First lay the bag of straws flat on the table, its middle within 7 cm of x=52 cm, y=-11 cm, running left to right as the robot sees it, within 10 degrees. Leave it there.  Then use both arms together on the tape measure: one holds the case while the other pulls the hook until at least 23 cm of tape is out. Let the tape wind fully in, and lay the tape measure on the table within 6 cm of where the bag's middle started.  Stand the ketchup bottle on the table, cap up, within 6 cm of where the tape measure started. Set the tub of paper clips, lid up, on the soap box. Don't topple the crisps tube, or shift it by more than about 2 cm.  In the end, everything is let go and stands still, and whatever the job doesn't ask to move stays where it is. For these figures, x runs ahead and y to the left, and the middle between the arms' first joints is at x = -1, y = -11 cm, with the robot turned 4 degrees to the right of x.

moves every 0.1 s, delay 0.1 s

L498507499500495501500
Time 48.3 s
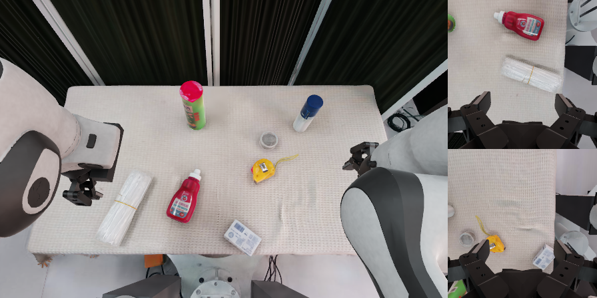C568 R569637279500600502494502400085e559554159 L440637286498600501494501400085e436554167

L497514498499490501500
L495524497499483502500
L493534496498478503500
L491540496498475503500
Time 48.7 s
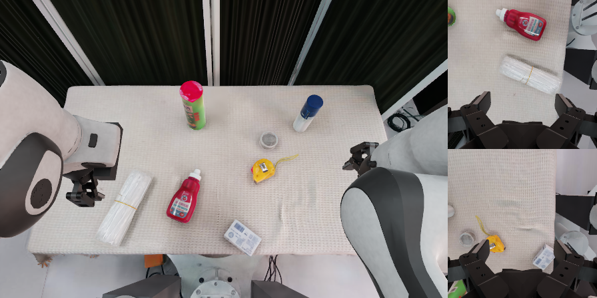C568 R569637279500600502494502400085e559554159 L440639286498600501503501400085e436554167

L491542496497474503500
L491542496497473503500
L492541496498473503500
L494541496498473503500
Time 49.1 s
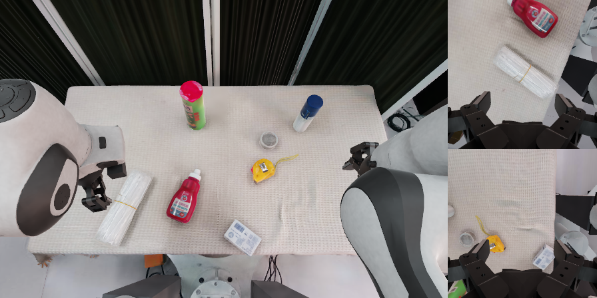C568 R569637279500600502494502400085e559554159 L437649284494600497527499404085e440552171

L494541495498473502500
L494541495498473502500
L494541495498473502500
L494541496498473502500
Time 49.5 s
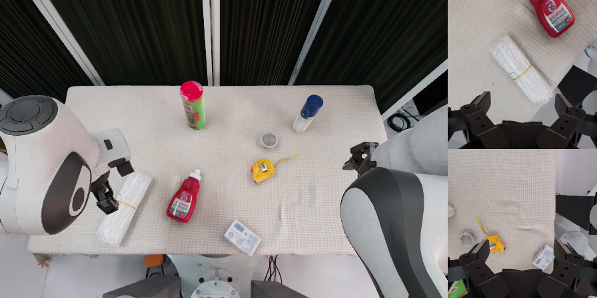C568 R569637279500600502494502400085e559554159 L435660283492600494551499414085e442550176

L495541496498473502500
L495541496498473502500
L495541495498473502500
L497531497498480501500
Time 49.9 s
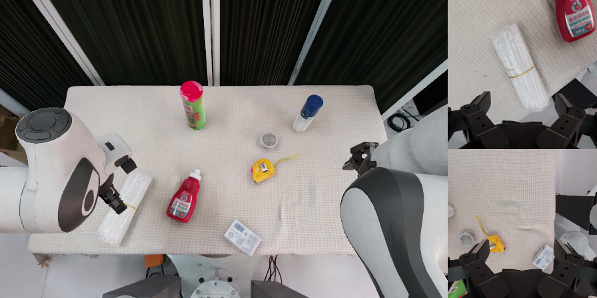C568 R569637279500600502494502400085e559554159 L432670282491599490571499430085e444548184

L497529497498481500500
L498526498498482500500
L498526497499483501500
L499521498499487500500
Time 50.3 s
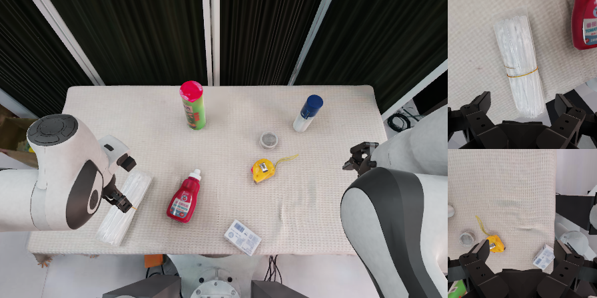C568 R569637279500600502494502400085e559554159 L431677281492599487583499444085e444547191

L499520497499489500500
L499517498499490500500
L499517498500490501500
L499517498500490501500
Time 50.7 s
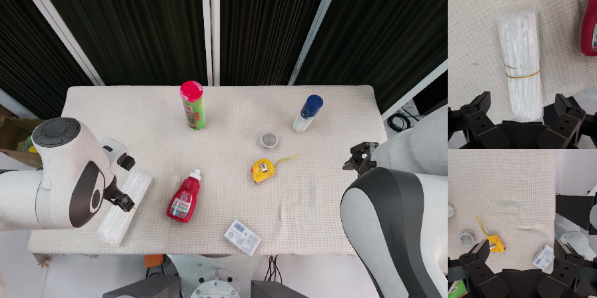C568 R569637279500600502494502400085e559554159 L430681280493599485588499452085e444546196

L499517497499490501500
L499516497499491501500
L499515497499492500500
L499512498500494500500
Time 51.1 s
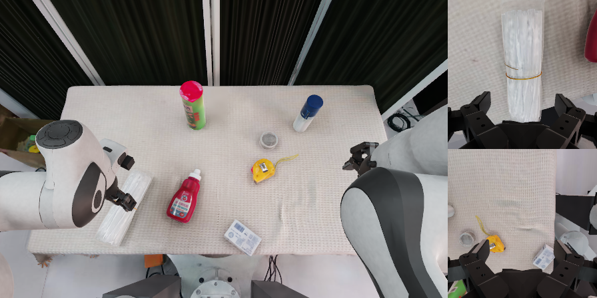C568 R569637279500600502494502400085e559554159 L430684280493598484591500459085e443546199

L499509498500496500500
L500507499
L500506499
L500506499
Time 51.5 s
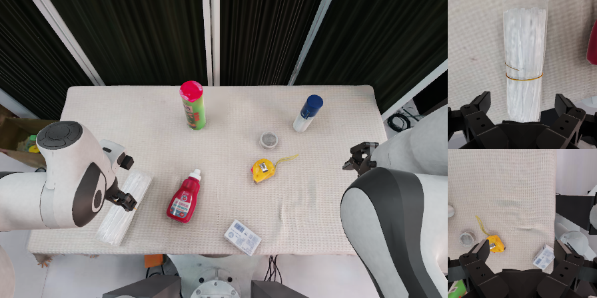C568 R569637279500600502494502400085e559554159 L430685280494598484592500462085e443546200

L500506498
L501506498
L501504498
L501502499
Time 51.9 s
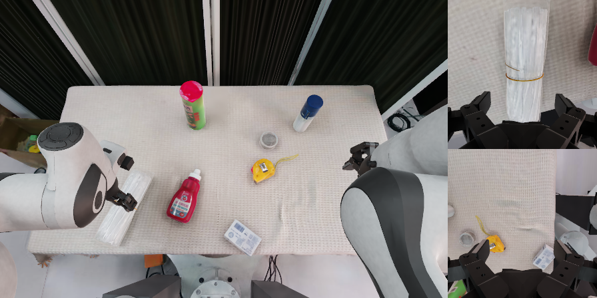C568 R569637279500600502494502400085e559554159 L430686280494598484593500463085e443546201

hold
hold
hold
L500514499
L499526497
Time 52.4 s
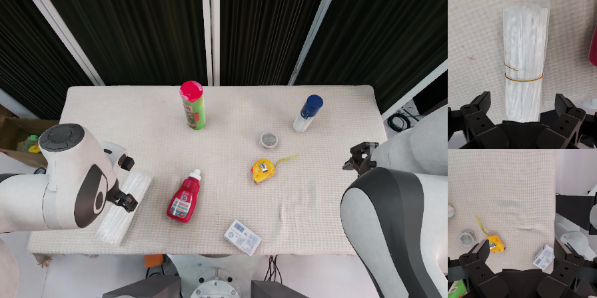C568 R569637279500600502494502400085e559554159 L430687280494598484593500463085e443546202

L499527496
L499530496
L498528498
L497526500
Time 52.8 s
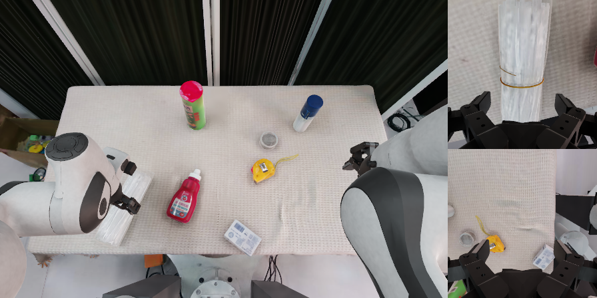C568 R569637279500600502494502400085e559554159 L430694279495599485593499465085e441546208

L497524501
L497520501
L497515501
L497512502
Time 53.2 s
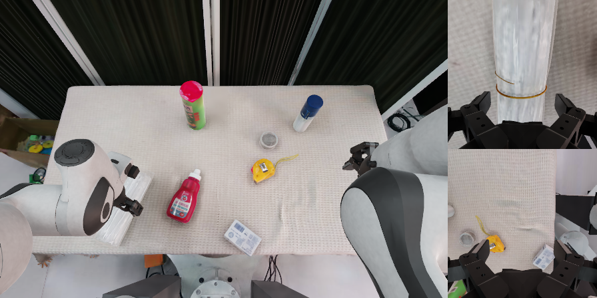C568 R569637279500600502494502400085e559554159 L430700278495599484594499465085e438547216

L497511503
L497510503
L497511503
L497510503
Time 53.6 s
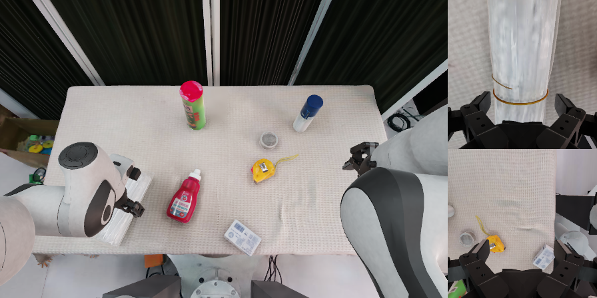C568 R569637279500600502494502400085e559554159 L430703278495599484594499465085e437548220

L497508503
L497505504
L496503504
L496501505
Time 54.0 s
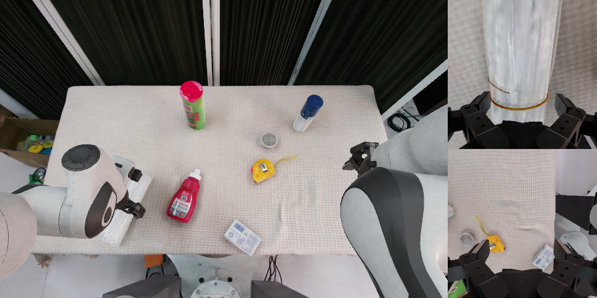C568 R569637279500600502494502400085e559554159 L431705277495599484594499465085e435548222

L496500505
L496500505
L496501504
L497501502
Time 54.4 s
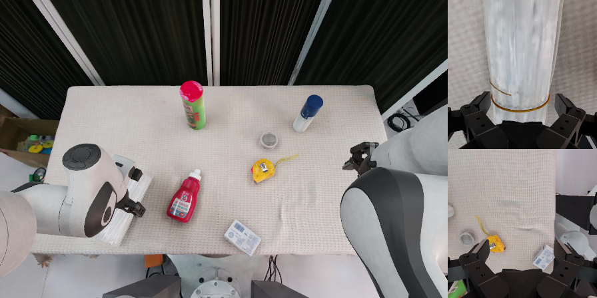C568 R569637279500600502494502400085e559554159 L430705278494599484593500464085e435548223

L498501500
hold
hold
hold
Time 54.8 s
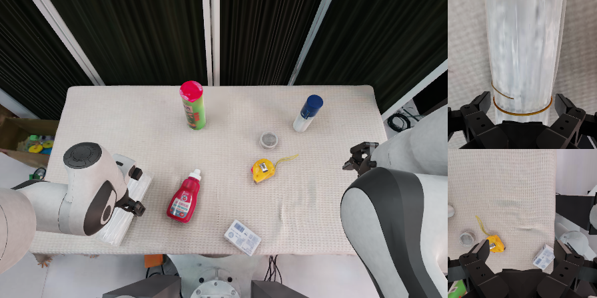C568 R569637279500600502494502400085e559554159 L430706279494599484593500463085e435549224

hold
hold
hold
hold
hold
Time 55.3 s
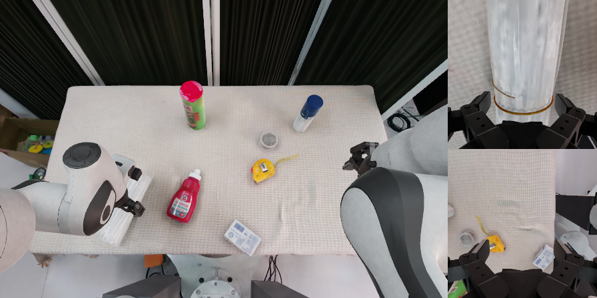C568 R569637279500600502494502400085e559554159 L429706279494598484593500464085e435549224

L500499500500500500460
L500499500500500500460
L500499500500500500460
L500499500500500500460
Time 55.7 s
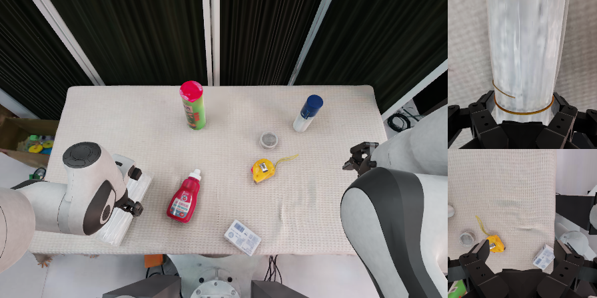C568 R569637279500600502494502400085e559554159 L429706279494598484593500464068e435549224

L501499500500500500460
L501499500500500500460
L501499500500500500460
L501499500500500500460
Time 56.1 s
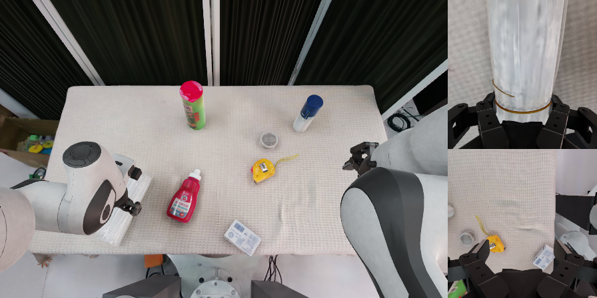C568 R569637279500600502494502400085e559554159 L429706279494598483593500464060e435549223

L501499500
L501499500
L501499500
L500500499
L502484500500505500490
L503469501500510500490
L518457508501517500490
L532450515502523500490
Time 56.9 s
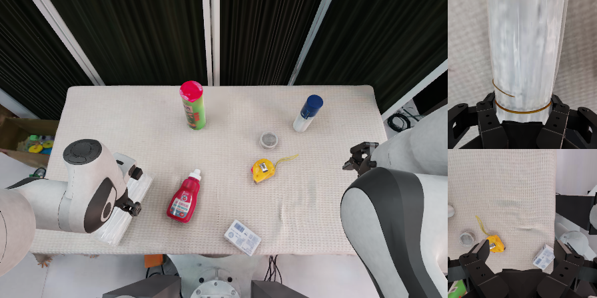C568 R569637279500600502494502400085e559554159 L430703279493598482591499459059e436548220

L542455517502523500490
L546464517502522500490
L544473516501520499490
L542480517500520499490
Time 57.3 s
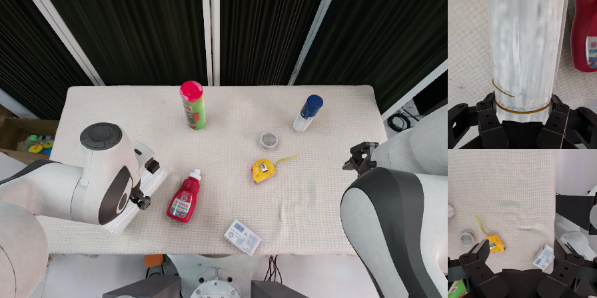C568 R569637279500600502494502400085e559554159 L441690284488598486580501440059e442546209

L541484519500520498490
L537487519499518498490
L537491523499518498490
L538495526498518498490
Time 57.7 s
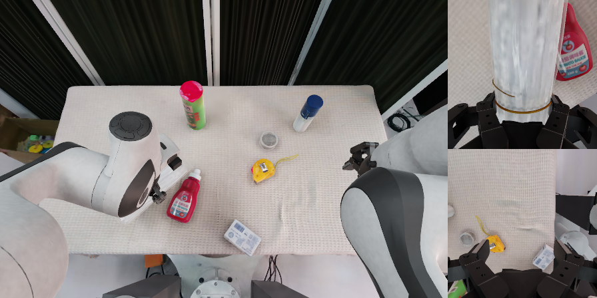C568 R569637279500600502494502400085e559554159 L453684289486598489567502426059e444546207

L537499528498518498490
L537503532498519499490
L537507535498519499490
L537509537498519499490
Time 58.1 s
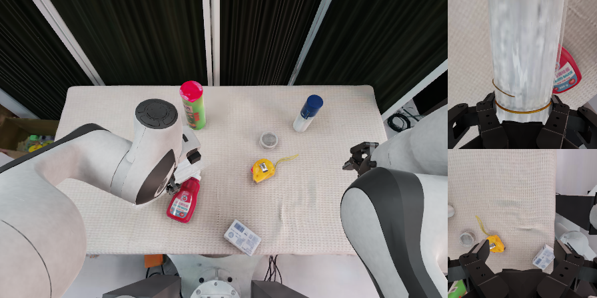C568 R569637279500600502494502400085e559554159 L464681296485599493554502416059e445547212

L537512539497519499490
L537515541497519499490
L536516543497519499490
L527515533497514499490
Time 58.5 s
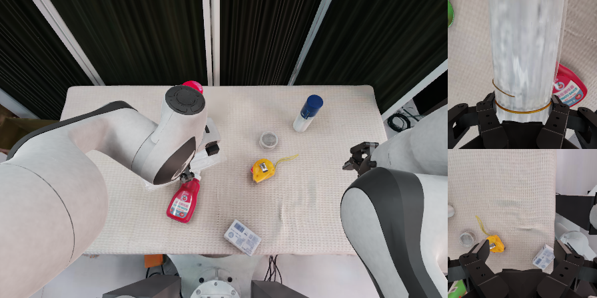C568 R569637279500600502494502400085e559554159 L474682306483598495538502408059e444549222

L527516533497514499490
L528516535498515499490
L531515540498517499490
L525513532498513499490
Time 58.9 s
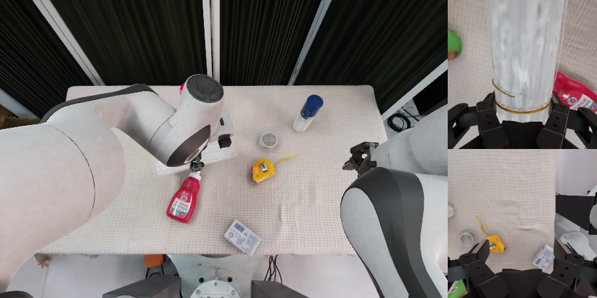C568 R569637279500600502494502400085e559554159 L481684315482598497525502403059e444552233

L526516533498514499490
L527519535498516499490
L529521538499517499490
L524530532498514499490
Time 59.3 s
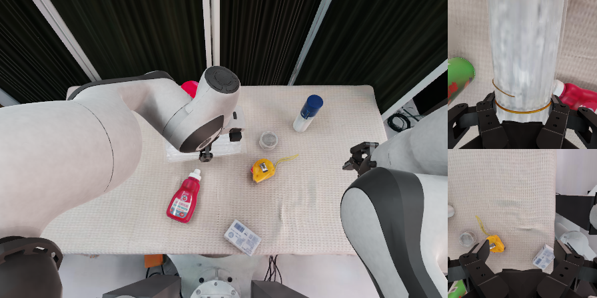C568 R569637279500600502494502400085e559554159 L488687323482598499512501401059e445557242

L517535524498509499490
L509538517498506499490
L505535513499504499490
L505529513500503499490
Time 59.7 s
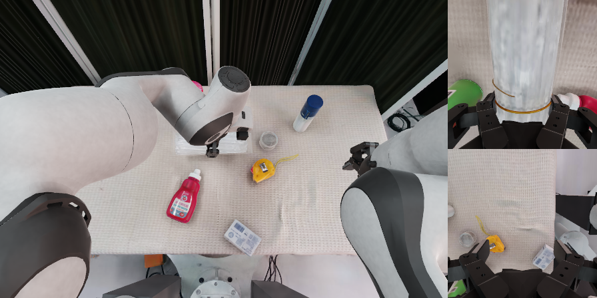C568 R569637279500600502494502400085e559554159 L493694328481598499504499400059e447563251

L506523512501503498490
L506516511501502498490
L506514510502501498490
L505513509
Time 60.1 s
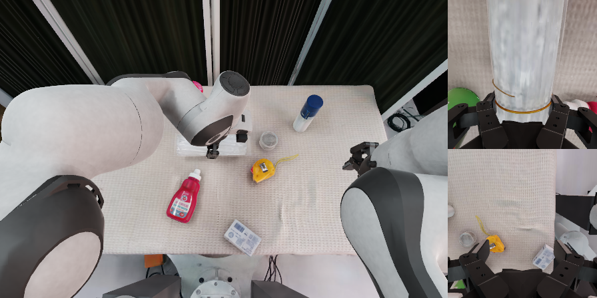C568 R569637279500600502494502400085e559554159 L493700329481598498502498400059e448566255

L504515508
L504516508
L504517507
L504514507
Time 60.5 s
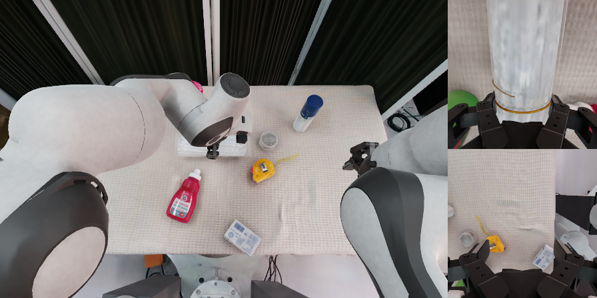C568 R569637279500600502494502400085e559554159 L493702329481598498501498400059e448567256

L505512507
L505509508
L505507508
L504506508
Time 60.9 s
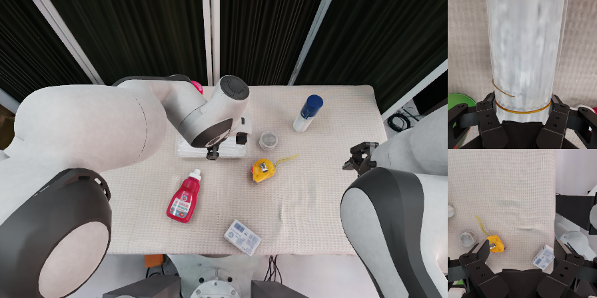C568 R569637279500600502494502400085e559554159 L493703329481598498501498400059e448568257

L504507507
L503507506
L502506504
L501503502
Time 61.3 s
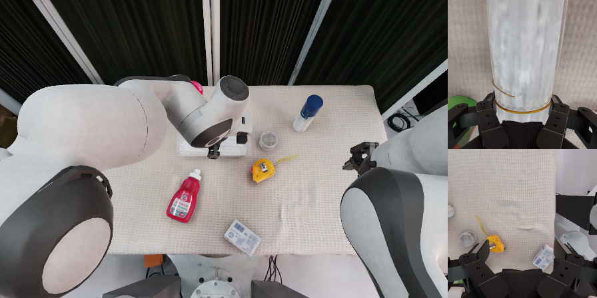C568 R569637279500600502494502400085e559554159 L494704331482598500501500400059e448569258

hold
hold
hold
hold
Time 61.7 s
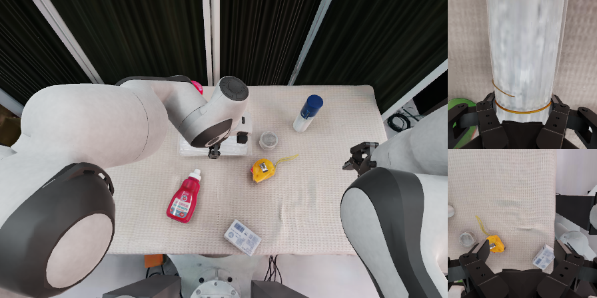C568 R569637279500600502494502400085e559554159 L494705331482598500501500400059e448569258

hold
hold
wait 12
L499499499500500500525
L499499499500500500525
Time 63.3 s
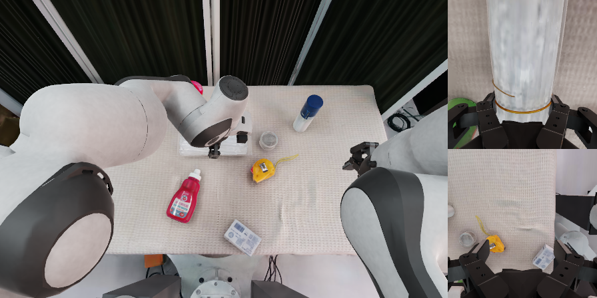C568 R569637279500600502494502400085e559554159 L494705331483598500501500400059e448569258

L499499499500500500525
L499500499500500500519
L499500498500500500510
L500500498
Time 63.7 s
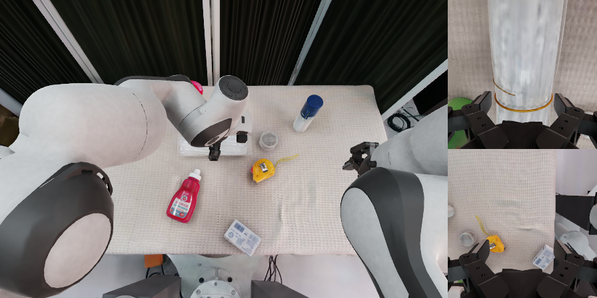C568 R569637279500600502494502400085e559554159 L494705331483598500501500400084e448569258

hold
hold
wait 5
L501485500
L501470500
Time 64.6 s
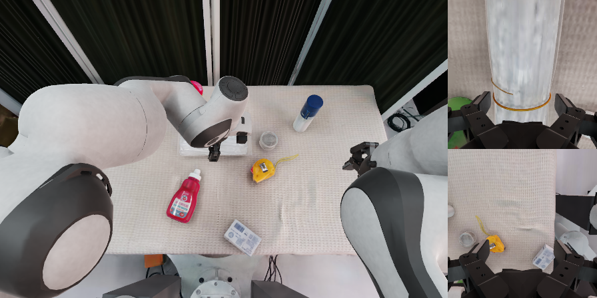C568 R569637279500600502494502400085e559554159 L494705331483598500501500400084e448569258

L513457495499497501500
L524448488498493502500
L536458481497490503500
L544472479497488503500
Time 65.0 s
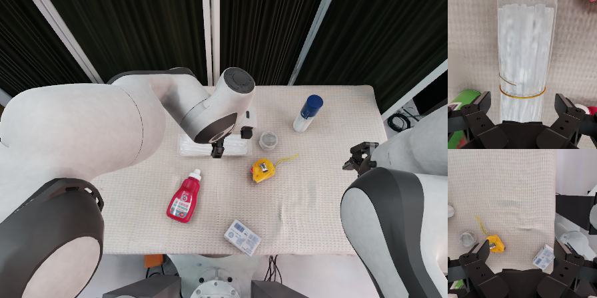C568 R569637279500600502494502400085e559554159 L497694330482598501504502400084e449565254

L547486479497487503500
L549497480496486503500
L549501482496485503500
L549503485496486502500
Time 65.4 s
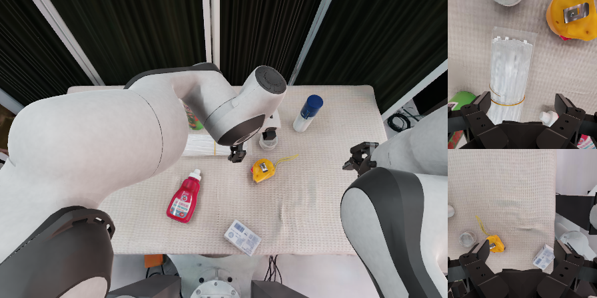C568 R569637279500600502494502400085e559554159 L510688324479598499515503401084e453563250

L551505486495485502500
L551506487495485502500
L549506488495486502500
L538507492495489502500
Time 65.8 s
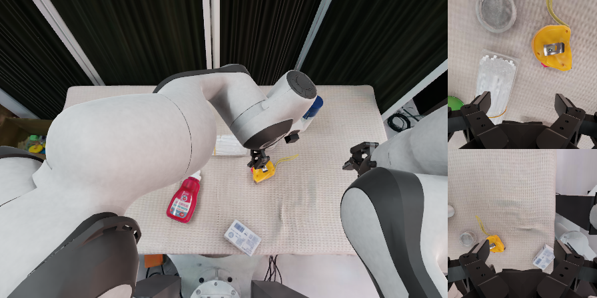C568 R569637279500600502494502400085e559554159 L522686318477597496528503404084e459566251

L533507494495490502500
L528507495496491502500
L526506496496492502500
L524506496496493502500
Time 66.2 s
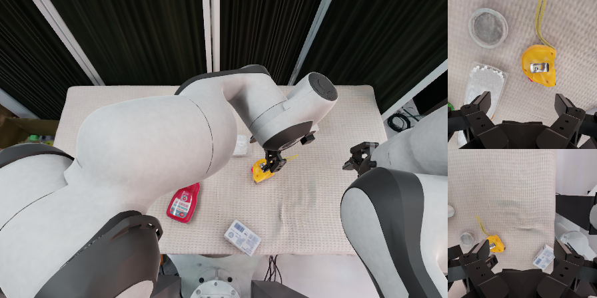C568 R569637279500600502494502400085e559554159 L531687316476597494536503407084e463569253

L522506496496494501500
L520506496496494501500
L518506496496495501500
L517506497496495501500
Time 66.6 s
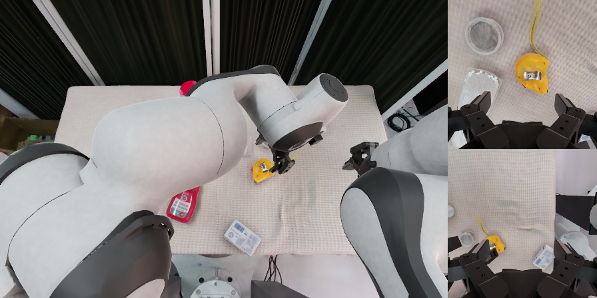C568 R569637279500600502494502400085e559554159 L535686315476597493539503408084e466571253

L517506496496495502500
L516506497496495502500
L513506497496496501500
L511506498496497501500
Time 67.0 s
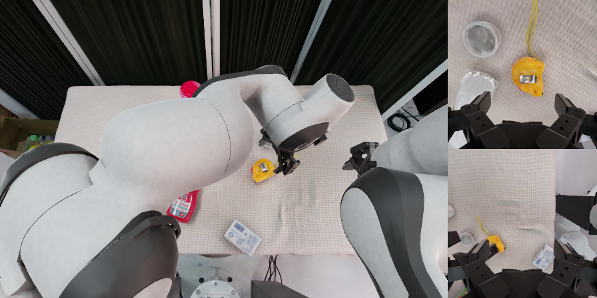C568 R569637279500600502494502400085e559554159 L538686314476597492542503409084e467572254

L508506499496498501500
L507506499496498501500
L507506499496498501500
L507506499496498501500
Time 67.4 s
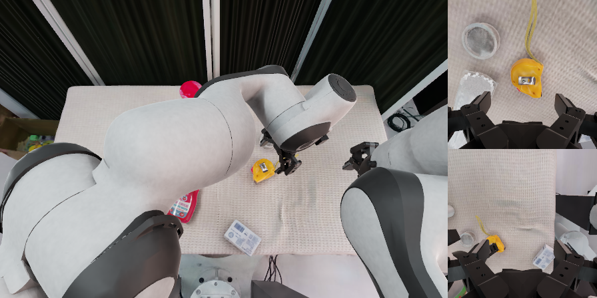C568 R569637279500600502494502400085e559554159 L538686314475597491543503410084e468573254

L507505500497499500500
L506504501
L504501501
hold
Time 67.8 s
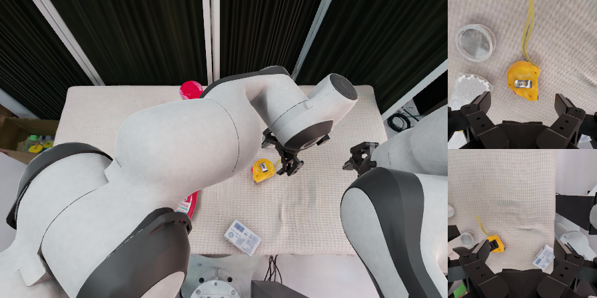C568 R569637279500600502494502400085e559554159 L540688313475596488545500410084e470575255

L499497501
L498497501
L498498500
L498499499
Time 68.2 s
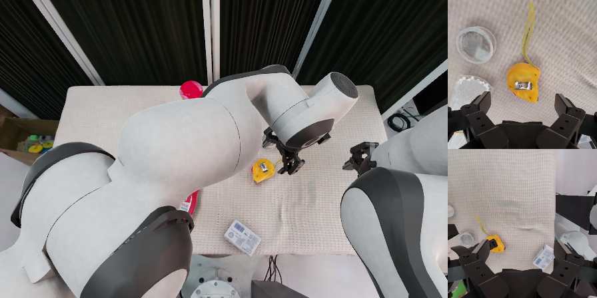C568 R569637279500600502494502400085e559554159 L541688314475596488545500411084e470575255

L498499499
L498499499
L498499499
L498499499
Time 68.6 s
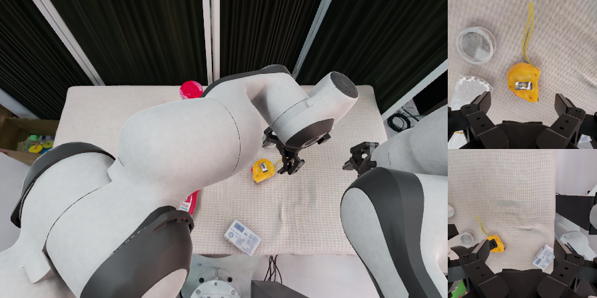C568 R569637279500600502494502400085e559554159 L541688314475596488544500410084e470575255

L498499499
L498499499
L498499499
L498499499
L498499499
L498499499
L498499499
L498499499
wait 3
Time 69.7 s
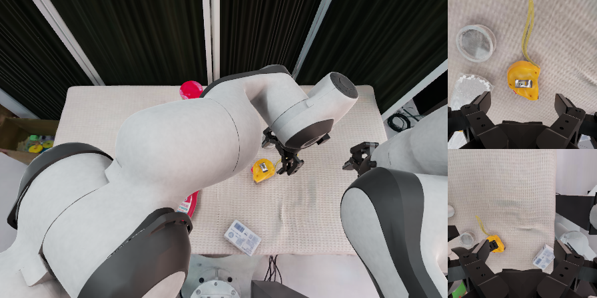C568 R569637279500600502494502400085e559554159 L540688313475596488544500410084e470575255

hold
L502501500
L496515498
L491528495
L490528495
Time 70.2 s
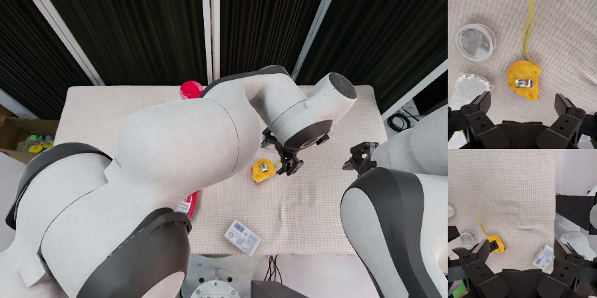C568 R569637279500600502494502400085e559554159 L539689313475596488544500410084e469574255

L490532496
L494531499
L497531501
L499530502
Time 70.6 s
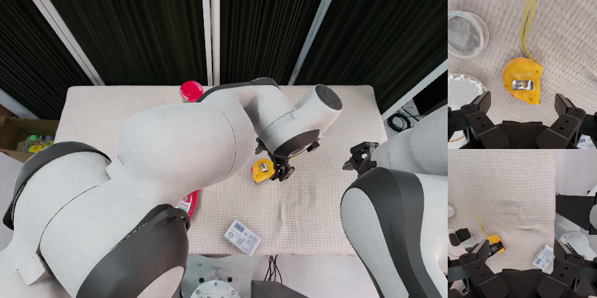C568 R569637279500600502494502400085e559554159 L536696311476596487544499410084e469575256

L500527503
L502523504
L503520505
L504518506
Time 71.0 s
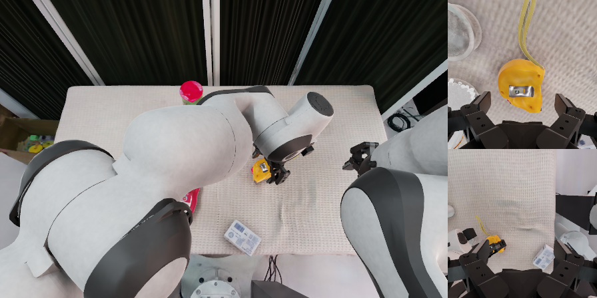C568 R569637279500600502494502400085e559554159 L535702310476596486545498410084e469576257

L504518506
L504518506502501502500
L504519506502501502500
L504517507503501502500
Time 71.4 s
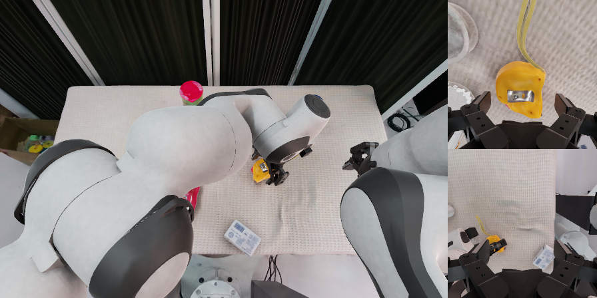C568 R569637279500600502494502400085e559554159 L534705309477596485545497411084e469578258

L505514508503501502500
L505511508503501502500
L506509508503501502500
L506508508503501502500
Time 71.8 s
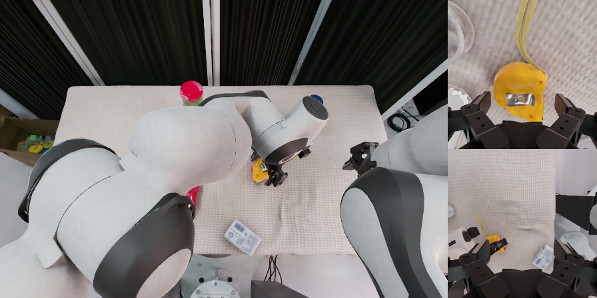C568 R569637279500600502494502400085e559554159 L534707309477596485545497411084e470579258

L506508508503501502500
L507508507503501501500
L506506506
L504504504
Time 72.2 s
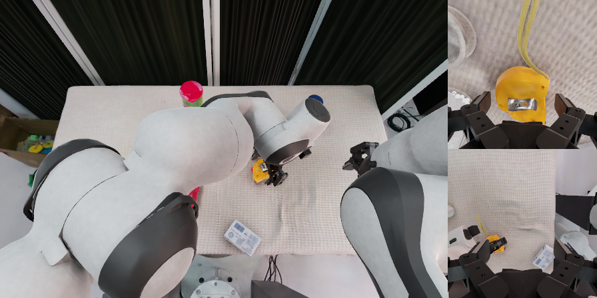C568 R569637279500600502494502400085e559554159 L535708310475596487543499410084e471580259

L502501502
L500499502
L499498501
L498498499
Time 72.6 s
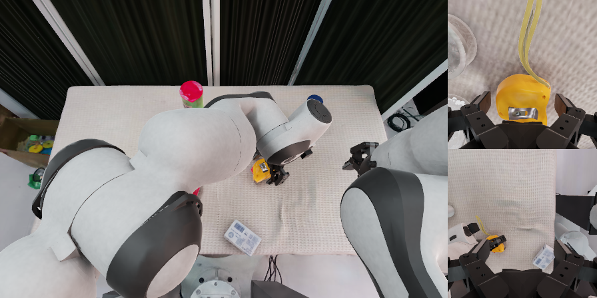C568 R569637279500600502494502400085e559554159 L536709311475596488543500410084e472581260

L498498498
L498499498
L498499498
L498499498
L498499498
L498499498
L498499498
L498499498
L498499498
L498498498
L499498499
L499498499
L499498499
L499498499500500500460
L499498499500500500460
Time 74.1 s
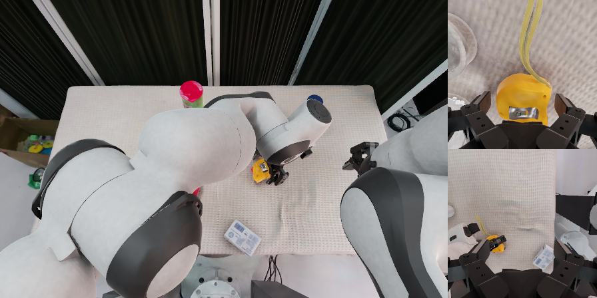C568 R569637279500600502494502400085e559554159 L536709311475596488543500410083e472581260

L499498500500500500460
L500499500500499500460
L500500500500499500460
L500500500500499500460
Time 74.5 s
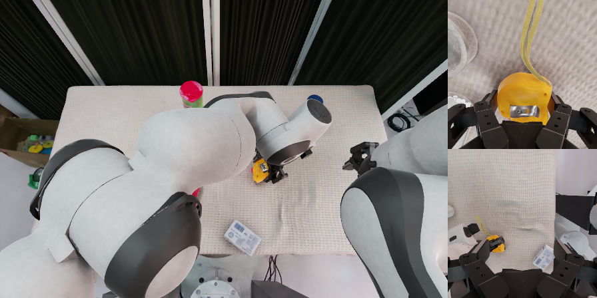C568 R569637279500600502494502400085e559554159 L535709311475596488543500410063e471581259

L500500500500499500460
hold
hold
hold
hold
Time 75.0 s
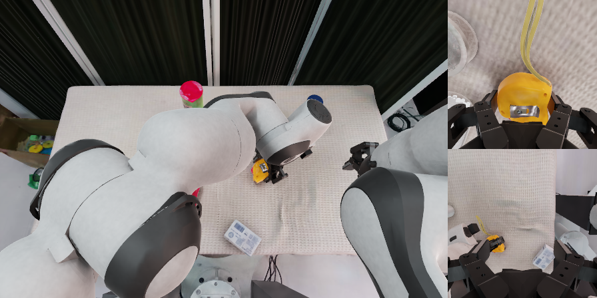C568 R569637279500600502494502400085e559554159 L535709311475596488544500410063e471580259

L500485500498496497490
L500470500496493495490
L500468500496493495490
L496459501495491493490
L494455501494489491490
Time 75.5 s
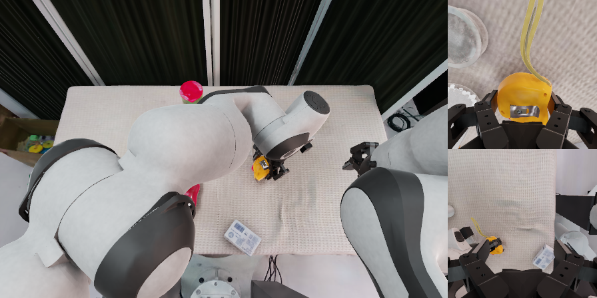C568 R569637279500600502494502400085e559554159 L535703312479597485550498413063e469578258

L493454500493489490490
L486454504492487488490
L482455507491485487490
L485467504492489489490
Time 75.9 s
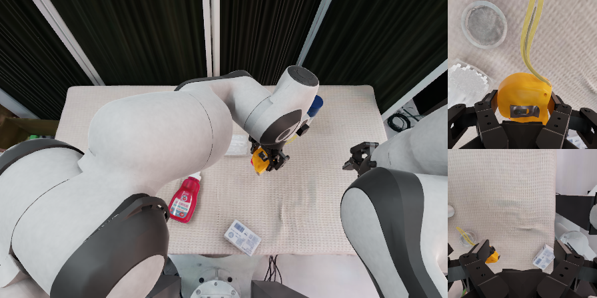C568 R569637279500600502494502400085e559554159 L533691315490597478562489422063e463572256

R489498510500500504460 L483470507492489489490
R478495520500499508460 L483471508492488488490
R475495522500499509460 L488476505493490489490
R470494530500498511460 L487476507494491489490
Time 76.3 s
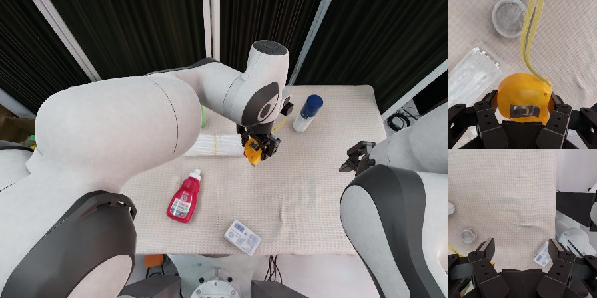C568 R566636280497600502493502400067e560554160 L526682319503596472571478434063e456567254

R467494535500498513468 L487476507494491489490
R464494540500498515478 L488474507494491489490
R471495535499498512488 L491478505495493490490
R471495536499498512500 L490477506495493490490
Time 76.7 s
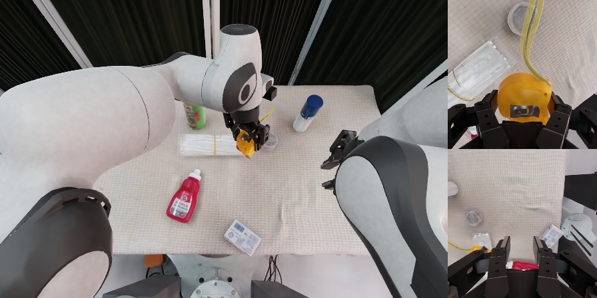C568 R557634287486599503494502400031e562551167 L521677322515594468577469444063e451565253

R469495538500498513500 L490476507495492489490
R465493541500498514500 L489474509494491488490
R472495535500498512500 L491478507496493490490
R471495536500498512500 L490477508496493490490
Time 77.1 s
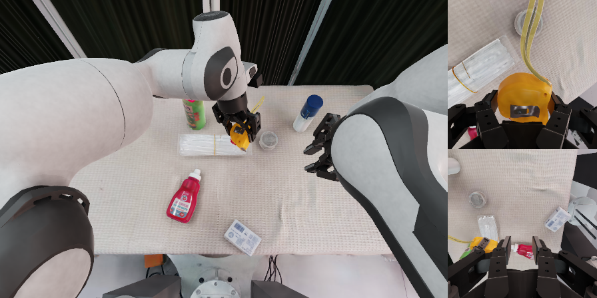C568 R548632295475597502495500400030e564548176 L516671326525591466580461455063e447563252

R469494538500498513500 L491475509496492489490
R465493541501498514500 L490473510495491488490
R472495536501498511500 L492477508496493490490
R471495537501498511500 L490476509496493490490
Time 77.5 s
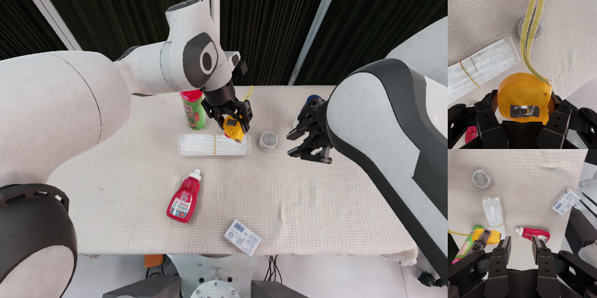C568 R539630303463593501496500400030e564547184 L511666329535587466581453466063e443562250

R469495538500498512500 L490475511496492489490
R464493542501498514500 L489472513496491488490
R471495536501498511500 L491476511497493489490
R471496537500498511500 L490475513497493489490
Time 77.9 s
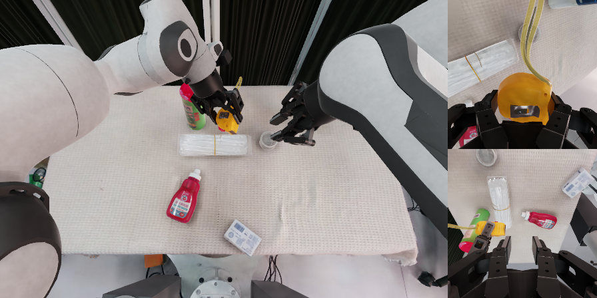C568 R530628311453588501498500400030e564546193 L507661332545583466581446477063e440561249

R469495538500498512500 L489473514497492489490
R466494539500498513500 L489472515496491488490
R471495534500498511500 L491475514497493489490
R474501529500498510500 L492476514497493490490
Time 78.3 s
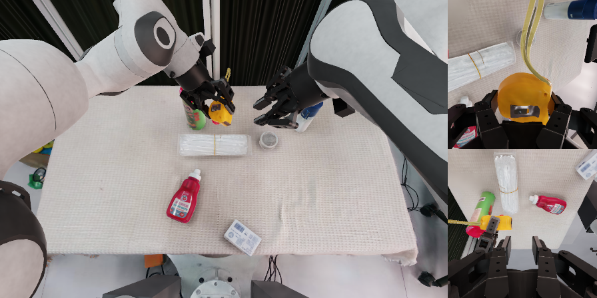C568 R521626320444583501498500400030e562546202 L502655335554578468579440488063e437560248

R477504524500498510500 L494478513498494491490
R479506520500498510500 L497479512498495491490
R482506518500498508500 L498480511499496492490
R484505516500498507500 L499481510499497493490
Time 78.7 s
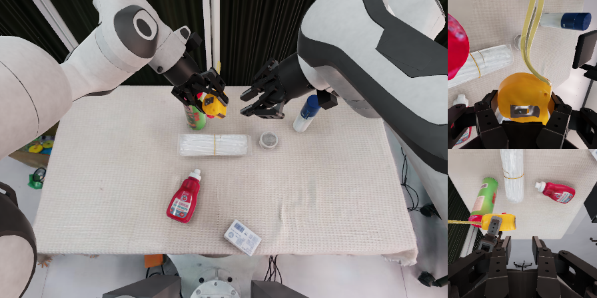C568 R514628325437577500499499400030e561547209 L499652337561574470576435495063e435560247

R486504515500498506500 L499483509499497494490
R488503513501498506500 L500484508499497494490
R489502512501498505500 L500484508499497494490
R489502512501499505500 L500484508499498494490
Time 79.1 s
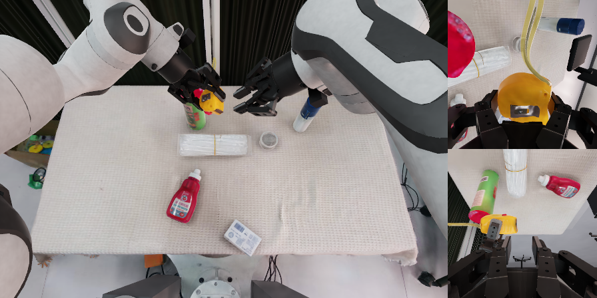C568 R511629327433574499500499400030e560548213 L497650339564572472574433498063e434559247

R489502512500499505500 L500485508499498494490
R491501510500499504500 L501486507499498495490
R493501509500499503500 L503487506500499496490
R495500507 L504488505500500496490
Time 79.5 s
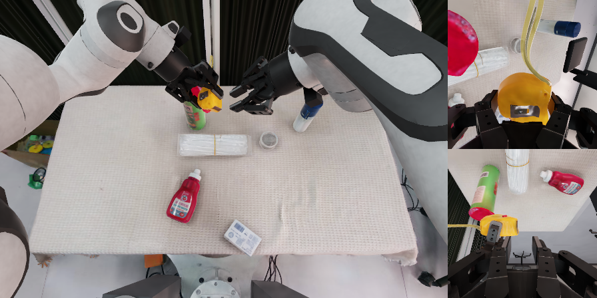C568 R509630329431572499500499400030e560548215 L496649339566570473573432501063e434559247

R496499507 L505488505500500496490
R496498506 L505489505500500496490
R496498506 L503491505500500497490
R497499505 L502494504
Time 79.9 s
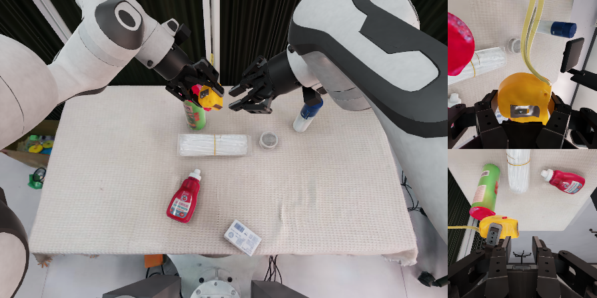C568 R509630330431572499500499400030e559548216 L497647340567569473572430501063e433559247

R499500503 L500498503
R500501502
L500502501
L501503501
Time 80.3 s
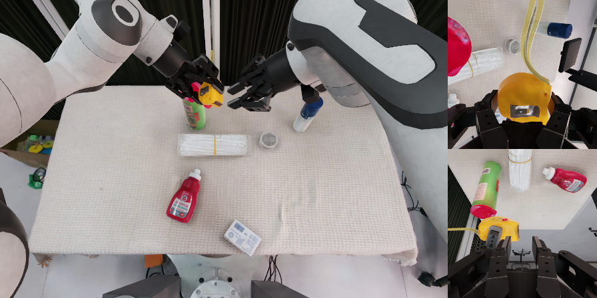C568 R508630331430571499501499400030e559549217 L497645341568568473571430501063e433559247

L501503501
L501503501
L501502501
L501502501
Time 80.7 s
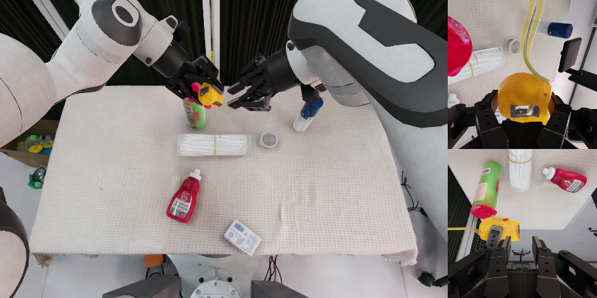C568 R508630331430571499501499400030e559549217 L497645340568568473571430502063e433559247

hold
hold
hold
hold
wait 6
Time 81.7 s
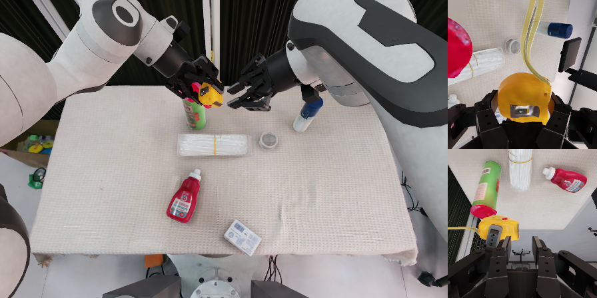C568 R508630331430571499501499400030e559549217 L497646341568568473571429501063e433560247

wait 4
R496507500
R492512501
R492513502
R490515504
R490516507
R491517509
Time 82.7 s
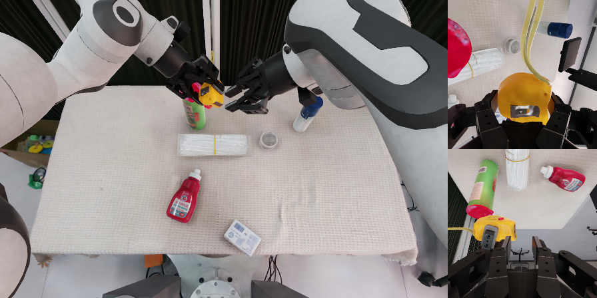C568 R506632330429571497502498400030e559549218 L497646341568568473571429501063e433560247

R491517510
R492516510
R491515509
R491514509
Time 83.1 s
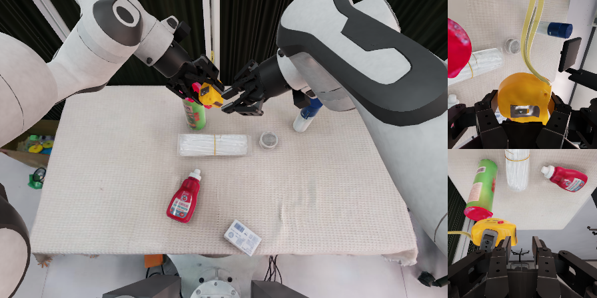C568 R504634330429571497502497400030e558549219 L497646341568568473571429501063e433560247

R492513508
R494511508
R496509507
R497508507
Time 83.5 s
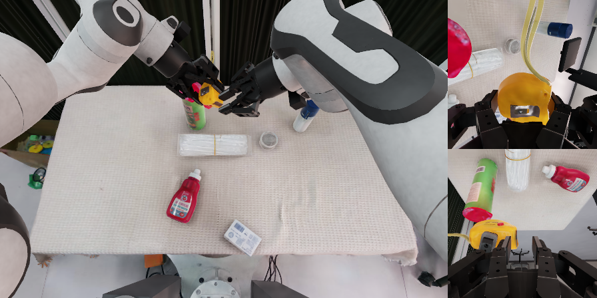C568 R503636330429571497502497400030e558550220 L497646341568568473571429501063e433560247

R497507507
R497507507
R497507506
R498505504
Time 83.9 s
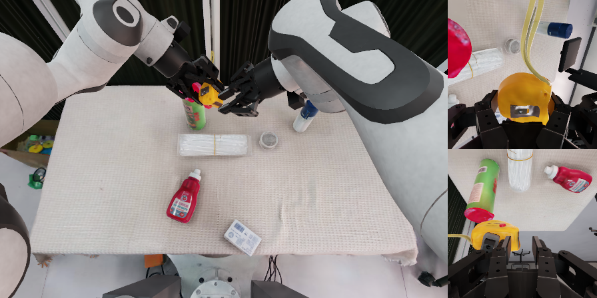C568 R502637331429571498501499400030e557550221 L497646341568568473571429501063e433560248

R499503503
R500501501
L500498498
L500498498
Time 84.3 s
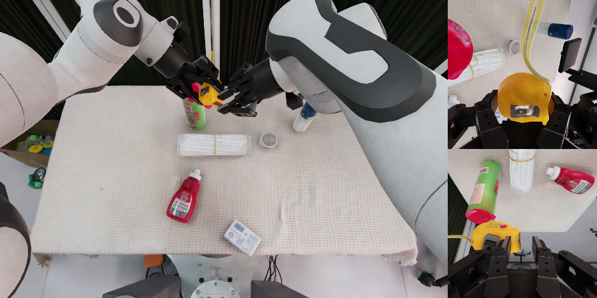C568 R502638332430571499501499400030e557550221 L497646341568568473571429501063e433560248

L500498498
L500498498
L500498498
R500500497500500500494 L500498498
R499500492500500500494 L500498498
R499501487500500500472 L500498498
R499501481500499500476 L500498499
R499501474499499500480 L500498500
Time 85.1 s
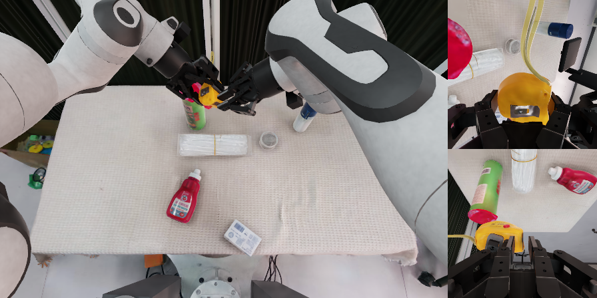C568 R502638333430571500500500400015e557550221 L497646341568568472571429501063e433560248

R499501468499498500490 L500497501
R500500461 L501497500
R500500452 L501497502
R500500439498498501500 L500498504
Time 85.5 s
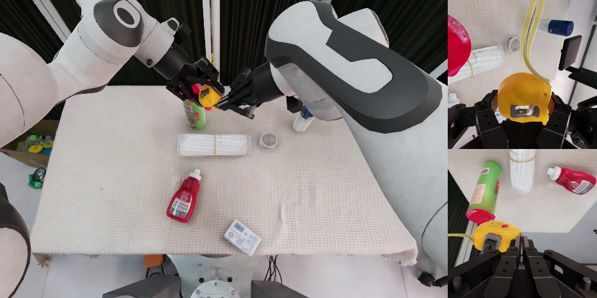C568 R503638330430571502499502400003e558549217 L497646339568567471571429501063e433560247

R500500428497497501497 L499498507
R499500426497497501497 L498499509502498500490
R500499428 L499499506
R501499430 L499499504
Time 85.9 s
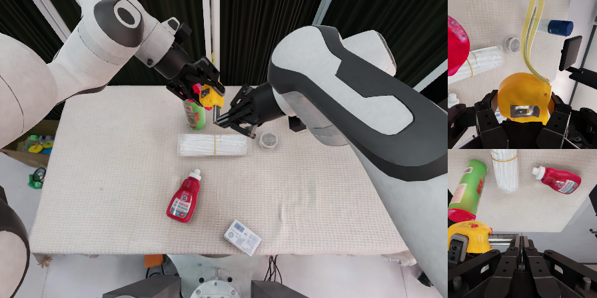C568 R502638317430571500500500400003e560547207 L497646340568568472571429500063e433559247

R502499431 L499500503
R502499443
R503498443
R503498442 L499502500
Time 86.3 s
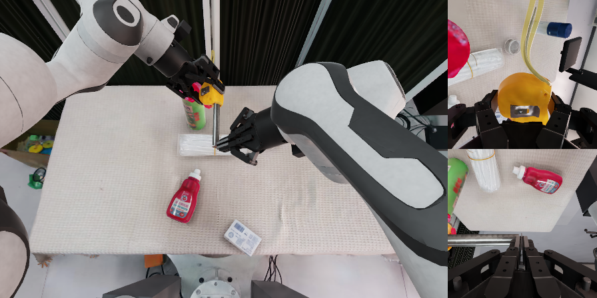C568 R502638303430571499502500400003e562546194 L497645341568568473571429500063e433559247

R503498438 L499502500
R502497447 L499502500
R502497448 L499502500
R502496451 L500503499
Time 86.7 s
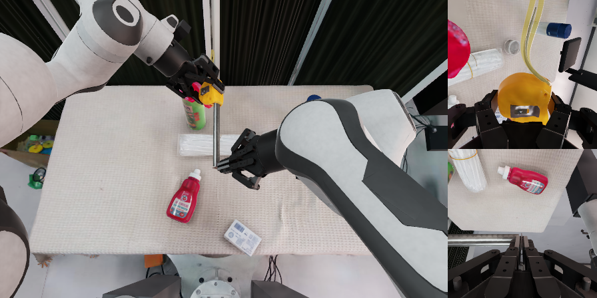C568 R503638290430571498503501400003e565547183 L497645341568568473571429500063e433559247

R502497453 L500503499
R501497456 L500503499
R501497461 L500503499
R501497466 L500503499
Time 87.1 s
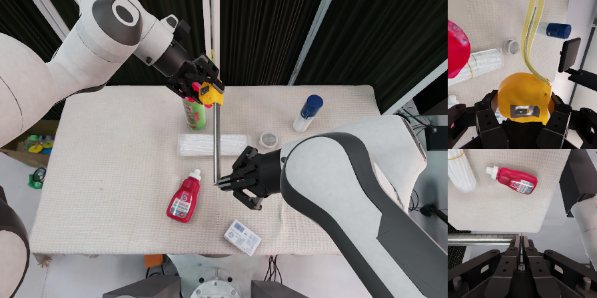C568 R503638281430571499502501400003e567549172 L497645341568568473570429501063e433559247

R500497470 L500502499
R500497472
R499497474
R499497475
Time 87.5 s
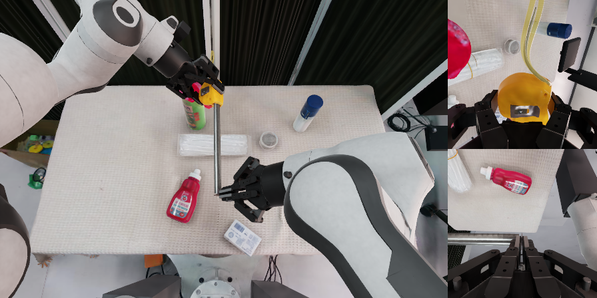C568 R504638276430571500501502400003e568552166 L497646341569568473570429501063e433560247

R499497475
R498497476
R498497478
R498497481
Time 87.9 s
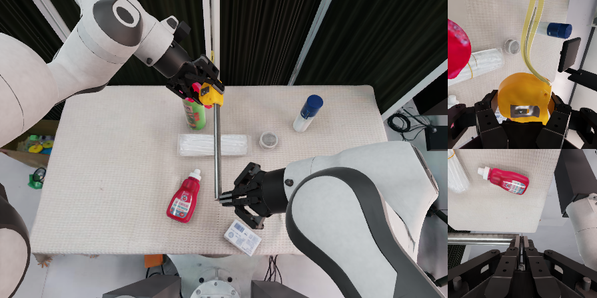C568 R504638274430571501501502400003e569553162 L497646341569568473570429501063e433560247

R498497483
R498497484497499501497
R498497485497499501497
R498498485497499501497
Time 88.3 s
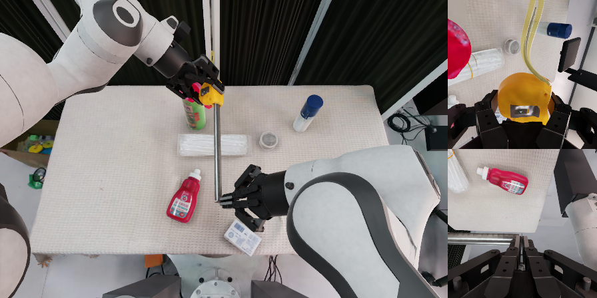C568 R504638273430571501501502400003e570554161 L497646341569568473570429501063e433560247

R498498486
R499498489
R500498493
R501499497
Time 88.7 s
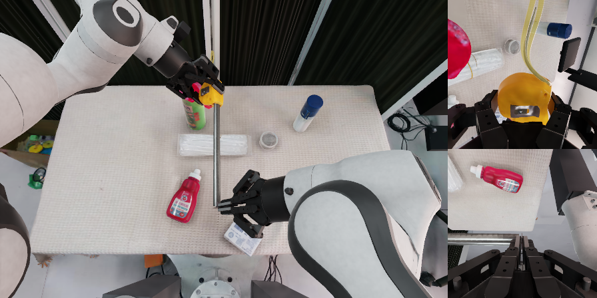C568 R503637269429571499501500400003e570555158 L497646341569568473570429501063e433560247

hold
R501500502
R501501502
R500501502
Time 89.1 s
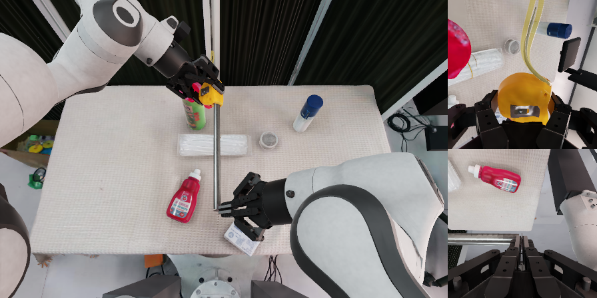C568 R504637268429571499501500400003e571556157 L497646341569568473570429501063e433560247

R500501502
R500501503
R500501503
R500501503
R500501503
R500501518
R499501533
R499501533
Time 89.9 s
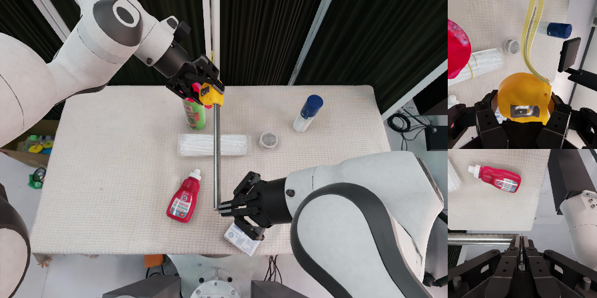C568 R504637269429571499501499400003e571555159 L497646341569568473570429501063e433560247

R499502542
R498502548
R498502554
R498502544
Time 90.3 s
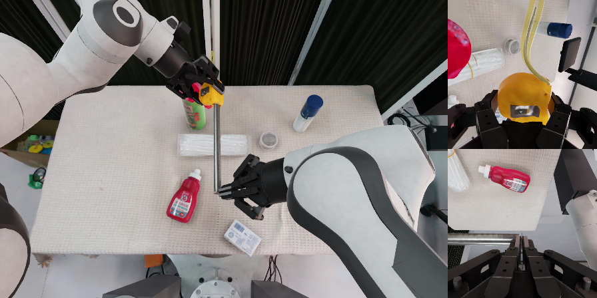C568 R504637279429570498502499400003e569550170 L497646341568568473570429501063e433560247

R498503546
R497503548
R497502553
R497502543
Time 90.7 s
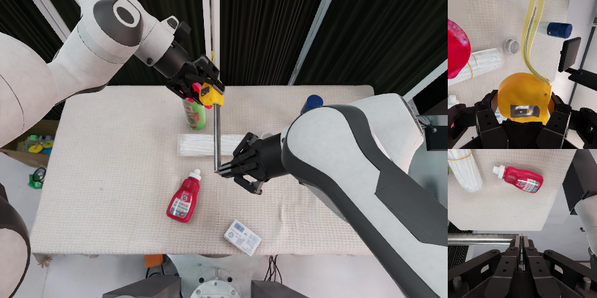C568 R504637291429571498502499400003e566547182 L497646341568568473570429501063e433560247

R497503545
R497502547
R497502552
R497501541
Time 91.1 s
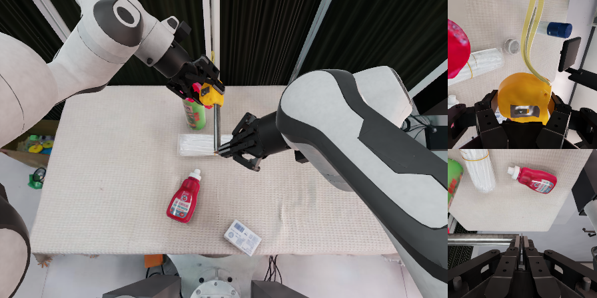C568 R503637302429571498502499400003e563546194 L497646341568568473570429501063e433560247

R497502541
R497501539
R498501537
R498500534
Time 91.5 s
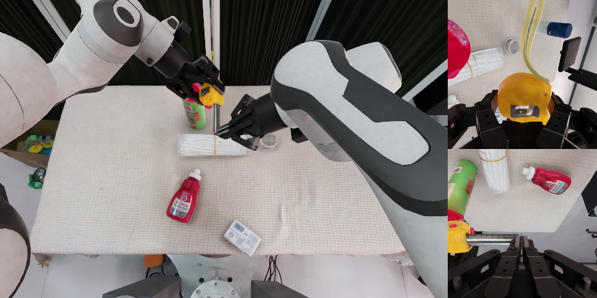C568 R503638313430571499501500400003e561546204 L497646341568568473570429501063e433560247

R499500526
R499500522
R499500518
R499500516
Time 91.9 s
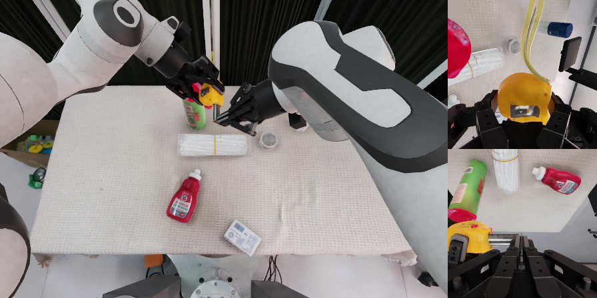C568 R503638321430571499501500400003e559547211 L497646341568568473571429500063e433560247

R499500514
R499500513
R500500512
R500500512
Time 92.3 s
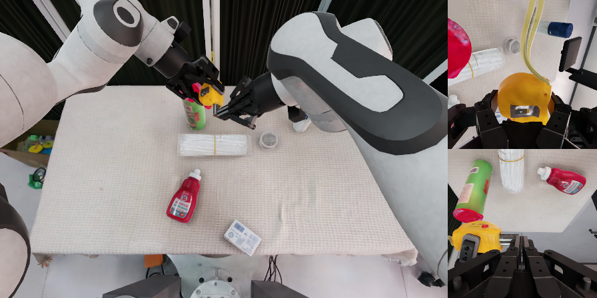C568 R502638324430571499501500400003e559548214 L497646341568568473571429500063e433560247

R500500509
R500500506
R500500503
hold
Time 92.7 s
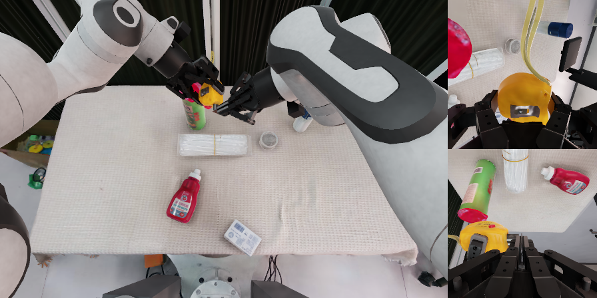C568 R502638327430571499501500400003e558549216 L497646341568568473571429500063e433560247

hold
hold
hold
hold
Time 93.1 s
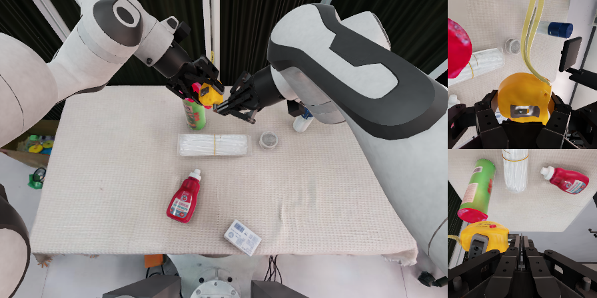C568 R502638327429571499502500400003e558549217 L497646341568568473571429500063e433560247

hold
hold
R500500500500501500514
R500500500500501500511
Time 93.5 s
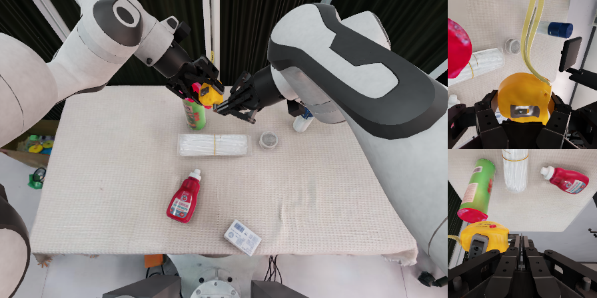C568 R502638327429571499502500400004e558549217 L497646341568568473571429500063e433560247

R500500500500501500510
hold
hold
R499498500
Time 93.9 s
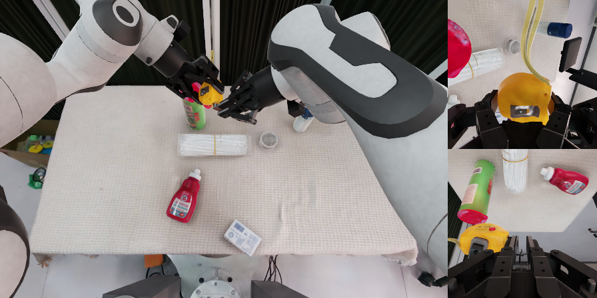C568 R503638327429571498502499400014e558549217 L497645341568568473571429500063e433559247

R499498500
R499498500
R499498500
R499498500
R499498500
R506491500500500500506
R513484500500500500506
R528483500500500494540
R541483499500500489540 L499502500
R536487498500500490540 L499503501
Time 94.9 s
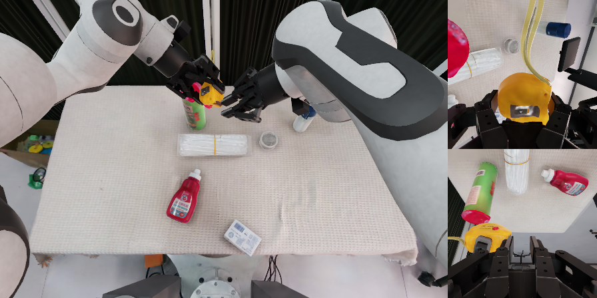C568 R506636328431573499501500400028e559549216 L497645341569567473570429501063e433559247

R533502500499500487540 L489505490500501504490
R529520502499499483538 L478507480501502506490
R523525502498499484528 L476507478501503507490
R519533506499499483519 L468506470502504510490
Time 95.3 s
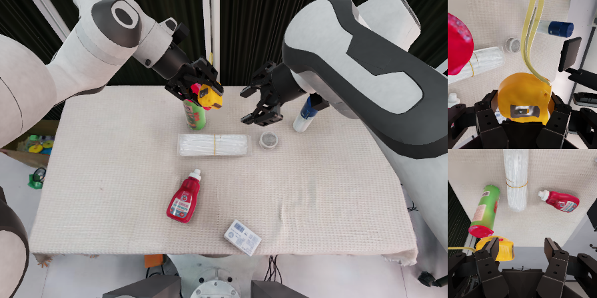C568 R516637327442581499501500400066e560548214 L495646339568568472571430502063e433559246

R516538508500500483510 L463505464504506511490
R515544510500500482500 L459505458504507512490
R510536508500500486500 L466503463504506510490
R511537509500500486500 L465504462504506511490
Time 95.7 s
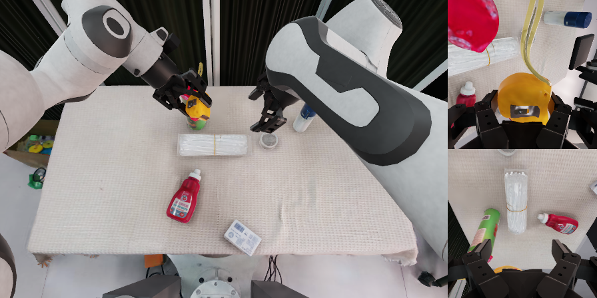C568 R521646328456590499501499400080e559549217 L487649332562573471576435500063e434556241

R513538509501500485500 L464506461504507511490
R516541510501500483500 L460508458504508513490
R512534508501500486500 L467506465504507510490
R512535509501500486500 L466508465504507511490
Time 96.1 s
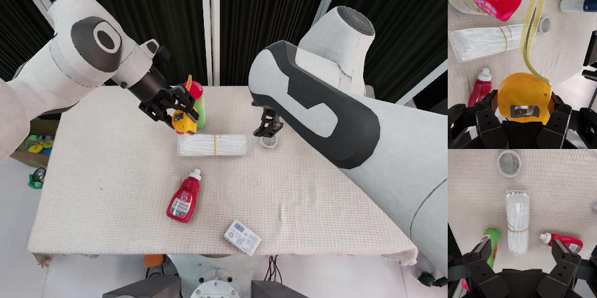C568 R525656330469595499501499400080e557550221 L479651323555578470581442496063e435552233

R514536510501500485500 L465511465504507511490
R517539511501500483500 L461515463505507513490
R514533510501500486500 L467513470505506511490
R515534511501500486500 L467516470505506511490
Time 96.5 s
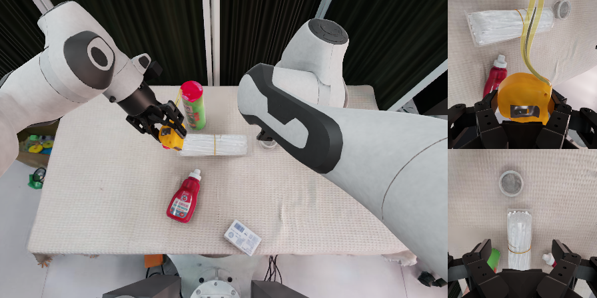C568 R529666331483599499501499400080e555552225 L471654314547582468585449493063e436550226

R518535512501500485500 L466518470505507511490
R522538514501500483500 L463522468506508513490
R518531513501500486500 L469518474505507511490
R519532514500500485500 L469520474505507511490
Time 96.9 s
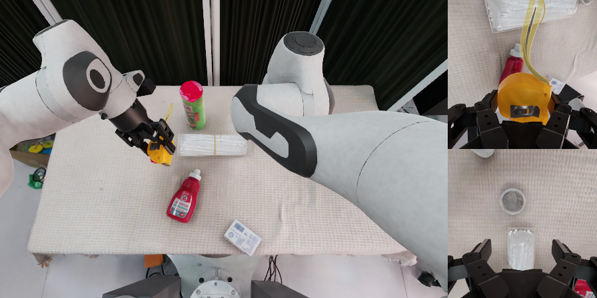C568 R533675332497600499501499400080e553554230 L463660306538586468589456489063e438548221

R521532517501500484500 L468522474505507511490
R524535520501500482500 L465527472506508512490
R519529519501500486500 L470521477505507510490
R512521516501500491500 L470523477505507511490
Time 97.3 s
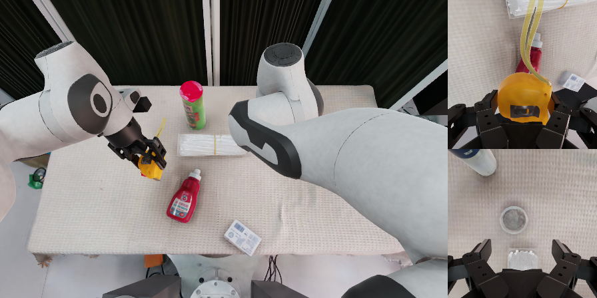C568 R539683334512599499501499400080e551557236 L457667299530590468592464485063e439547217

R507511514501500495500 L469525478505507511490
R506504512502500496500 L467529476505508512490
R505501511502500497500 L473523480504507510490
R505501510502500497500 L472524479504508510490
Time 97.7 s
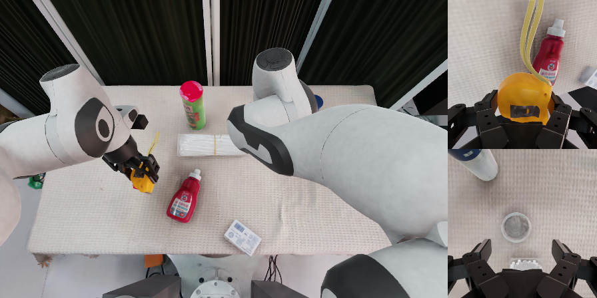C568 R540687335516599499501498400080e549559239 L450675293521592468594472482063e439547215

R504502509 L471525480505508511490
R503502507 L468529478505508512490
R502503505 L473522482504507510490
R501503503 L473523481504507510490
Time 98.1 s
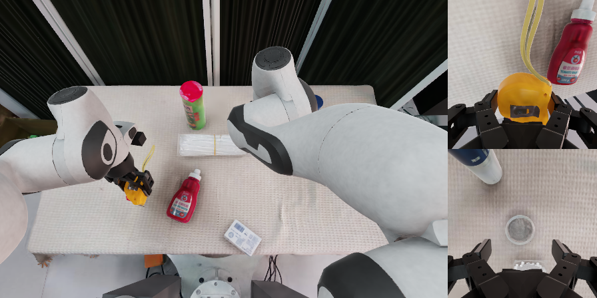C568 R541687337517598500501500400080e549560239 L444684287513594469595480477063e439547215

R500502502 L472525481504507511490
L470529480505507513490
L475524483504506511490
L479526486503506509490
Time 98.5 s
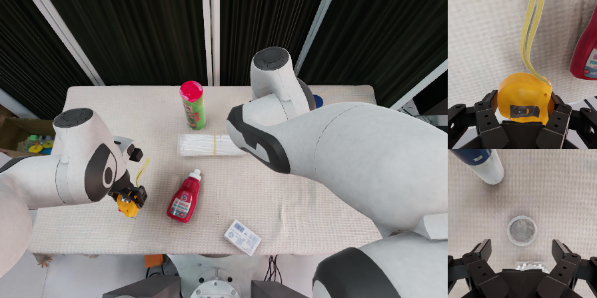C568 R541688338518598500501500400080e548561240 L437692280503596471596488473063e439547215

L483526490503505508490
L484527493503505507490
L487526494502505506490
L490523496502504505490
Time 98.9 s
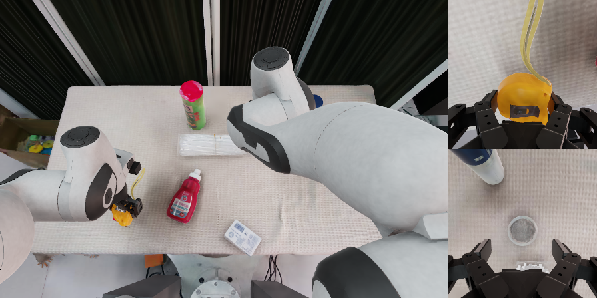C568 R541688338518598500501500400080e548561240 L432698275496596472595495470063e438547217

L492519498502504504490
L494516501502503503490
L496515503502503502490
L497514505502503501490
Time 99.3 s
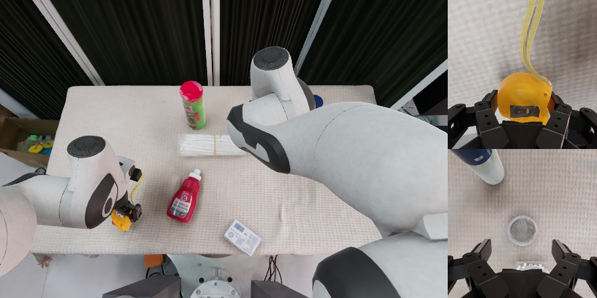C568 R541688338518598500501500400080e548561240 L430703273493596472595498469063e436548222

L498514505502503501490
L498514505501503501490
L498512505
L498509506
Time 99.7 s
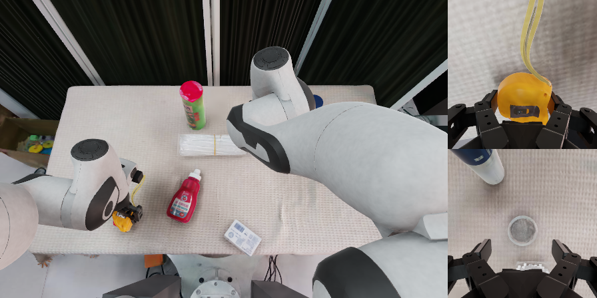C568 R541688338518598500501500400080e548561240 L430706273492596472595499469063e434549225

L497506508
L497504509502502501490
L497503509502502501490
L498503508
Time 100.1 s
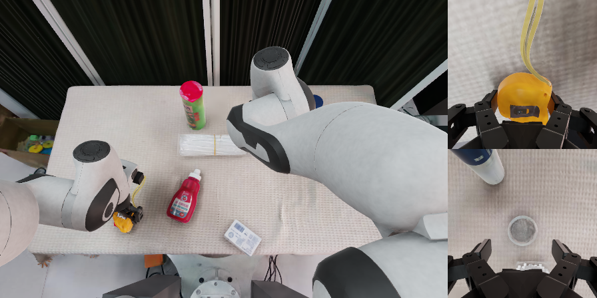C568 R541688338518598500501500400080e548561240 L430707273492596473595499468063e434550226

L499503505
L500502502
hold
R501500498
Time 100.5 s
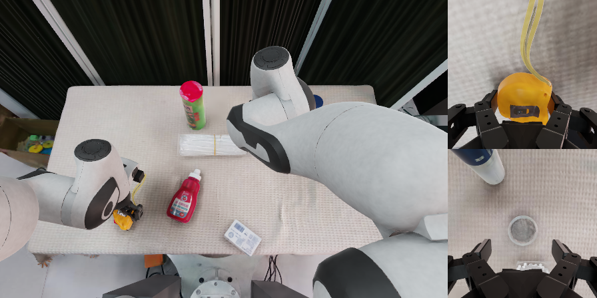C568 R541688338518598500501500400080e548560240 L429708275491596474594500467063e433550228

R501500498
R501500498
hold
hold
hold
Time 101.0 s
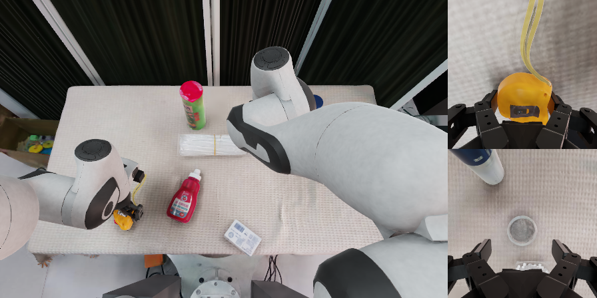C568 R541688338518598500501500400080e548560240 L429708274491596473594500467063e433550228

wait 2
L499499500500500500517
L499499500500500500517
L499499500500500500517
L500499500500500500511
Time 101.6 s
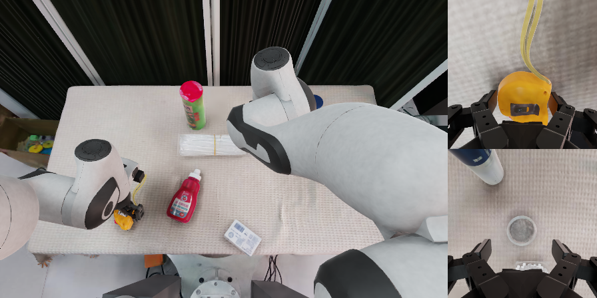C568 R541687337518598500501500400080e548560240 L429708274491596473594500467073e433550228

hold
hold
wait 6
R501515500 L501485499
R502529500 L502470500
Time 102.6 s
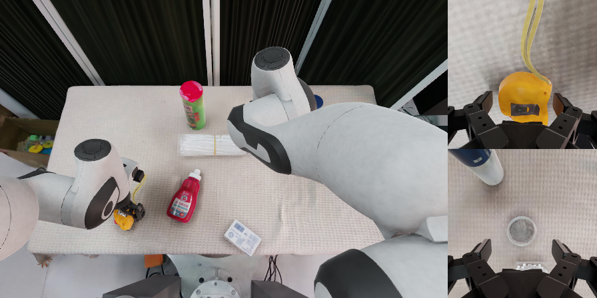C568 R541688337518598500501500400080e548560240 L429708275491596474594500467080e433550227

R502531500 L503468500
R503540503 L515466505499502501500
R504545505 L528468509498502501500
R504548507 L539470512496503501500
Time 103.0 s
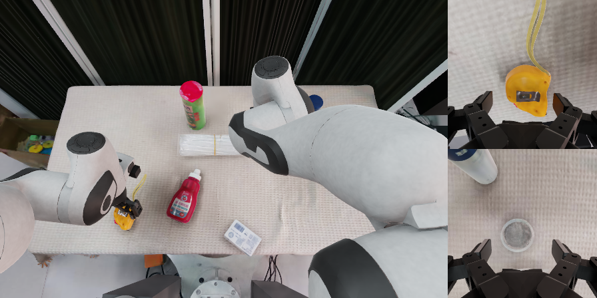C568 R543694336518598499501499400080e548562243 L429701276490596473595501468080e437548220

R504542507 L548477516495502500500
R503534507 L551484518494501500500
R501527508 L553490519494500500500
R499518509 L542496514494499500500
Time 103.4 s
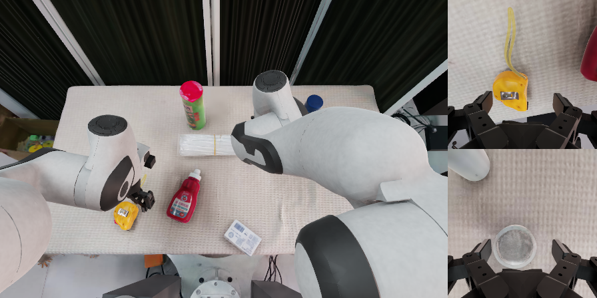C568 R544705335518598498501498400080e547567248 L440693281487595471594502465080e441547217

R498512509 L544500514493499499500
R498508510 L546501515492498499500
R498506510 L551501518492498499500
R498506510 L544502515493498499500
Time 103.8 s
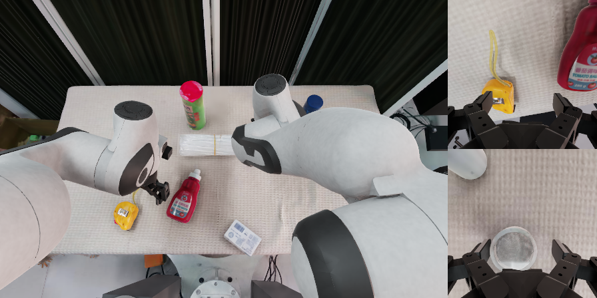C568 R545707335518598499501498400080e546568249 L449690285485594469594503465080e441548221

R498506510 L546502516493499499500
R498506508 L547502516492499500500
R499505506 L549501517492499500500
R499504504 L543502515492499500500
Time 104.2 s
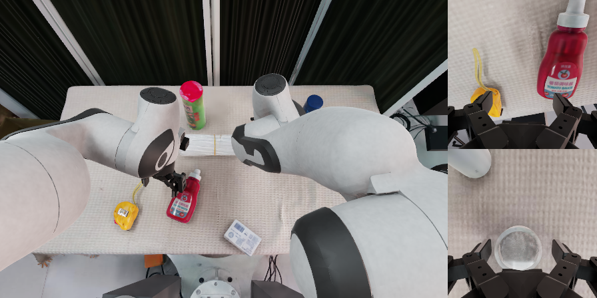C568 R544708337518598500501500400080e546569250 L460688290485592465594502465080e441550228

R500502502 L539503514493500500500
L534504512493500501500
L530504511494500501500
R500498499 L527504509495500501500
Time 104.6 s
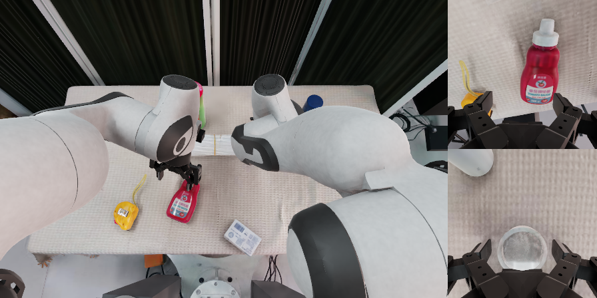C568 R544709338518598500501500400080e546570251 L470687294485591461594500465080e441553234

R500498499 L523505508495500501500
R500498498 L519505506496500502500
R500498498 L517505505496500502500
R500498498 L516505505496501502500
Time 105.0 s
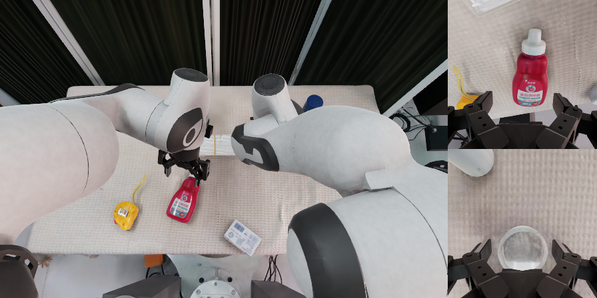C568 R544709338518598500501500400080e546570251 L475687297485590459594500466080e442555239

R500498498 L516504504496501502500
R500498498 L516504504497501501500
R500498498 L514505503497501501500
R500498498 L511505501497501501500
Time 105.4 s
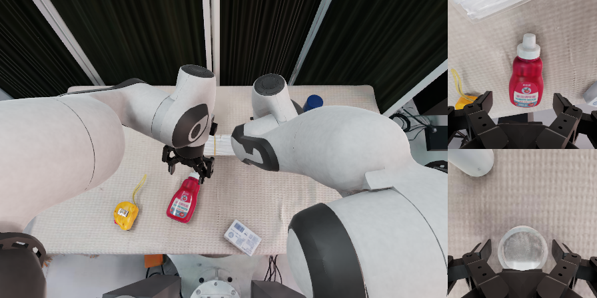C568 R544709338518598500501500400080e546570251 L477686298485589458594500466080e442556241

R500498498 L509506500497501501500
R500498498 L507506500
R500499498 L507506499
R500499498 L507505499
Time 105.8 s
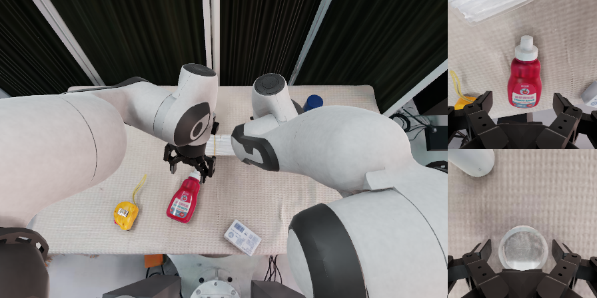C568 R544709338518598500501500400080e546570251 L478686298485589457594499466080e442556242

R500500497 L506505499
R500500498 L505504500
L503502501
hold
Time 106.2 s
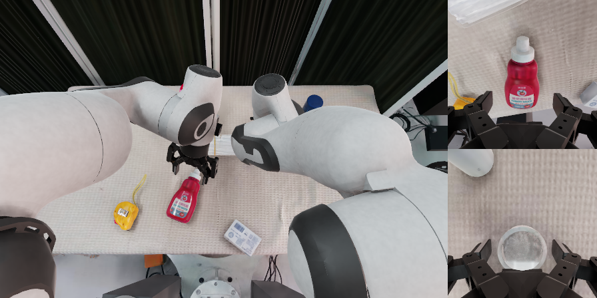C568 R544709337518598500501500400080e546569251 L480688298484588456594499465080e443558244

hold
L498498500
L498498499
L498499499
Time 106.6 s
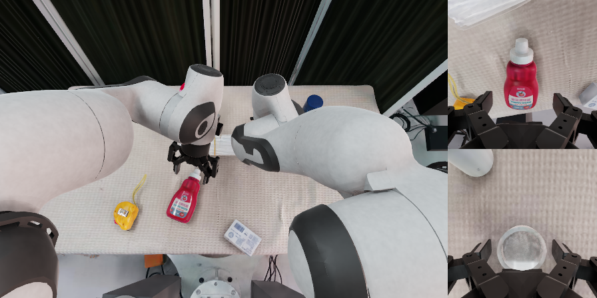C568 R544709337518598500501500400080e546569251 L480688299484588455594499465080e443558245

L498499499
L498499499
L498499499
L498499499
L498499499
L498499499
L498499499
L498499499
L498499499
L498499499
L498500499
L499500499
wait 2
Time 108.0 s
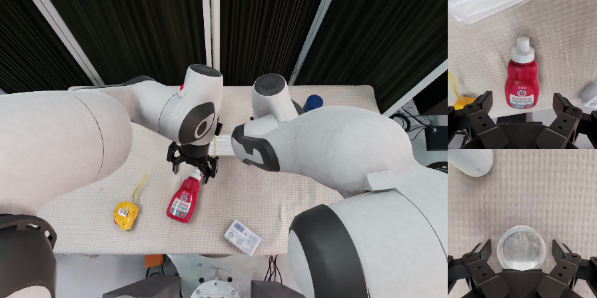C568 R544709337518598500501500400080e546569251 L480688298484588455594500465080e443558244

hold
hold
R500500500500500500460 L498515497
R500500500500500500460 L496529494
R500500500500500500460 L497529494
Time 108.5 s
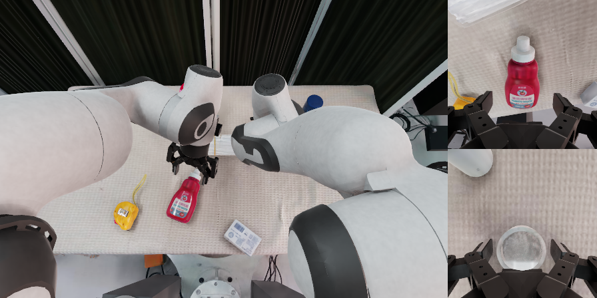C568 R544709337518598500501500400072e546569251 L479688298484588455594500465080e443558244

R498488499500504500460 L499539495
R495477497500508500460 L502546498
R494472497500509500460 L503545500
R489472485500510501460 L505541501
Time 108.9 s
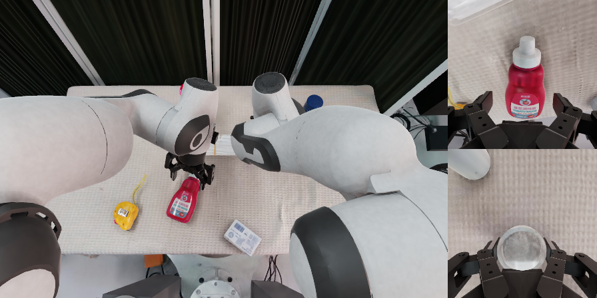C568 R544706337518598499497499400056e546568249 L477697295484588456594500465080e442559247

R487475472500510501460 L507534502
R486481463500510501490 L507528504
R486487453500510501490 L508519505
R487491449500509501490 L507514506
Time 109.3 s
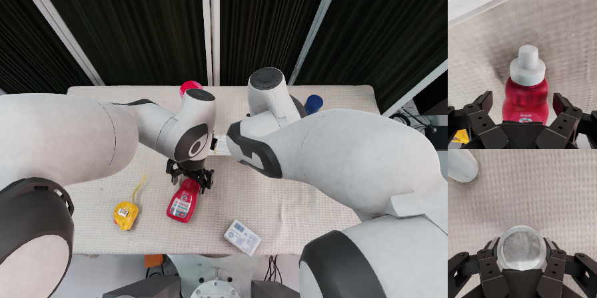C568 R540700331518598497487499401056e547563243 L477705294484588455594499465080e442563252

R489492447500508501490 L507510506
R489493447501508501490 L507508507
R490493449502508501490 L507508507
R490493450503507500490 L507508507
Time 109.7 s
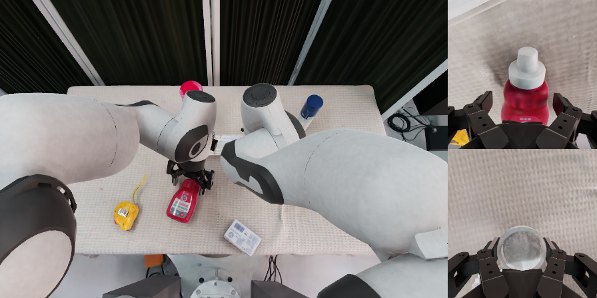C568 R536698316518598493479497402056e547558235 L477706294484588455594499465080e442564253

R490493451503507500490 L506508506
R489493451503507501490 L505507504
R489493452504507501490 L503505503
R488493453504507501490 L501502501
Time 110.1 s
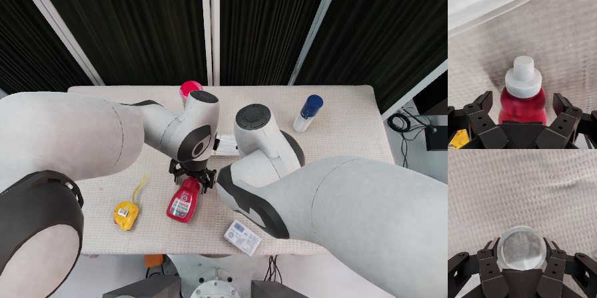C568 R532697301518598491471497404056e549553227 L478707296484588456594500465080e443565254

R488494452504507501490
R487494452503507502490 L499498500
R486494452503507502490 L499497500
R486494453504507502490 L499497499
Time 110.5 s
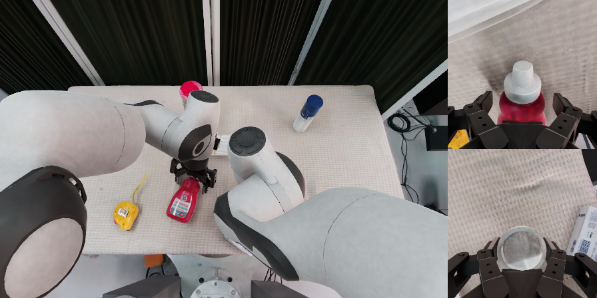C568 R529695287518598490464498407056e551550218 L479708296484588455594499465080e443566255

R485494453504507502490 L499498499
R485494452504507502490 L499498499
R485494454503506502490 L499498499
R486494458503506503490 L499498499
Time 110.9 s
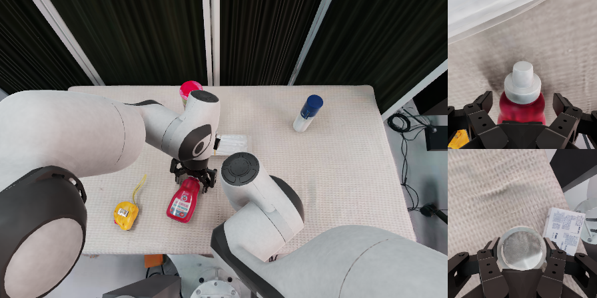C568 R525694273519598490458499409056e555547210 L479708296484588455594499465080e443566255

R488495466502505503490 L499498499
R490501473502505503490 L499498499
R491507479502504503490 L499498499
R492510483501504503490 L499498499
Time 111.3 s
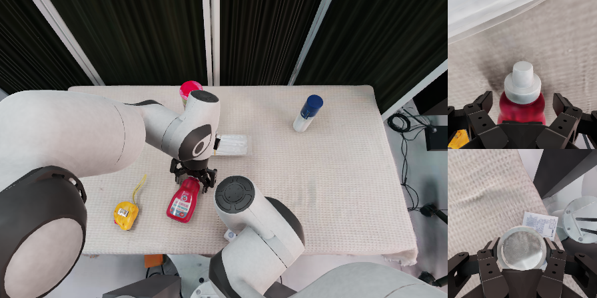C568 R523693263518598491454500411056e557546203 L479708296484588455594499465080e443566255

R492512487501503503490 L499498498
R492511490501503503490 L499498498
R492509494501502503490 L499498498
R492511496501502503490 L499499497
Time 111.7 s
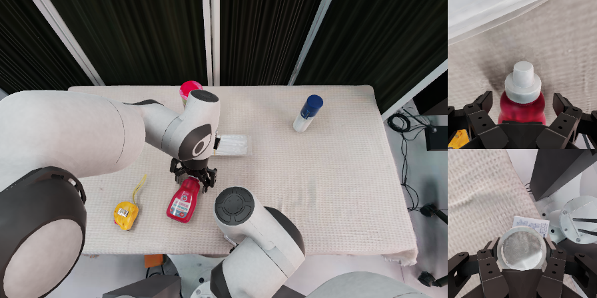C568 R523695259518598491452500412056e557546202 L479708296484588456594499465080e443566255

R492512498501502503490 L499499497
R492514499501502503490 L499500497
R492515500
R493513500
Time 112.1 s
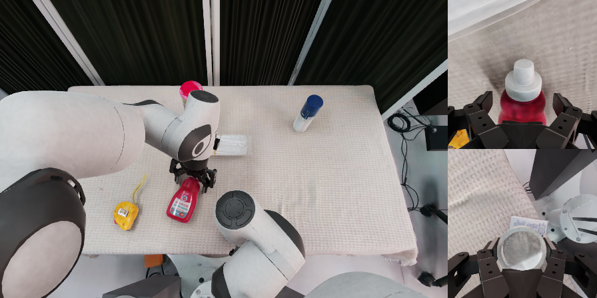C568 R522697258517598491451501413056e557546203 L478708296484588456594500465080e443565255

R493511501
R493508501
R493506501
R493505502
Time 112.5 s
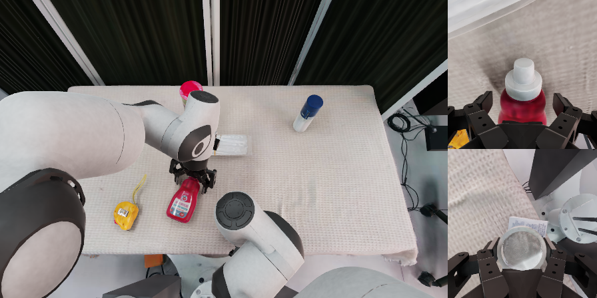C568 R522699258517598491451500413056e556547205 L478708296484588456594500465080e443565255

R493505502
R494505501
R496504500
R498503500
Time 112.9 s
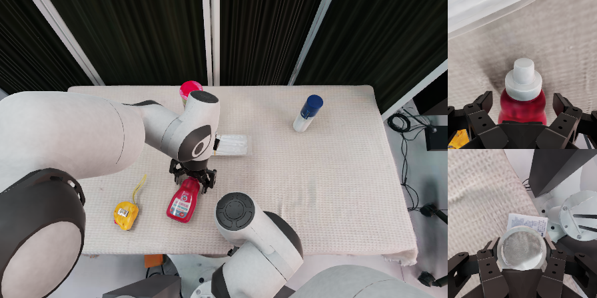C568 R521699259516598491451500413056e555547206 L478708296484588456594500465080e443565255

hold
hold
hold
hold
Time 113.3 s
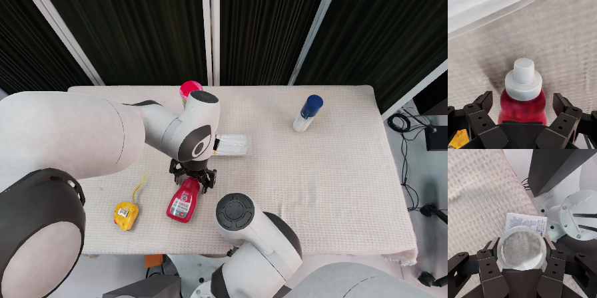C568 R521700258515598491450500413056e554547206 L478708296484588456594500465080e443565255

hold
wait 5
R501499499500499500529 L501500501500500500460
R501499499500499500529 L501500501500500500460
R501499499500499500529 L500500501500500500460
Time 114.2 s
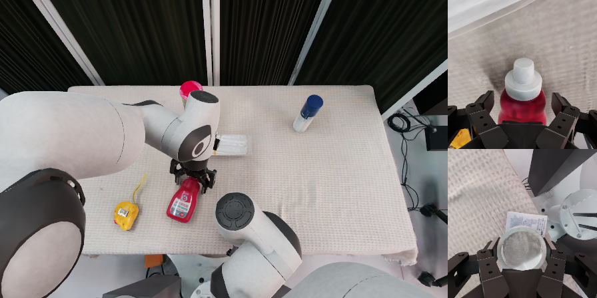C568 R521700259515598491450500413060e554547206 L478708296484588456594500465072e443565255

R501499500500500500521 L500500501500500500460
R501499500500500500512 L500500501500500500460
L500500501500500500460
L500500501500500500460
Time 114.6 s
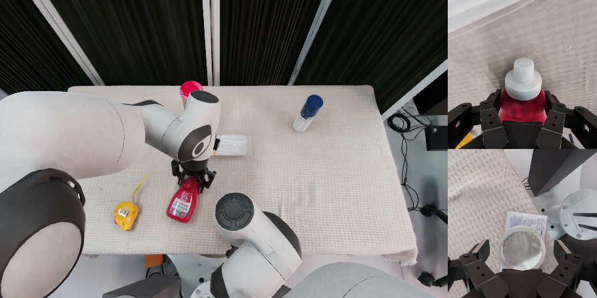C568 R520700259515598491451500413085e554547206 L478708296484588456594500465054e443565255

L500500500500500500460
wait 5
R502485499 L501484501504502496490
R502471499 L503468502507504493490
R511454503500498501500 L510457503512507488490
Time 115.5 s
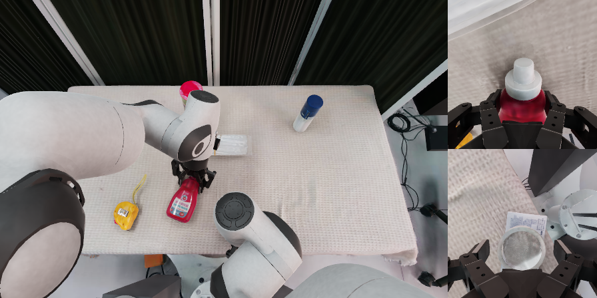C568 R521699258516598491450500413085e556547204 L479707296484589457593499464053e443564253

R519442507501496502500 L515450502516509484490
R531448510502494504500 L517456500517509485490
R540458511502492505500 L516466497516508486490
R544471510502492505500 L515476496514507488490
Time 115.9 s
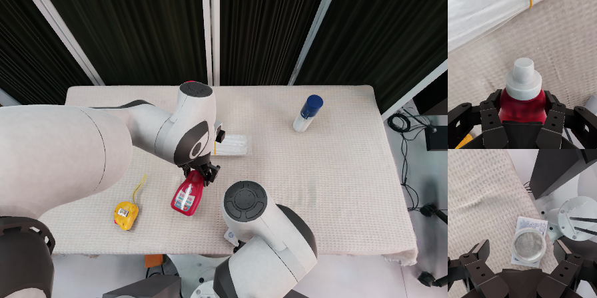C568 R525685261514599491454499411085e566546192 L485696300496595469589490455053e442557242

R548480509502491504500 L517483498513507488490
R550484510503491503500 L518485501513507487490
R548486510503491503500 L519486502513507488490
R548486511503490503500 L520485504513507488490
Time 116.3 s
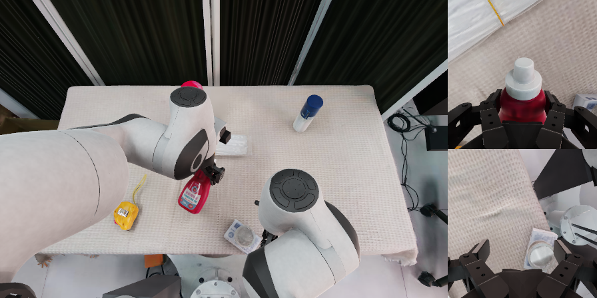C568 R538678265509599493461497408085e574548180 L491690300506598481583484447053e444552233

R549485511503490502500 L521484504514507488490
R547485511503491502500 L521484505514506488490
R548485511503491502500 L521484505514506488490
R548484511503491502500 L521485505514506488490
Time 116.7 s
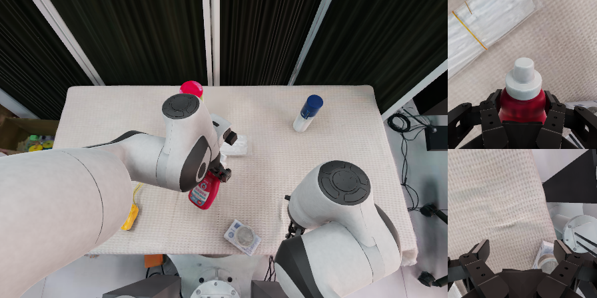C568 R550674268505600496469498405085e578551173 L499687302519598492577480439053e445551228

R547484512503491502500 L520486506513506488490
R549483513502491502500 L520487506514507488490
R550482514502490501500 L521487507514507488490
R549483515502491501500 L521488507514506489490
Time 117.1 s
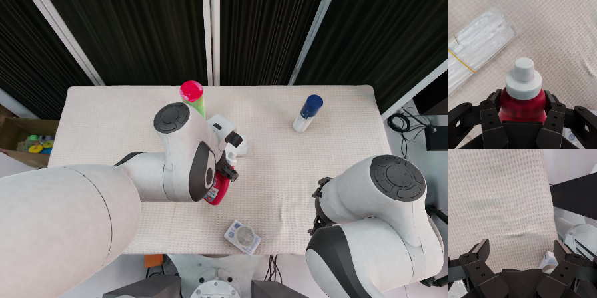C568 R563669271500600498477498403085e580553167 L506684304532595502569478431053e447550225

R537488511501493499500e506503497 L525488508515507487490
R524493507501496498500e505502500 L530488510517508485490
R513497503500498497500 L534489511518510484490
R506498502500498497500 L538491514518510483490
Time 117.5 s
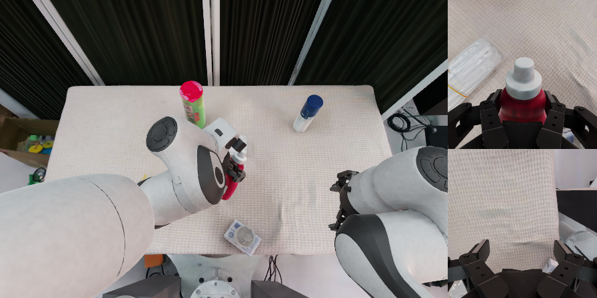C568 R572666274498600500482500402085e582554165 L514681305546588512560480423053e448550225

R505499502500498497500 L539493517517510482490
R505499502500498497500 L531496517513507486490
R504499502 L532498519513507486490
R503499502 L535499520514507484490
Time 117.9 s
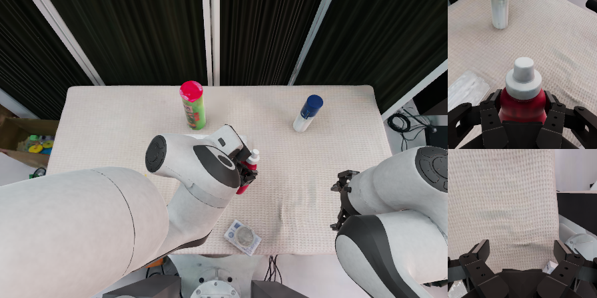C568 R573666274500600500484500401085e582554165 L523678307560577520548485414053e448551228

R502499502 L542499520515509482490
L546499519515510480490
L543500520514509481490
L535501519512507485490
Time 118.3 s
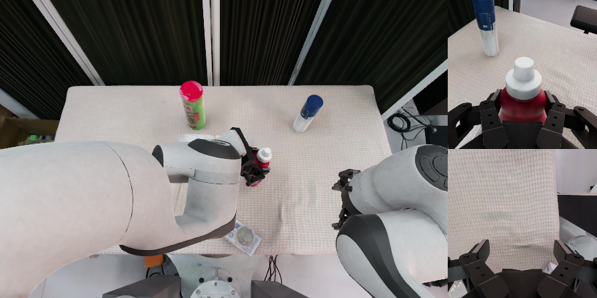C568 R573666275500600500485500401085e582554165 L533677309574563525538492408053e446554237

L528508515510505487490
L523512511508504489490
L519514508506504490490
L516514507505503492490
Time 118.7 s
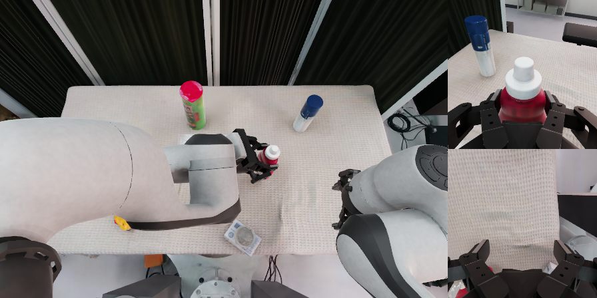C568 R573666275500600500484500401085e582554165 L539678312582551525531498405053e444558245

Re505501501 L513511507503502494490
Re506501501 L511510507502500495490
L510509506501499497490
L509509505501499497490
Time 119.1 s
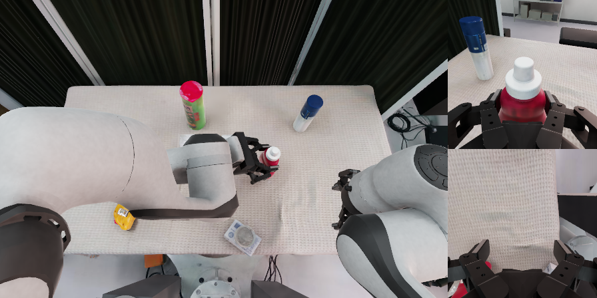C568 R573666275501600500484500401085e583554166 L541682313585547525528500404053e443561250

L509510504
L508508504
L508506504
L508503505
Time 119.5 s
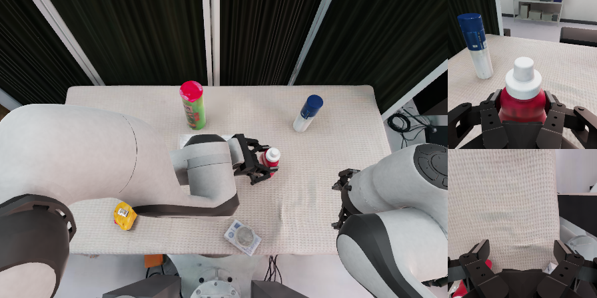C568 R573666275501600500484500401085e583554166 L541684313585546525528501404053e443563251

L508503504
L507503504
L507503503
L506503503
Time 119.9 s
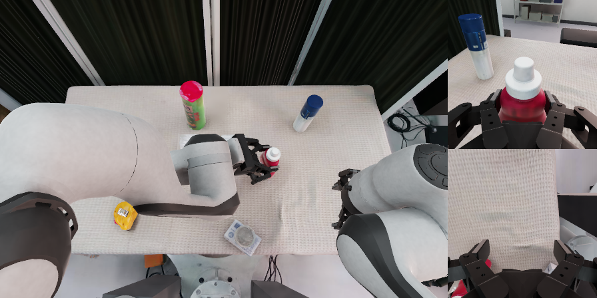C568 R573666275501600500484500401085e583554166 L542684314585545525528501404053e443563252

L504503502
L502503501
L500503500
L499502499
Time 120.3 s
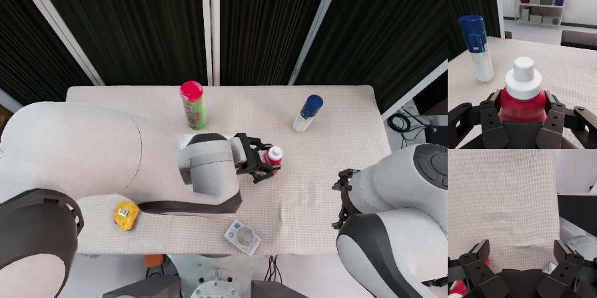C568 R573666275501600500484500401085e584555166 L543684315586544526529500404053e444564253

L499502499
L499502499
L499501499
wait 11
L499501499499500501531
L499501499499500501531
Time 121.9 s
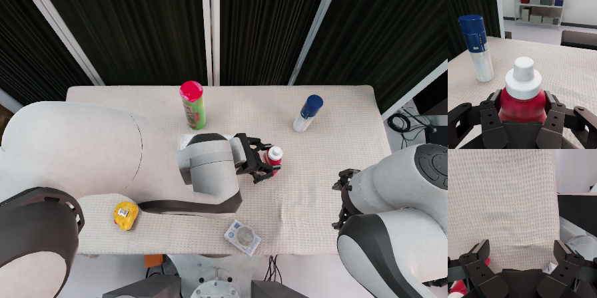C568 R573666275501600500484500401085e584555166 L543684315586544526529500404053e444564253

L499501499499500501531
L499500499499500500524
L500499500500500500516
L500498500500500500507
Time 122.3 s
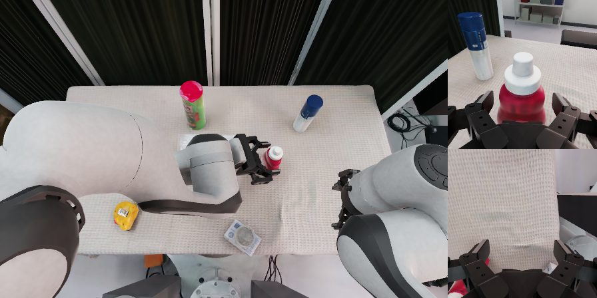C568 R573666275501600500484500401085e584555166 L543685314586545526529500404081e444565254

L500497500
L500497500
L500497500
L500497500
L500498500
L500498500
L500498500
L492490498
L483482495
L472472491
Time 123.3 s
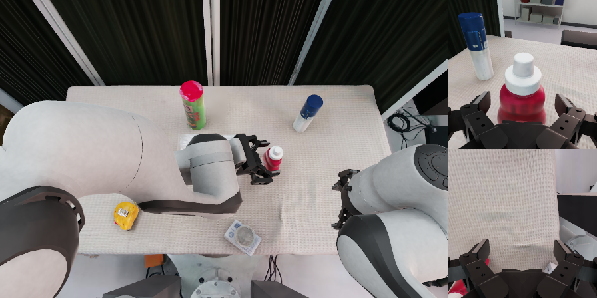C568 R573666275501600500484500401085e584555166 L543684314586545526529499404085e444564252

L462465487
L456460483
L453458480
L464470481
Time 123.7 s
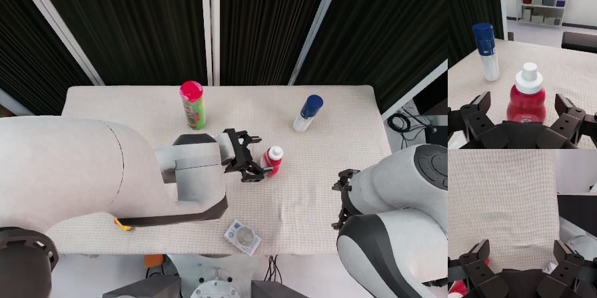C568 R573666275501600500484500401085e584555166 L534676314586544527530499405085e443557243

L477481482
L489491485
L497497487
L499499491
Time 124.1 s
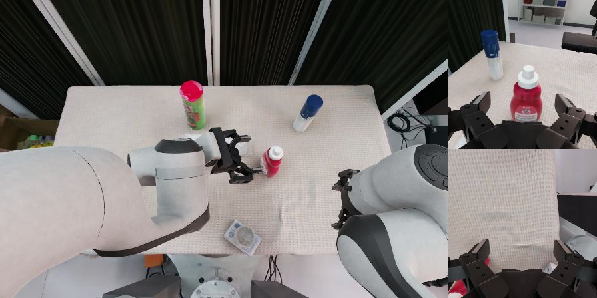C568 R573666275501600500484500401085e584555166 L527670311585545528531501405085e444551231

L499500494
L498500496
L498499498
L500499499
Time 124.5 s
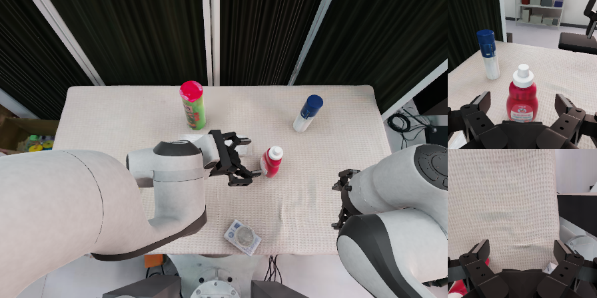C568 R573666275501600500484500401085e584555166 L527670310586545526529500404085e444551230

hold
hold
hold
hold
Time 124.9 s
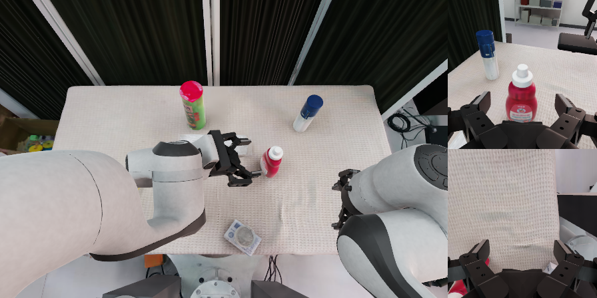C568 R573666275501600500484500401085e584555166 L527670309586545525529499404085e444551230

hold
hold
hold
hold
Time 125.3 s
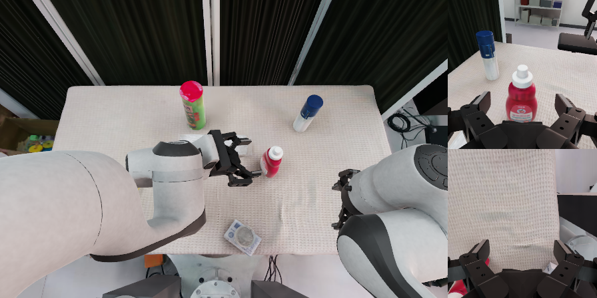C568 R573666275501600500484500401085e584555166 L527670309586545525529500404085e444551229

hold
hold
hold
hold
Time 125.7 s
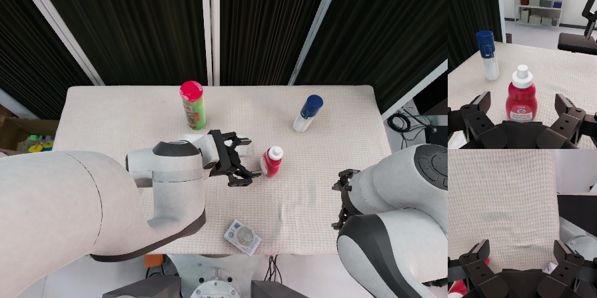C568 R573666275501600500484500401085e584555166 L527670309586545525529500404085e444551229

hold
hold
hold
hold
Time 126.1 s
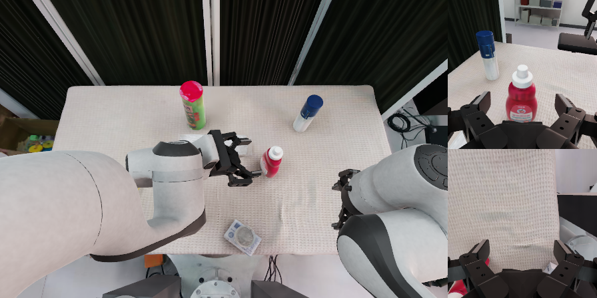C568 R573666275501600500484500401085e584555166 L527670309586545525529500404085e444551229

done
